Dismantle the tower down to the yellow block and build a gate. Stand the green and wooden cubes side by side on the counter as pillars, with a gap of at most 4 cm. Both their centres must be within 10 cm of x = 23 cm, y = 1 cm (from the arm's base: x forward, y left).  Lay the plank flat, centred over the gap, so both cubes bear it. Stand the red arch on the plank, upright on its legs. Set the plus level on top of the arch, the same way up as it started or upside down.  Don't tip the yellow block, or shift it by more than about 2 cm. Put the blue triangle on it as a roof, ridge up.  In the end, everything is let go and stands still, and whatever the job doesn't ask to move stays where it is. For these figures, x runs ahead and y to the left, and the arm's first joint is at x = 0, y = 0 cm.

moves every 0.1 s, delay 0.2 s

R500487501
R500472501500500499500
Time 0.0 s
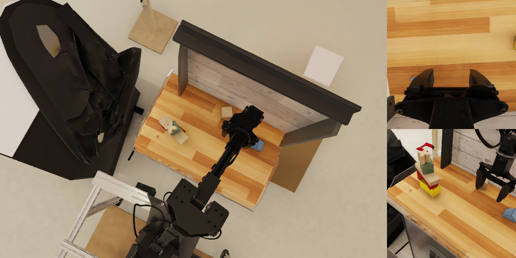C583 R529716268489596476413502550052

R484469503503504497500
R470467508508507495500
R463470508508506495500
R461475508506504495500
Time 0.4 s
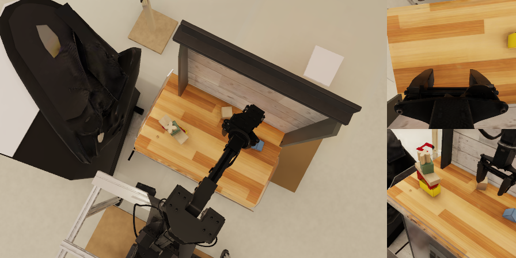C583 R529710268489597477416503554052

R464478508506504496500
R465479507507504496500
R464479506507505496500
R465480505506504496500
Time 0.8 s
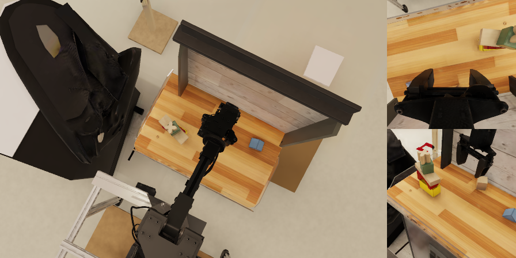C583 R513700270493599486424503564052

R464481506506504496500
R462482505506505496500
R464482505506503495500
R467494504504499497500
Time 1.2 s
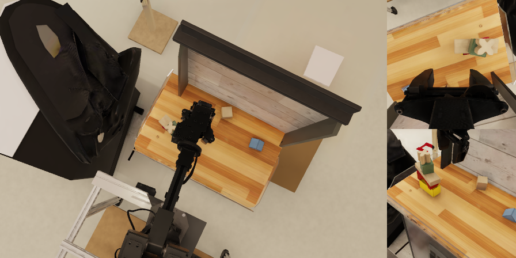C583 R503695272496600493431502572052

R471506503
R476510501
R480508502
R488509500
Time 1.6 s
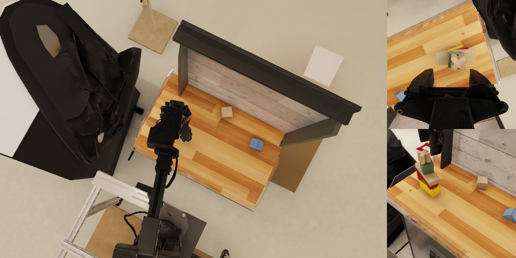C583 R490693273499600499435500576052

R494510500
R497511499
R498509499
R498508499
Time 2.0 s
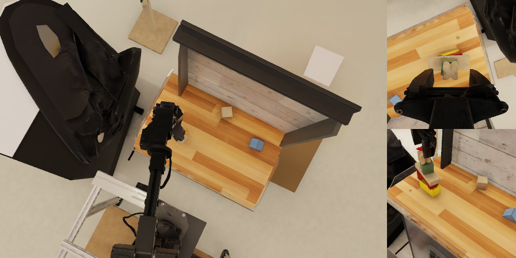C583 R486696274499600501434499575052

R497508499
R498508499
R497506499
R497503499
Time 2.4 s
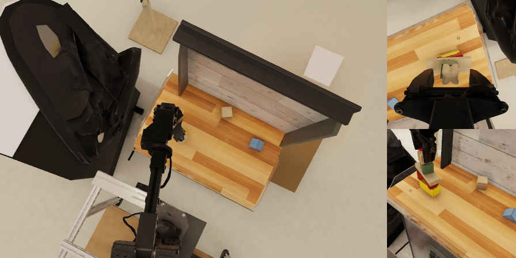C583 R486700274499600501434499575052

R498502500
R498501500
R497501500
R498501500
R498501500
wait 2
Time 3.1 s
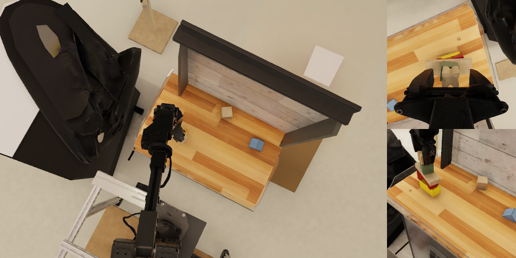C583 R486701274499600501434499575052

hold
hold
hold
R500500499499500500460
R500500499499500500460
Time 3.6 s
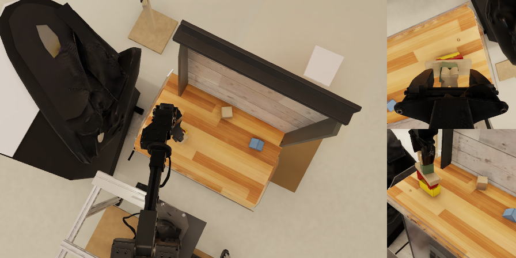C583 R485701274499600500433499574052

R500500500500500500461
R500499500500500500476
R500500500499500500476
R500500500500500500476
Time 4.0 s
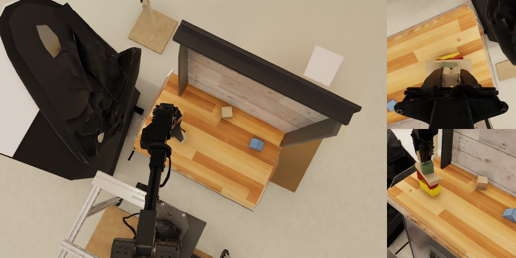C583 R485701274500600500433500574025

R500486501
R501474501500498500490
R515480501502493500490
R530490499502489500490
R530495498501493500490
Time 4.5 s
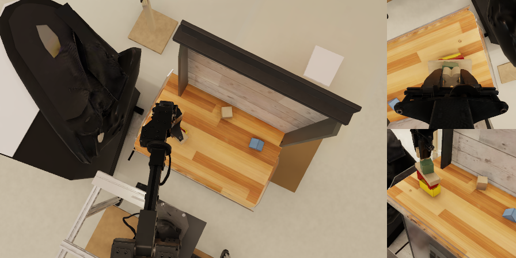C583 R485698274499600497431502572025

R535501497501495500490
R538507497501491500490
R537508498501492499490
R534516496500491500490
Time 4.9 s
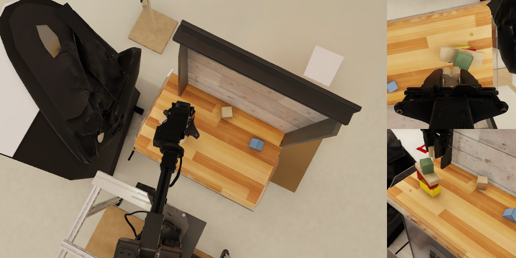C583 R495697273499600499419500558025

R532522495500489500490
R529523494499491501490
R523527494499491501490
R518533495499490500490
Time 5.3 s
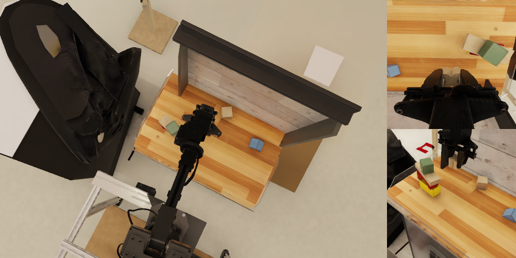C583 R507702273500600500409500542025

R513531495499491501490
R509528496499492501490
R505524497499493501490
R503521497499494500490
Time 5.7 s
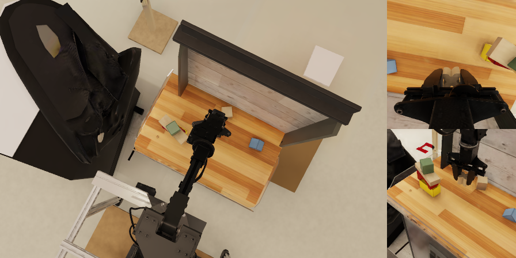C583 R513714272501600500404501527025

R503517497500495500490
R503513498500496501490
R503510498500497501490
R503507498
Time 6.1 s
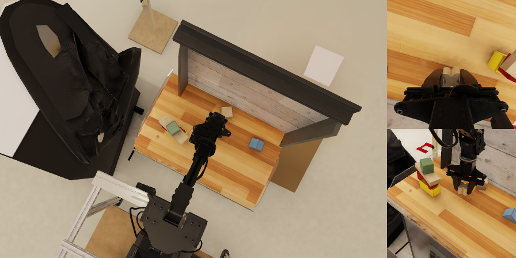C583 R513721272501600500402501518025

R503507497
R504508498
R503508498
R503508497
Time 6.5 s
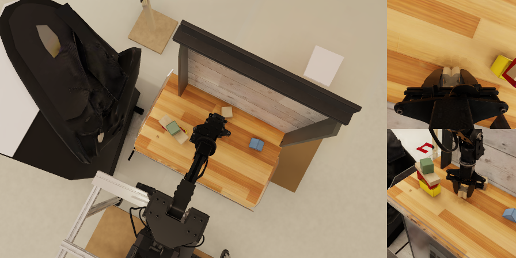C583 R513724272501600500401501514025

R503505498
R503502498
R503500498
R504500498
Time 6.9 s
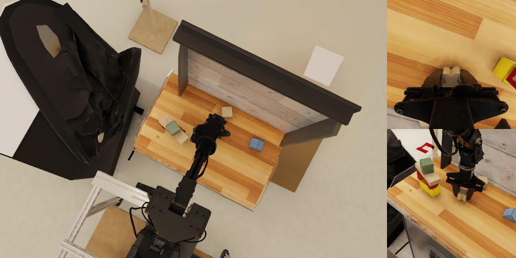C583 R513727272501600499401501513025

R503500498
R503500498
R502500499
hold
hold
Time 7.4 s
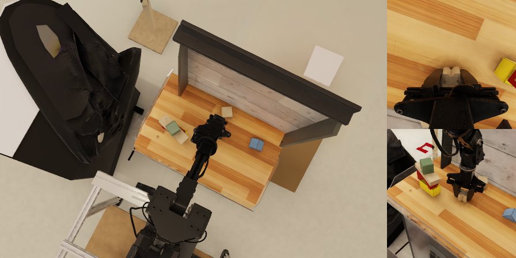C583 R514727272501600499401501514025

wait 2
R501500500500500500528
R501500500500500500528
R500500500500500500522
R500500501500500499505
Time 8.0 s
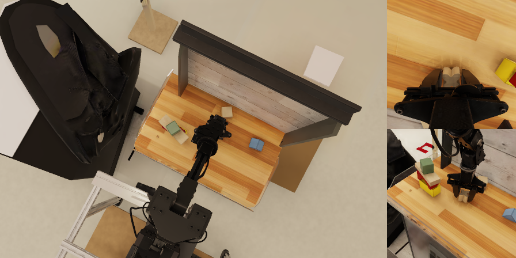C583 R514727271501600499401501514029

hold
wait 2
R500488502
R501477503501499500500
R501469502501493500500
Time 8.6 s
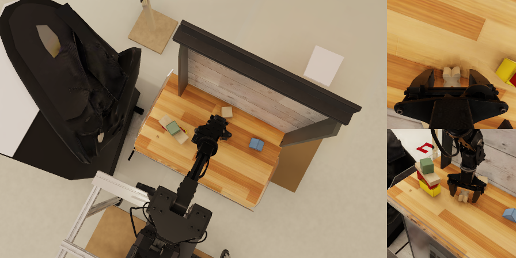C583 R514727272501600500401501514051

R501461503502488499500
R497456504502485499500
R493455505502482499500
R484457505502482498500
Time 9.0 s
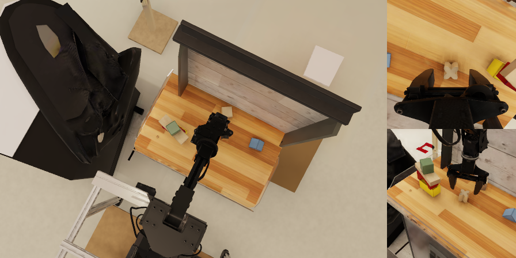C583 R514719271499600498400500505051

R477460505502483499500
R468468506502482499500
R465476506502483499500
R472485504502487499500
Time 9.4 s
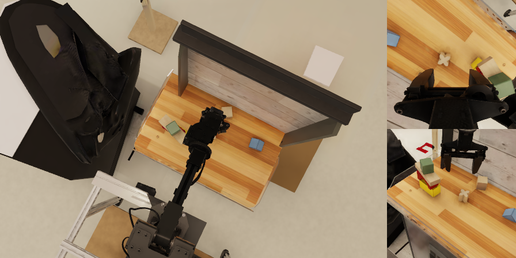C583 R510704271499600498401499484051

R470491502501487500500
R465493501500485500500
R470495501499487500500
R476505501500488500500
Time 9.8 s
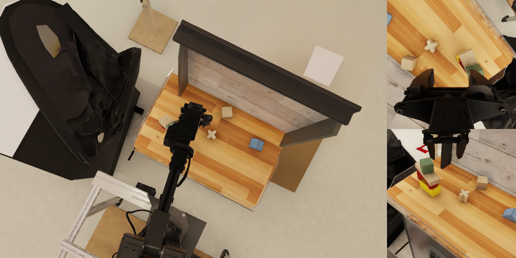C583 R499697274500600501406501465051

R482513501500488499500
R484515500500489500500
R486512501500491500500
R492513500499495500500
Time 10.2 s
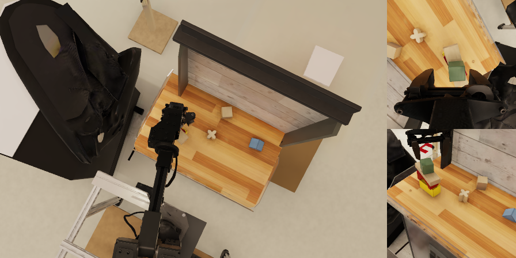C583 R491699274500600500413501450051

R496512500
R497510499
R497509499
R497508500
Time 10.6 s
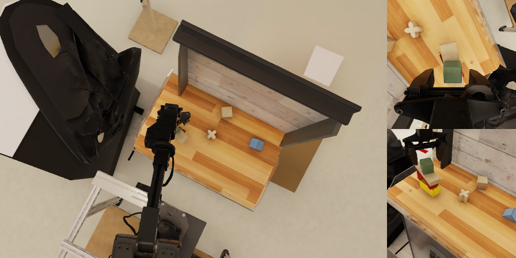C583 R489703274500600501416501446051

R497509500
R498509500
R498506499
R497503499
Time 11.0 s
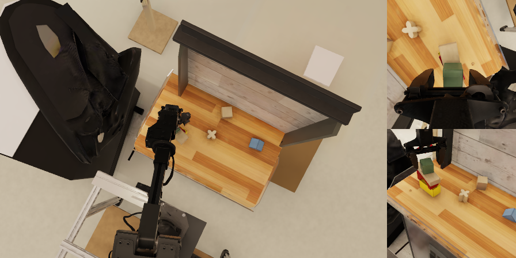C583 R489707274501600501416501446051

R497501499
R497501500
R497500500
R498501500
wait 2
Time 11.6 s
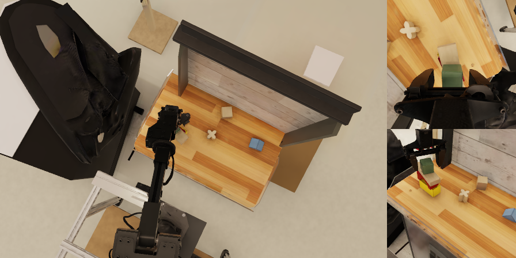C583 R489708274501600500416501446051

hold
hold
hold
R500500500500500500460
R500500500500500500460
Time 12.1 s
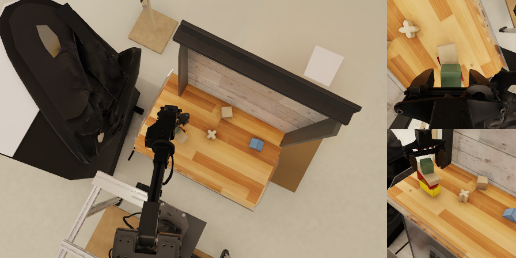C583 R488708274500600500416500445051

R500500500500500500462
R500500500500500500472
R499500500500500500472
R500500500500500500472
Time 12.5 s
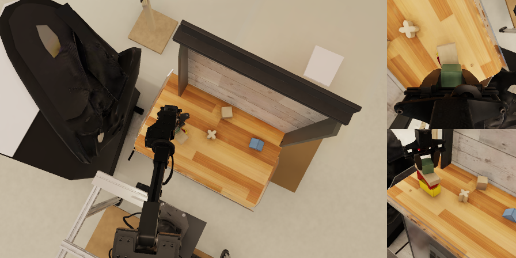C583 R488708274500600500416500445028

R500491500500501499490
R500482501501502500490
R505478498502509500490
R512477495502516500490
R519485488502518500490
R524494483502519499490
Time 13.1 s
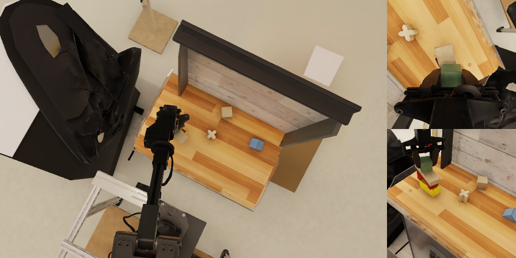C583 R488705273500600498413499450028

R528499479502521499490
R527502478502522500490
R527502480502521500490
R526503480502521499490
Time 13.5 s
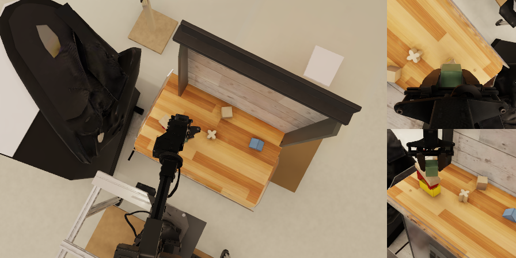C583 R495703266500600498404499472028

R526507481502522499490
R524510481501521500490
R522515483501521500490
R520520484500521500490
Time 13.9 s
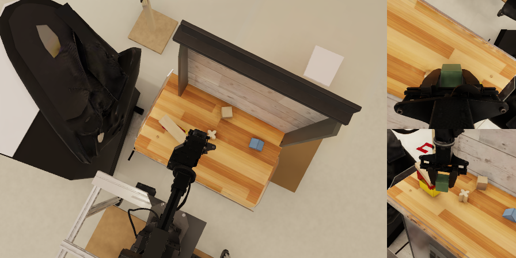C583 R502706260500600499400500495028

R516524487499521500490
R511526490499520500490
R507517493499513500490
R504514495499510501490
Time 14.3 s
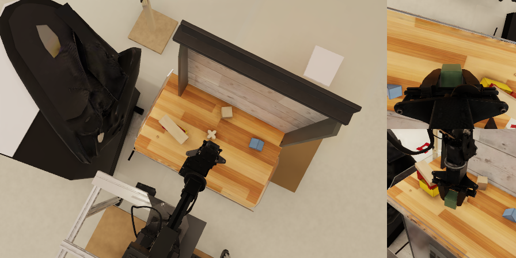C583 R509714254501600500403501525028

R504514498500511500490
R503514497500510500490
R502512497500508500490
R503509497499507500490
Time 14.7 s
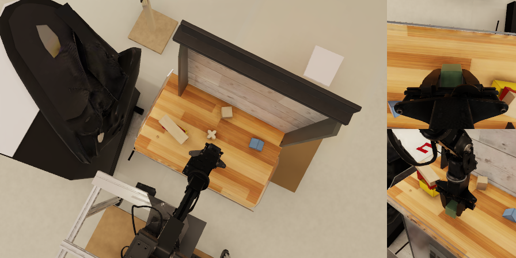C583 R510721253501600500407501538028

R503508498499505501490
R503508498500503500490
R503508498
R502507498
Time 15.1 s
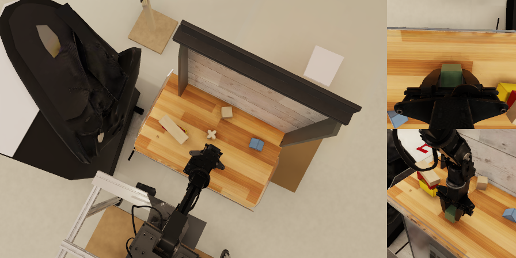C583 R510724253500600499410501543028

R503504498
R503501498
R503500499
R503500499
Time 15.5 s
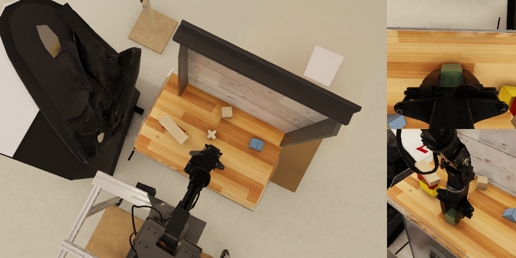C583 R510726253500600499410501543028

R503500499
R503500498
R502500499
hold
hold
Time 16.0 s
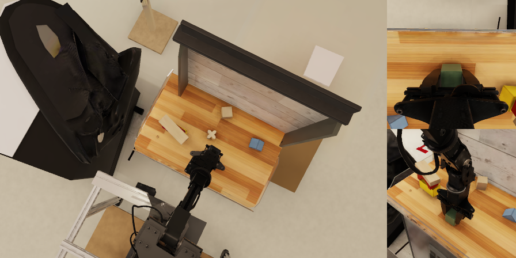C583 R510727253500600499410501544028

hold
R500500500500500501524
R500500500500500500524
R500500500500500500520
hold
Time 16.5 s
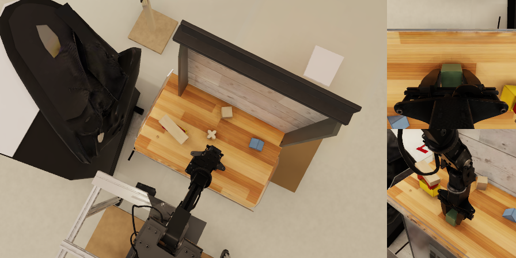C583 R511727253500600499411501545031

hold
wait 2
R500486501
R501472502501500499500
R506467517507498496500
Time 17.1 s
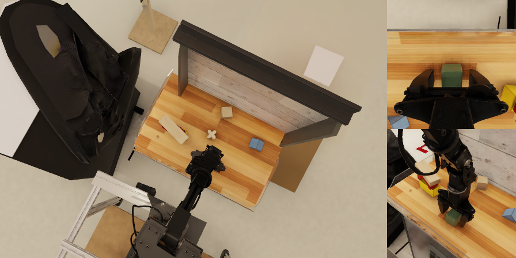C583 R511727253500600499411501545051

R510466533514496494500
R511478537513496494500
R512489536511497495500
R511495536510497496500
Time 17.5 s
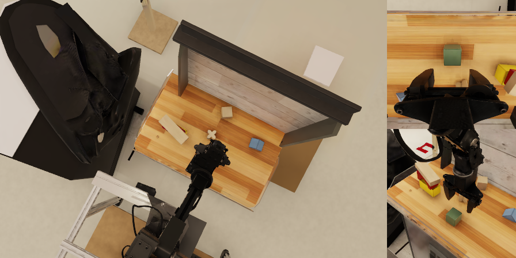C583 R514717259504600507411501545051

R505499523506498498500
R504502522505498498500
R508501531508497496500
R509501533508497496500
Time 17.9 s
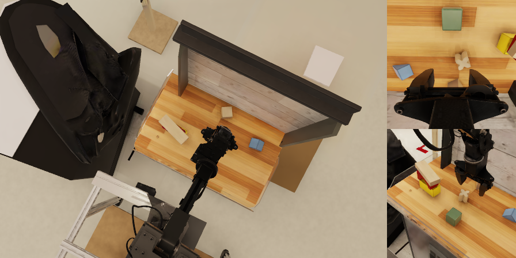C583 R519714270510598519410500544051

R504502522505498498500
R503505517505498498500
R502507516505498498500
R501508515504498498500
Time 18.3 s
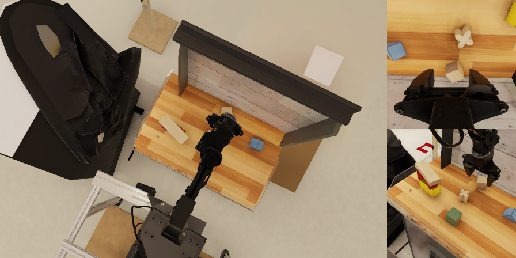C583 R523715280514595529409500542051

R501506513503498498500
R500505511503498499500
R499503510503498499500
R499504509502498499500
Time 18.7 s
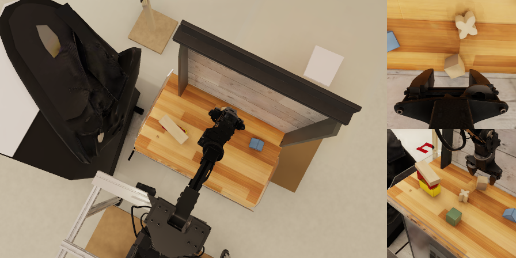C583 R525717284516593533409501542051

R500503509502498499500
R499503509502498499500
R499502507
R497500506
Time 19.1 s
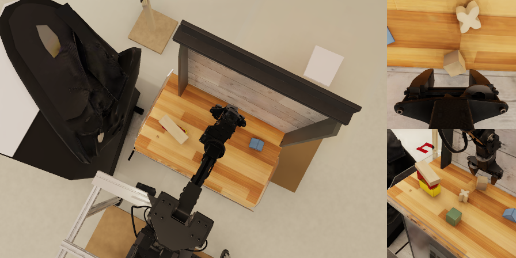C583 R526719287517591537409501541051

R497499504
R497499503
R497499503
R497499503
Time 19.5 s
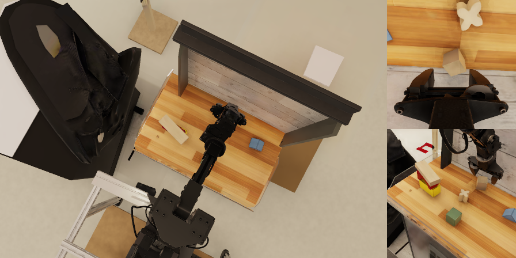C583 R526720288517591537408501540051

R497499503
R498499502
hold
hold
hold
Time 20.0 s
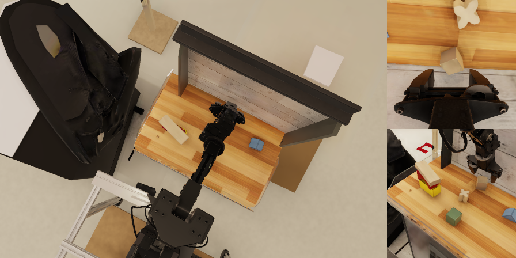C583 R525719289517591538408501539051

R500503499
R500506500
R499508499
R499509498
R499509498
R499509498
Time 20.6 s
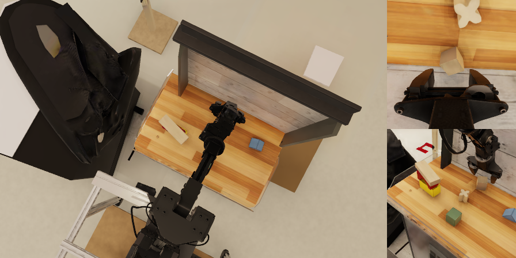C583 R526721289518590539408501539051

R498510497
R498511497
R498510497
R499508497498500501500
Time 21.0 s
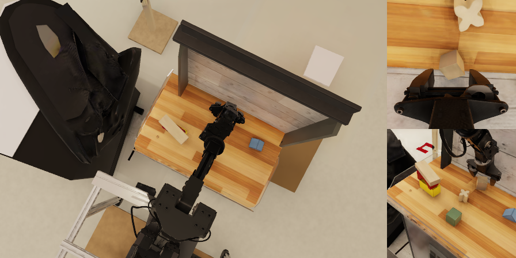C583 R526723289518590540408501539051

R498506498
R499503498
hold
hold
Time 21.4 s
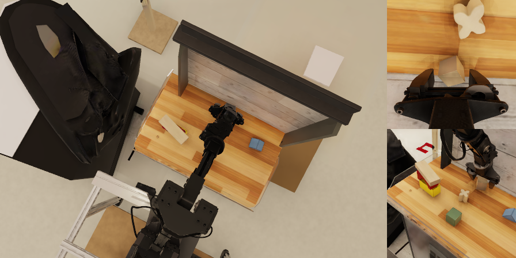C583 R526726289517590539408501539051

hold
R500502499
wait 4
R500500500500500500460
R500500500500500500460
R500500500500500500462
R500499500500500500463
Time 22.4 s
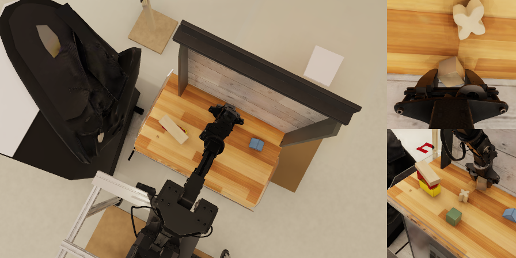C583 R525726289517591539408501539038

R499500500500500500463
R500500500500500500463
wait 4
R501491501
R502481502501499499490
R503474497501493499490
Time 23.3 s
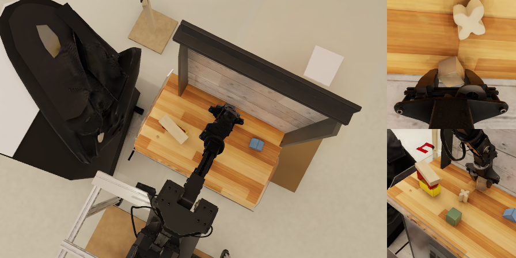C583 R525726289517591539408501539037

R505469493502489499490
R500472484502488500490
R496478476502486500490
R493486469501485500490
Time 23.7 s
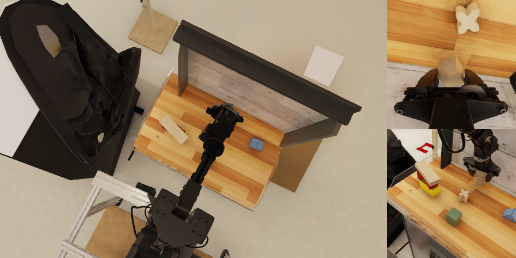C583 R523719288511591539403501524037

R493490469502486500490
R491493470502486500490
R489494471502486500490
R484495474501486500490
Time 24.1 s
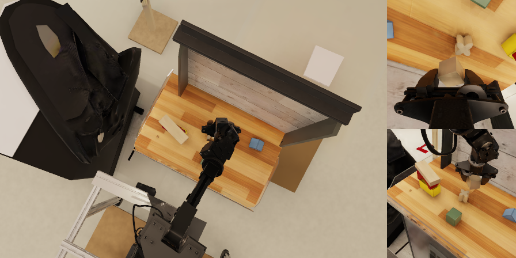C583 R518716277500591540400501499037

R481496477501486500490
R474497483502483500490
R470497487502482500490
R481497493501490500490
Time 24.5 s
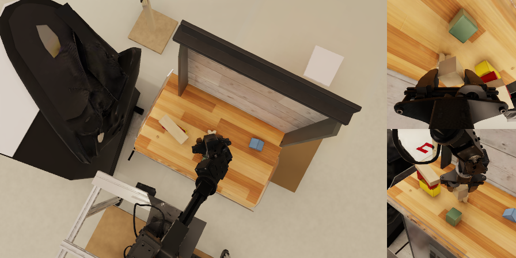C583 R512716267491592539403500477037

R484501494502490499490
R481506492502486498490
R485505493501491499490
R491507497501492500490
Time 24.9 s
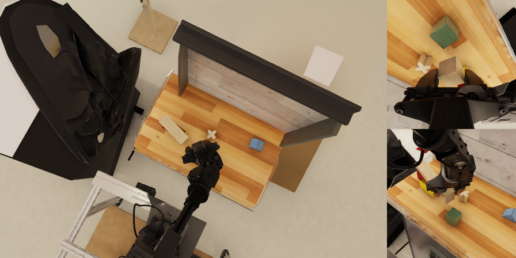C583 R503717262483591537410500457037

R495510499501492499490
R496511498500494499490
R495512497499494500490
R496510497499495501490
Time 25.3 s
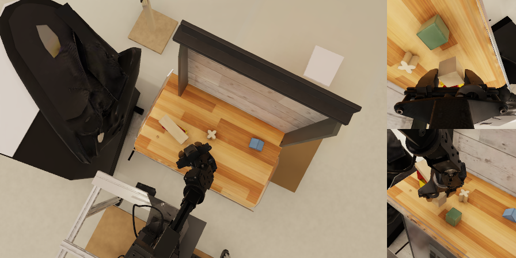C583 R499719261479591537415502447037

R498507499
R500506499
R500507500
R500508500
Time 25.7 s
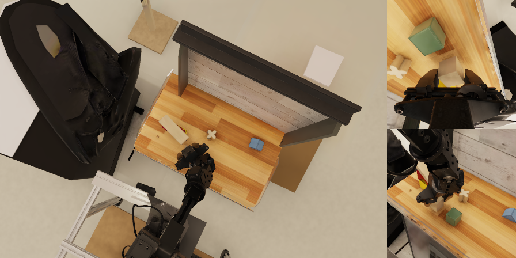C583 R498723260476591534419501441037

R500508499
R500505499
R500502499
hold
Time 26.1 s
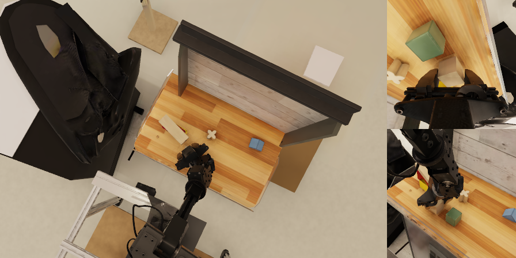C583 R498726260476591534419501441037

hold
R500501500500500500515
R501501500500500499515
R500501499500500499513
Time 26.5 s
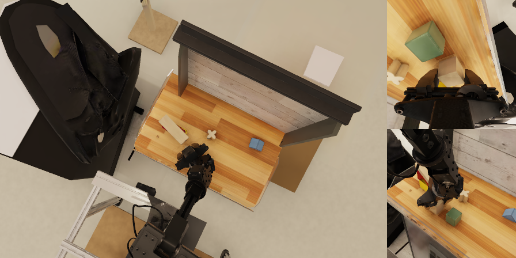C583 R498726260476591534419501441037

hold
hold
hold
hold
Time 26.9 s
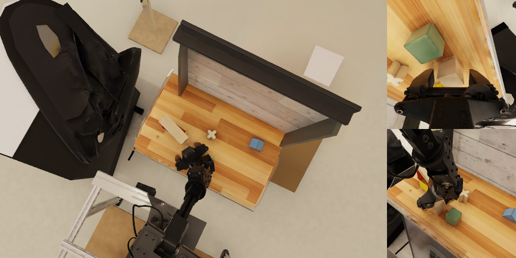C583 R498726260476591534419501441051

R500486502
R501472503
R500460504498496496500
R501453504495495491500
R498449506493493489500
R496447508492492489500
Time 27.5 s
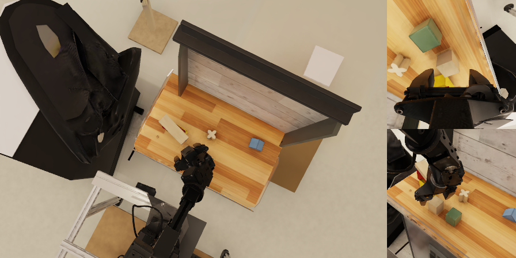C583 R497717259478594527419498441051

R488468519493493490500
R481489529494494491500
R479500526493493494500
R483513520492494494500
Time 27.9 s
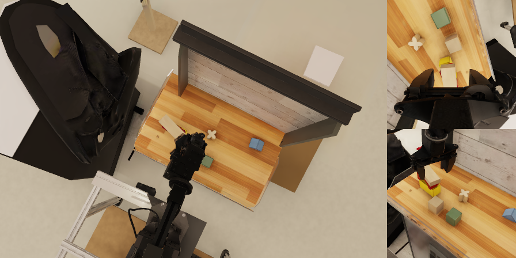C583 R495701264490598516423502436051

R488518515493496494500
R490518513494496496500
R492514511495497496500
R495511509496498496500
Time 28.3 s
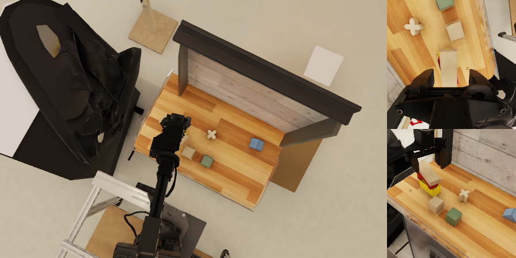C583 R490705271496600506427501432051

R497510505498499498500
R499508501
R500507500
R500507499
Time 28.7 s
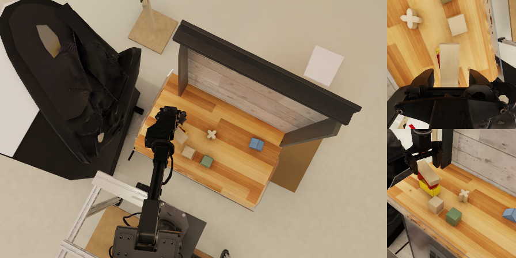C583 R488710274499600501429500429051

R501508499
R501508498498500500500
R501506498
R501503499
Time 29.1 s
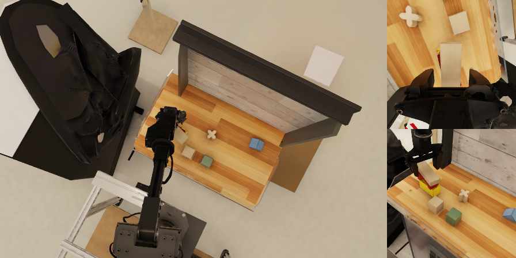C583 R487712275500600502429501430051

hold
hold
hold
R501501500500500500460
R501501500500500499460
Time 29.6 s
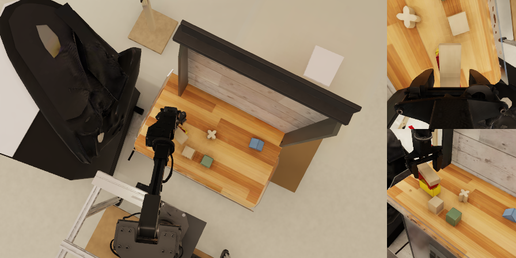C583 R487713274500600500429500430051

R501500500500500499462
R501500500500500500472
R500500500500500500472
R500500500500500500472
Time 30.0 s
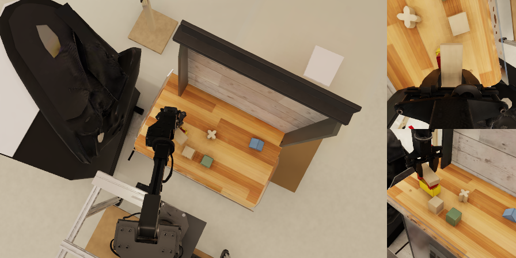C583 R488713275500600500429500429029

R500487500500499500490
R500474501
R509474490500495500490
R519476483503491500490
R519483483502494500490
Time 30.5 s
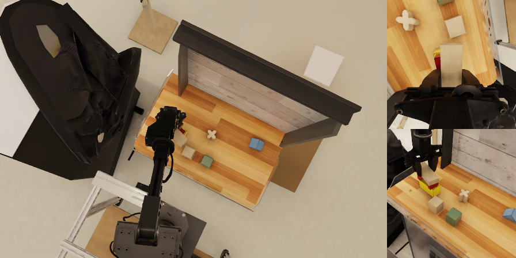C583 R487710273499600497431498428029

R522489479501495500490
R525491475501491500490
R524492476501493500490
R523503479501493500490
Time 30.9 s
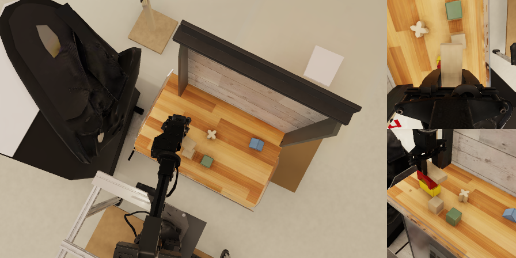C583 R493705267500600500444500417029

R521515479501491500490
R518517483501494500490
R512517491
R506519495
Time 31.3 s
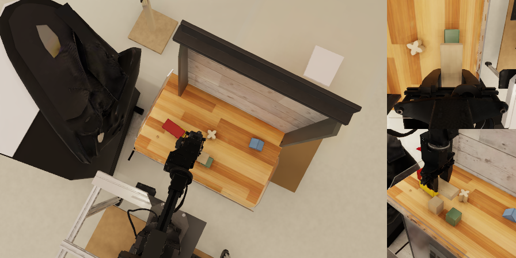C583 R501708259499600499457499410029

R503518496
R502516496
R503513497
R502511497
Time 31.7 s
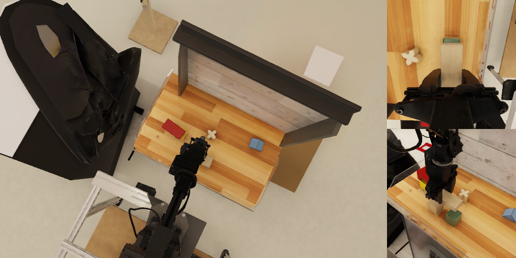C583 R503714257500600501458501409029

R502507498
R501506498
R502507499
R501508499
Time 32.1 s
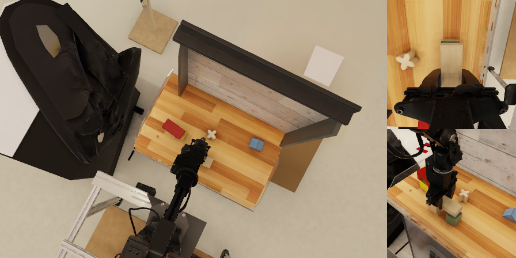C583 R504718257500600501458501409029

R502507499
R502504499
R501502499
R501500498
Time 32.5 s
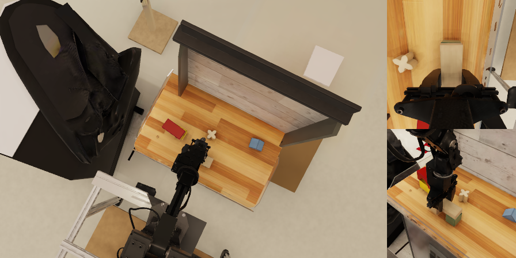C583 R504721257500600501458501409029

R502500498
hold
hold
hold
hold
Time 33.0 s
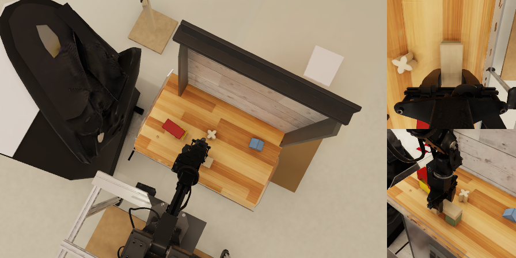C583 R504721257500600501458501409029

R500500499500500500524
R500500500500500500524
R500500500500500500519
R501499502
hold
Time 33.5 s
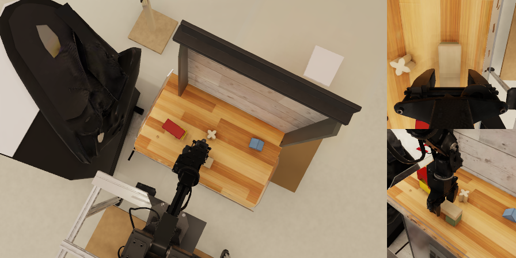C583 R504722256500600500457500410049

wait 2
R500486502
R500472503
R490466512501503499500
R481464523503505499500
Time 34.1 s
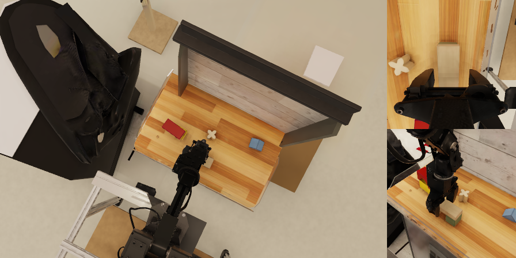C583 R504721256499600499457499410051

R474478527502503500500
R471490530501503500500
R472496527499503500500
R474506524498502500500
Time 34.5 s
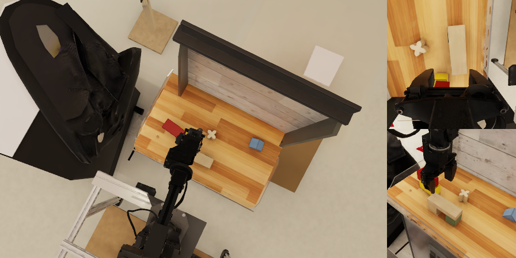C583 R499709264500600502448502415051

R477513520499502500500
R481514516499502500500
R484512514499502500500
R489507509
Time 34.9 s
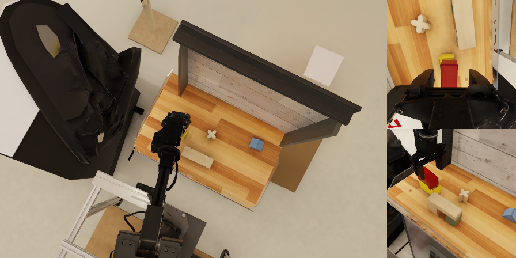C583 R491710272500600501442500419051

R492509502
R495511500
R496511499
R497510499
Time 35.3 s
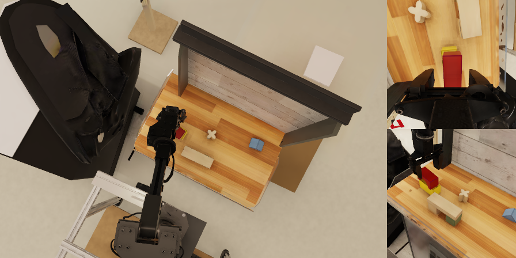C583 R489713276500600502440502420051

R497510498
R496510497
R496509497
R496507498498499501500
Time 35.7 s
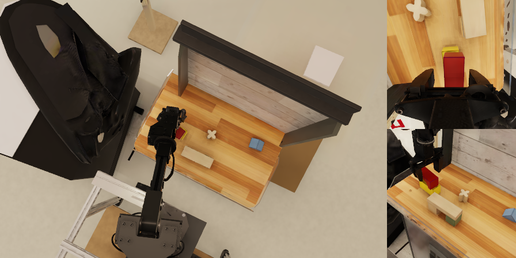C583 R489716276500600503440502420051

R497505499
R497503499
R497502499
R497501499
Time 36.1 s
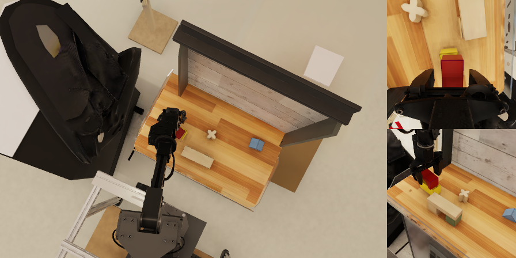C583 R489718275500600501440501420051

R497501499
R498501499
R498501499
hold
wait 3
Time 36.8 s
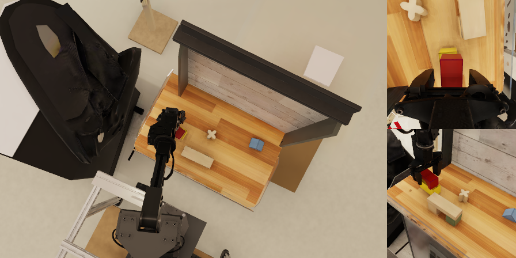C583 R488719275500600501441501419051

R500500500500500500460
R500500500500500500460
R500500500500500500463
R500501500500500500469
R500500500500500500469
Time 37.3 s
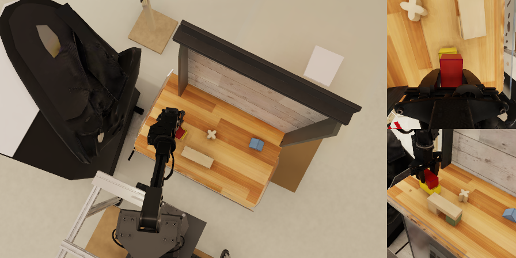C583 R488719275500600501441501419031

R500500500500500500469
R500486501
R500472502501499500490
R511468491501497500490
R521466482503495499490
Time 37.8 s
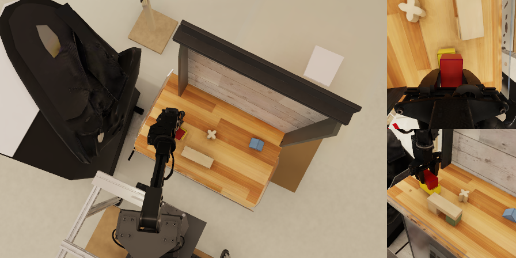C583 R488718274500600498441498419031

R528478476503496499490
R531489474503497500490
R529495475503498500490
R525501479502499499490
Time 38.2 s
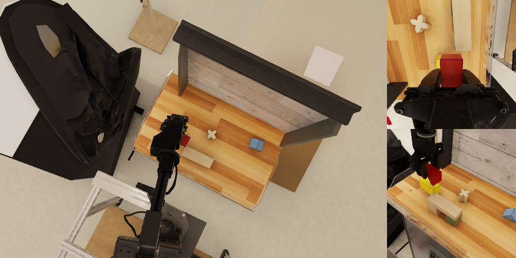C583 R493708268499600499451499413031

R520506483502499499490
R516507487
R514506489502500499490
R512503492
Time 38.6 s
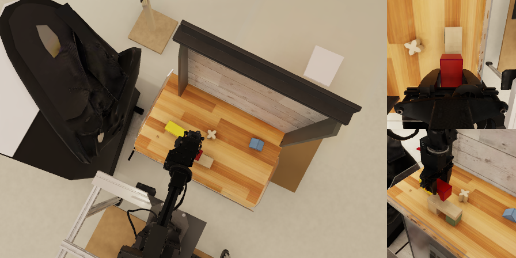C583 R500711259499600499456498410031

R510502493502500499490
R508500497
R505501499
R504503500501501500490
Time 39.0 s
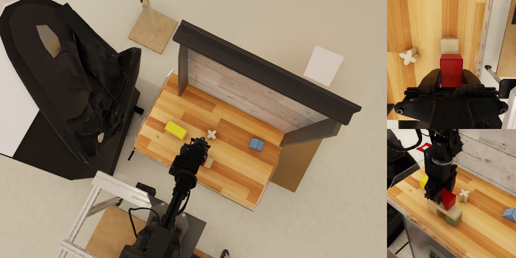C583 R503713256499600499458499409031

R504505499
R504506499
R503506499
R502504499
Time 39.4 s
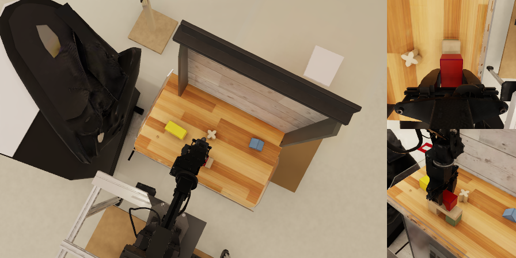C583 R504714256500600501458501409031

R503501500
R503500500
R503500499
R502501499
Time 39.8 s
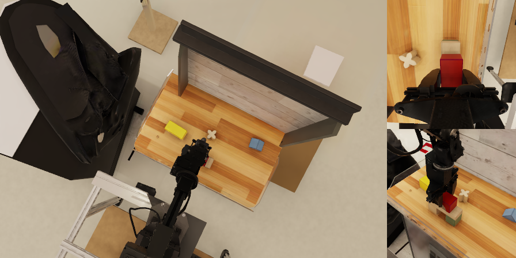C583 R504715256500600501458501409031

R502500499
R502500499
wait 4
R501500500499500500521
R501500500499500500521
R500500500500500500517
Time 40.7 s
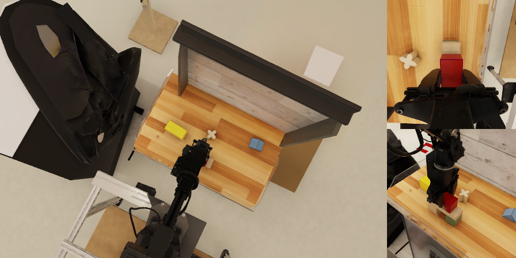C583 R504715256500600501457501410031

hold
hold
hold
hold
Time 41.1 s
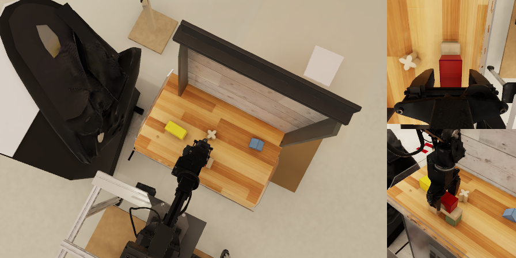C583 R505716256500600501457501410051

R500487501
R500474502
R504468508501493499500
R509464515503488498500
R514479523502487499500
R519494529502488500500
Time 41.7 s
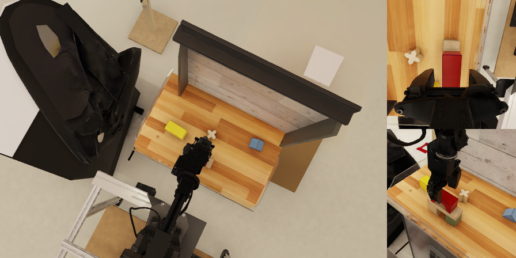C583 R505708257498600499463498407051

R518502524499491500500
R515517519498492500500
R512524517500491500500
R511525515500491500500
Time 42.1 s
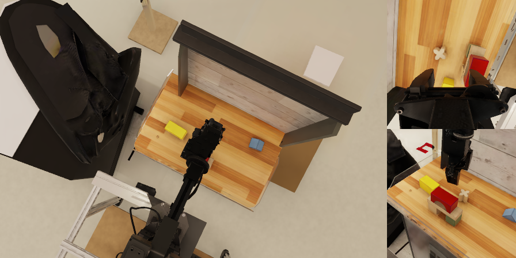C583 R511704267499600502479502402051

R507515508499496500500
R504513503
R502515501
R502515500
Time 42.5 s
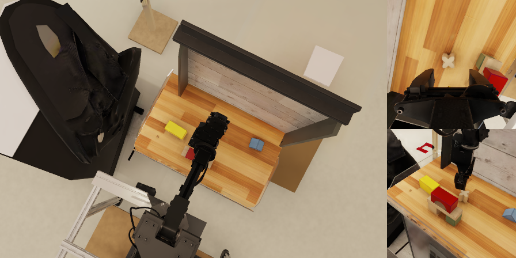C583 R514712272499600501489501401051

R502513500
R501511499
R500510498
R501509499
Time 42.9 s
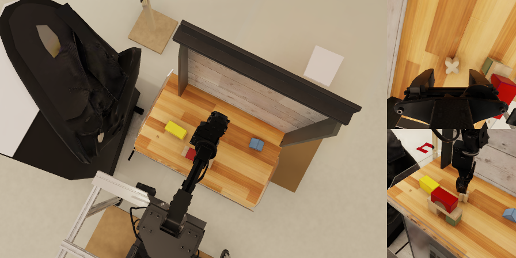C583 R515716273500600502489502401051

R501509499
R501509499
R501507499
R500504499
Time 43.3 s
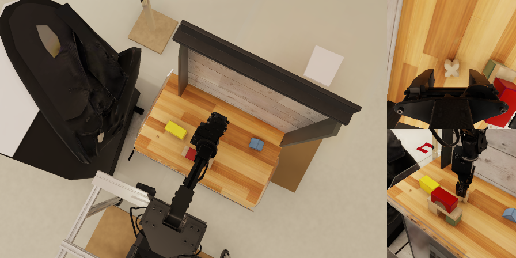C583 R515719273500600502489502401051

R501502499
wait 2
R501504499
R501507500
R500509499
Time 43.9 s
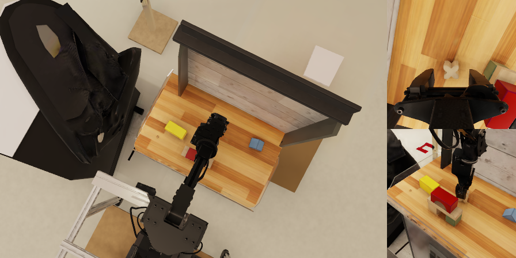C583 R515721273500600502489502401051

R501509499
R501509500
R500508500
R500508500
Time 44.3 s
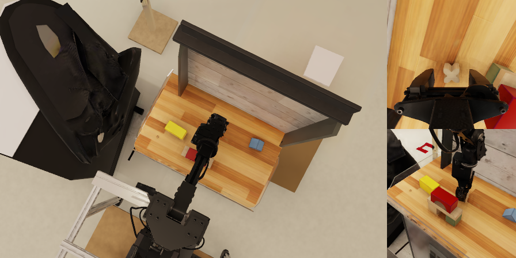C583 R515724273500600502489502401051

R500508500
R500505499
R500503499
hold
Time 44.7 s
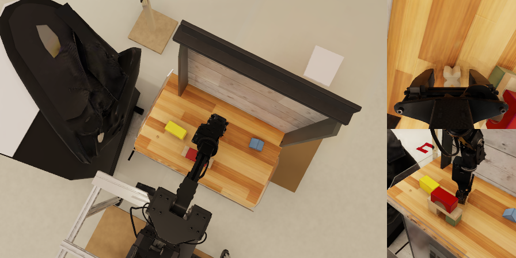C583 R515727273500600502489502401051

hold
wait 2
R501500500500500500460
R500500500500500500460
R500500500501500500462
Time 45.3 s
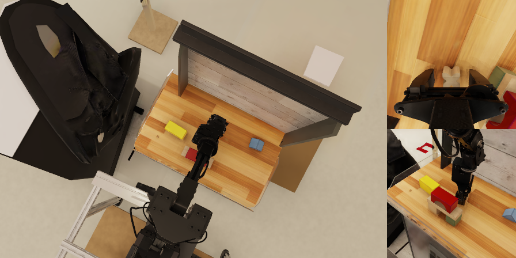C583 R515727273500600502489502401044

R500500500500500500476
R501500499500500500476
R500500500500500500476
R500487501
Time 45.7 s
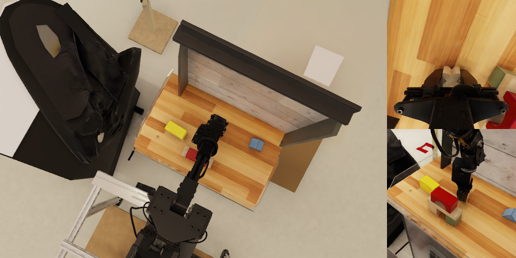C583 R515727273500600502489502401024

R501474502501501500490
R501465501501507500490
R501457501502512499490
R495455495502514499490
R489455488501515499490
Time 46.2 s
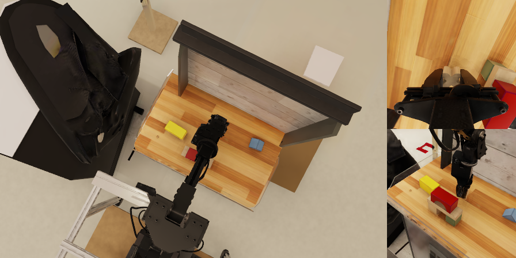C583 R514720271498600499484499401024

R483464482501513499490
R479475480501510499490
R482483480501507499490
R485493485
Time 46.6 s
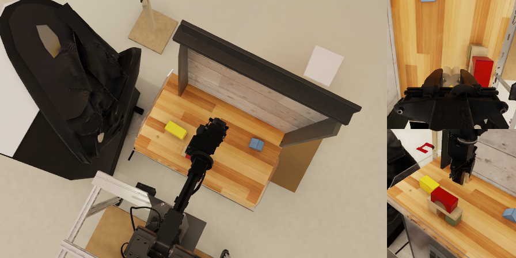C583 R512706266499600500461500408024

R486500487
R488503489
R491502492
R492501494502499499490
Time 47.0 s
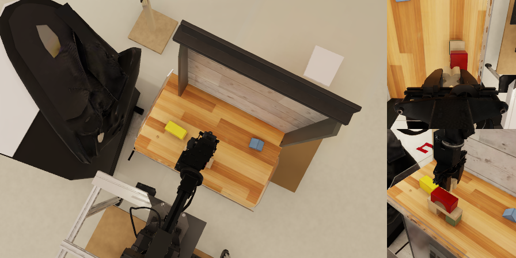C583 R506705258498600499456498410024

R495499497
R497500500
R497503502
R497504501
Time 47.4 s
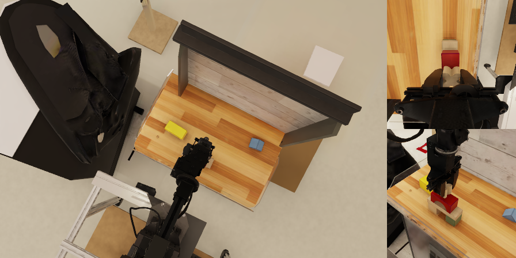C583 R505707256499600499456499410024

R497506501
R497505501
R497503501
R497502500
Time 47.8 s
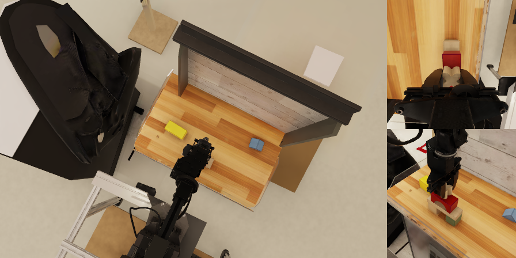C583 R505708256500600502456502410024

R497500501
R497500501
R497500500
R497500501
R498500501
hold
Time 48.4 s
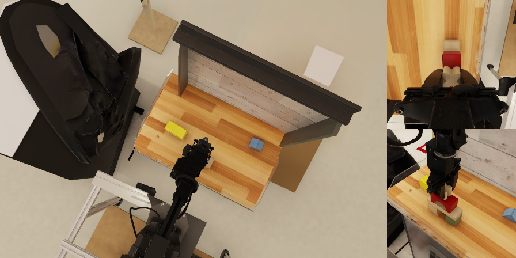C583 R505709256500600502457502410024

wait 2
R500500500499500500528
R500500500499500500528
R500500500500500500523
R501500500500500500506
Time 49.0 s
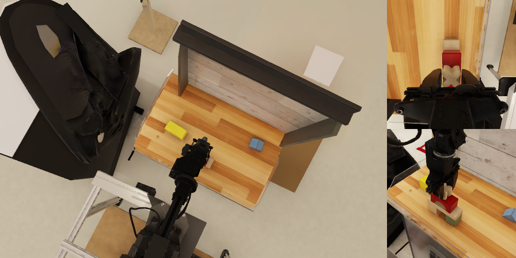C583 R504709256500600502457501410037

hold
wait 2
R501487501
R501474501
R510467501501499500500
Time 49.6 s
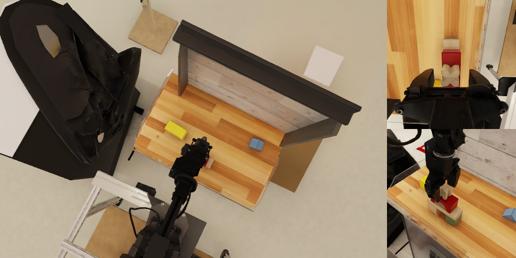C583 R504709256500600501457501410051

R521463503503499499500
R529482505503499498500
R536501506
R535508505501501499500
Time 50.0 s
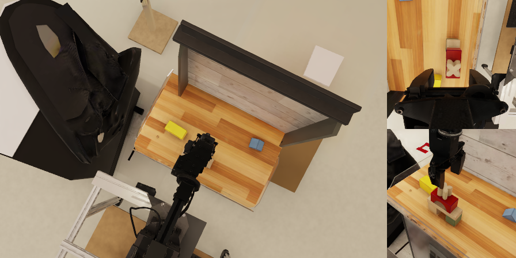C583 R507698258499600500461499408051

R535515505
R535518504500500500500
R532518502
R531518502499501501500
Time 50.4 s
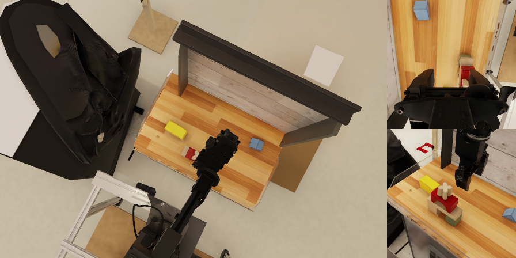C583 R518700260500600501463501407051

R533519503499500500500
R531518502
R531519502500500500500
R531520502
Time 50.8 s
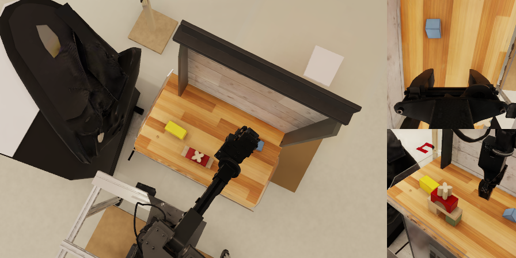C583 R531708263500600501465501406051

R528519501
R518512499
R514512499500500500500
R513512501
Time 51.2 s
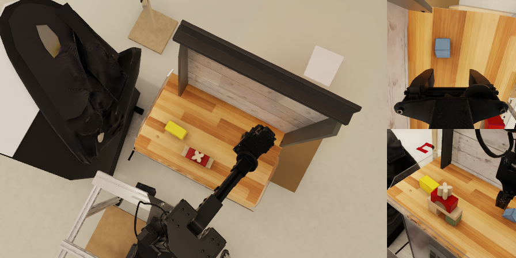C583 R540715264500600501466500406051

R512513500
R510511498
R509508499500500500500
R509507499
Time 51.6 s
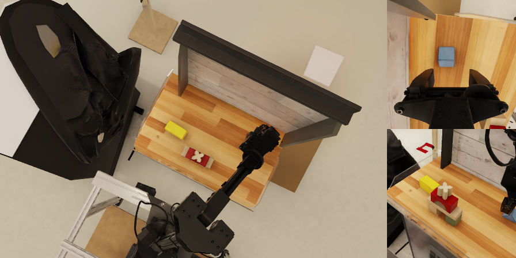C583 R544719265500600501467500406051

R508506499
R508506498
R508506499
R507504499
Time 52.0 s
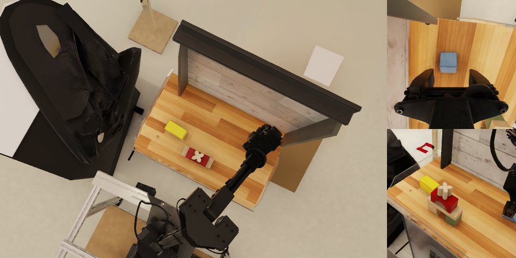C583 R546722266499600500467500405051

R505502499
R504501499
R504499498
R504499498
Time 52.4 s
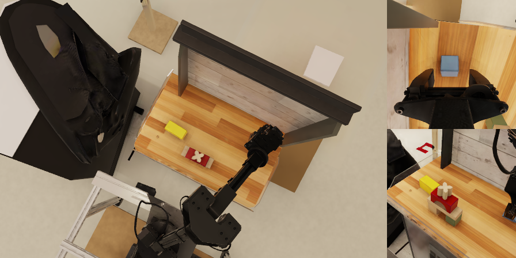C583 R547723266499600500467500405051

R504499498
R503499499
hold
hold
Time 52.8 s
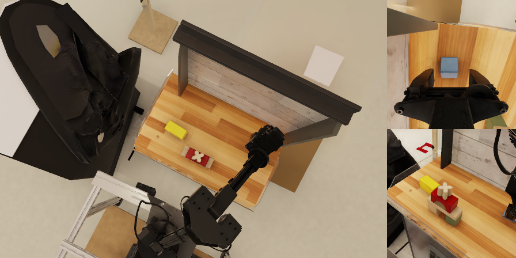C583 R547723265500600500467500406051

hold
R500504500
R501507500
R500508499
R499508499
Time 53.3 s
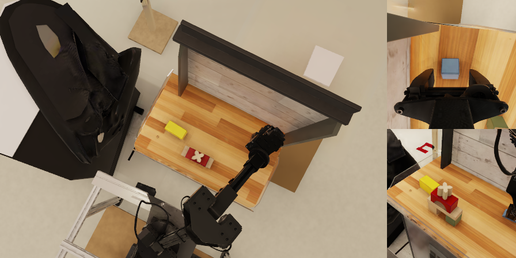C583 R548724266500600501467501406051

R499508499
R499508500
R499508499
R499509499
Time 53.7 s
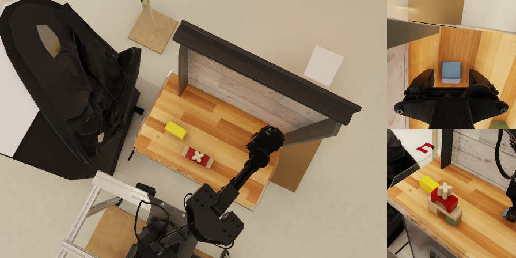C583 R549726266501600502467502406051

R499506499
R499504499
hold
hold
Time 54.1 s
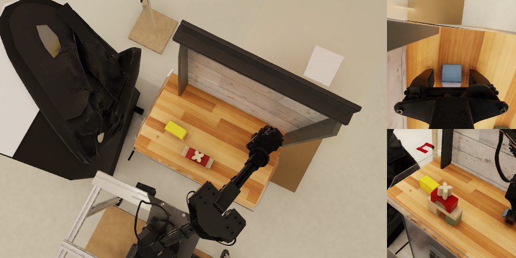C583 R549729266501600502467502406051

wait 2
R499500500500500500460
R499500500500500501460
R499500500500500501462
R500500499499500500471
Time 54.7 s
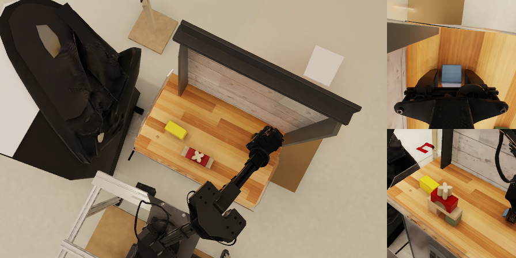C583 R549729266501600502467502406034

R499500500499500500471
R499500500500501500471
R499485501
R500469503
R486473508
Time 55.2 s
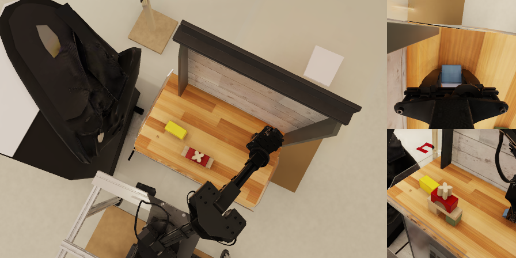C583 R549729266500600501467501406029

R475477514502502498490
R471483515
R465488518500500500490
R462489519500502500490
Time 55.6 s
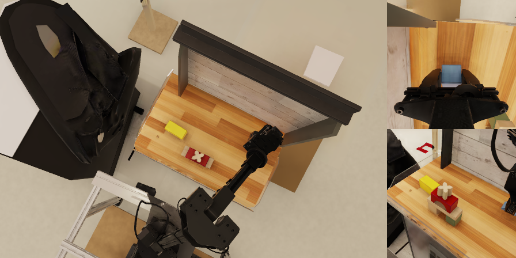C583 R546722266500600501462501407029

R463490518500501499490
R461490517501500499490
R460491514501501499490
R462491514501501499490
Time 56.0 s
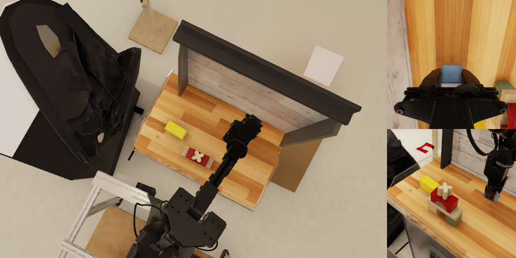C583 R534719272499600500458500409029

R460491511501501499490
R459491508502502499490
R459491506502501499490
R460491504502500499490
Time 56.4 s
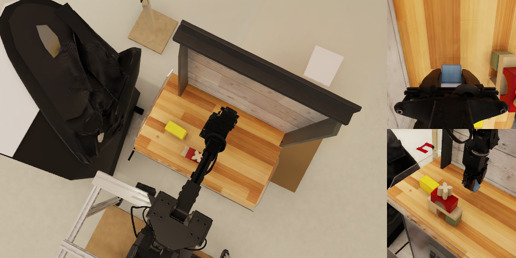C583 R520718275499600499452499412029

R459493502502501499490
R460493501502501499490
R474494502
R479500502
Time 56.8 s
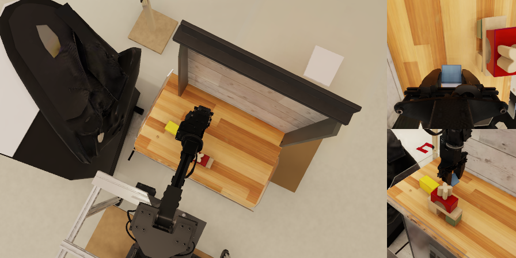C583 R505716275499600499447499415029

R479505499501499500490
R478506498
R481505500
R484504501
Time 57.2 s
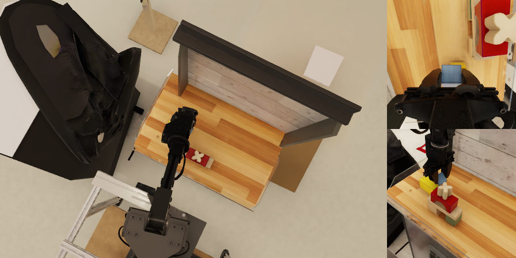C583 R496717275500600499447499415029

R486503500
R489502500500499499490
R493503500
R495505501
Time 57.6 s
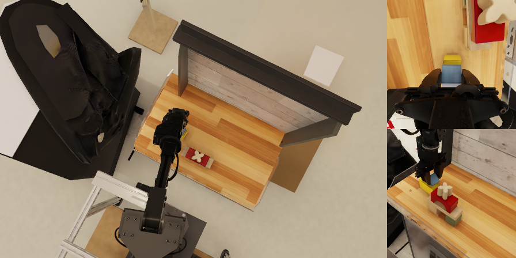C583 R491719275500600500447500415029

R497507500
R497509499
R496505500
R496502500
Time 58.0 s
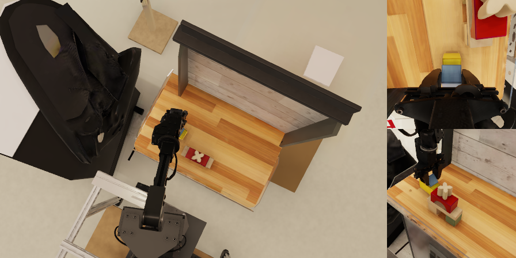C583 R490720275500600501447501415029

R497501500
R497501500
R497500500
R496501500
R497501500
R498500500
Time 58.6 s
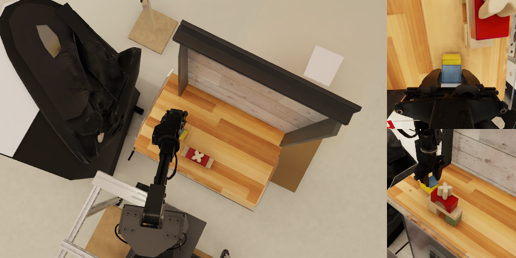C583 R490721275500600501447501415029

hold
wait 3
R500500500500500500523
R500500500500500500523
R500500500500500500519
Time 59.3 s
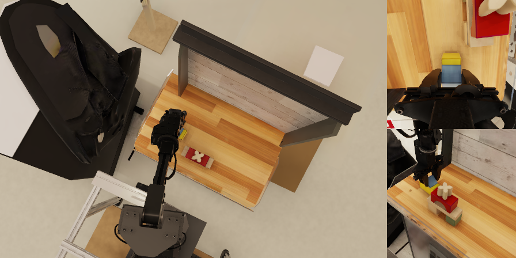C583 R490721275500600501447501415029

hold
hold
hold
hold
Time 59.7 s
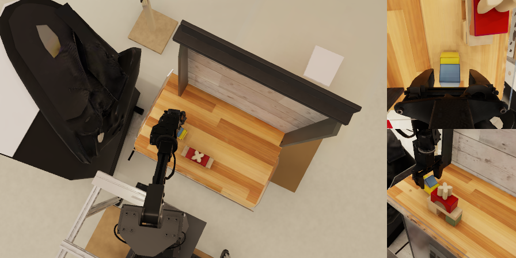C583 R489721275500600500448501415051

R501485501
R501471502
R500459497
R500449495504500500500
R499451485504500500500
R498454478
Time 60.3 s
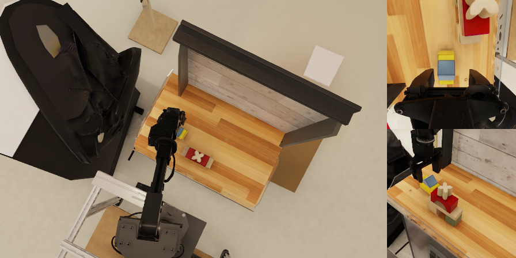C583 R489715273500600497448497415051

R499471485
R500488495
R501496499
R500498498
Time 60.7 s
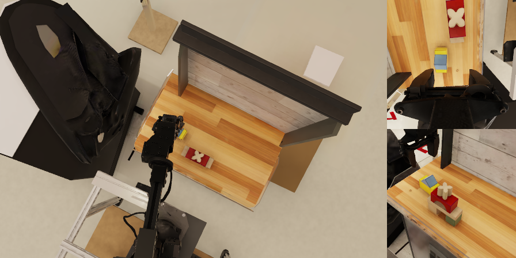C583 R488698268500600502448502415051

R500498499
R500498498
R500498499
hold
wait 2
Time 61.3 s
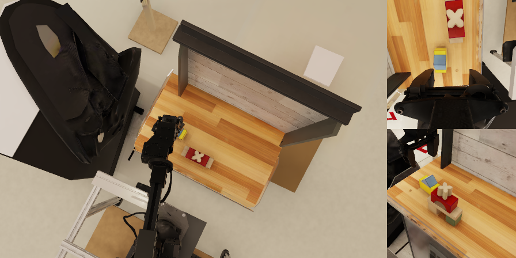C583 R488698268500600502448501415051

hold
hold
hold
hold
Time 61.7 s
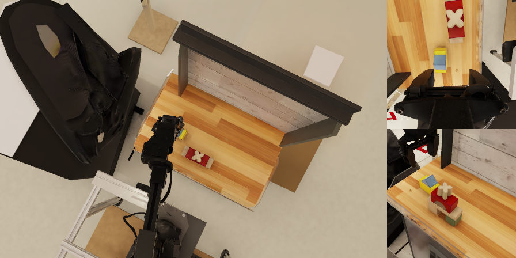C583 R488698268500600502448501415051

hold
hold
hold
hold
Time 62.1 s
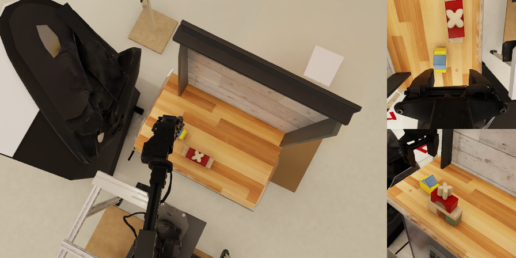C583 R488698268500600502448501415051

hold
hold
hold
hold
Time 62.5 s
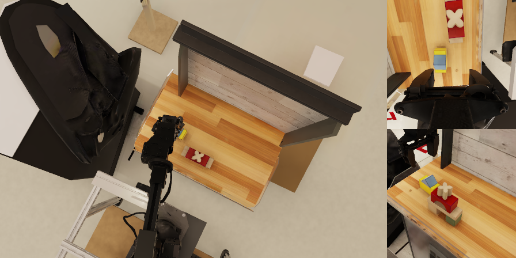C583 R488698268500600502448501415051

done
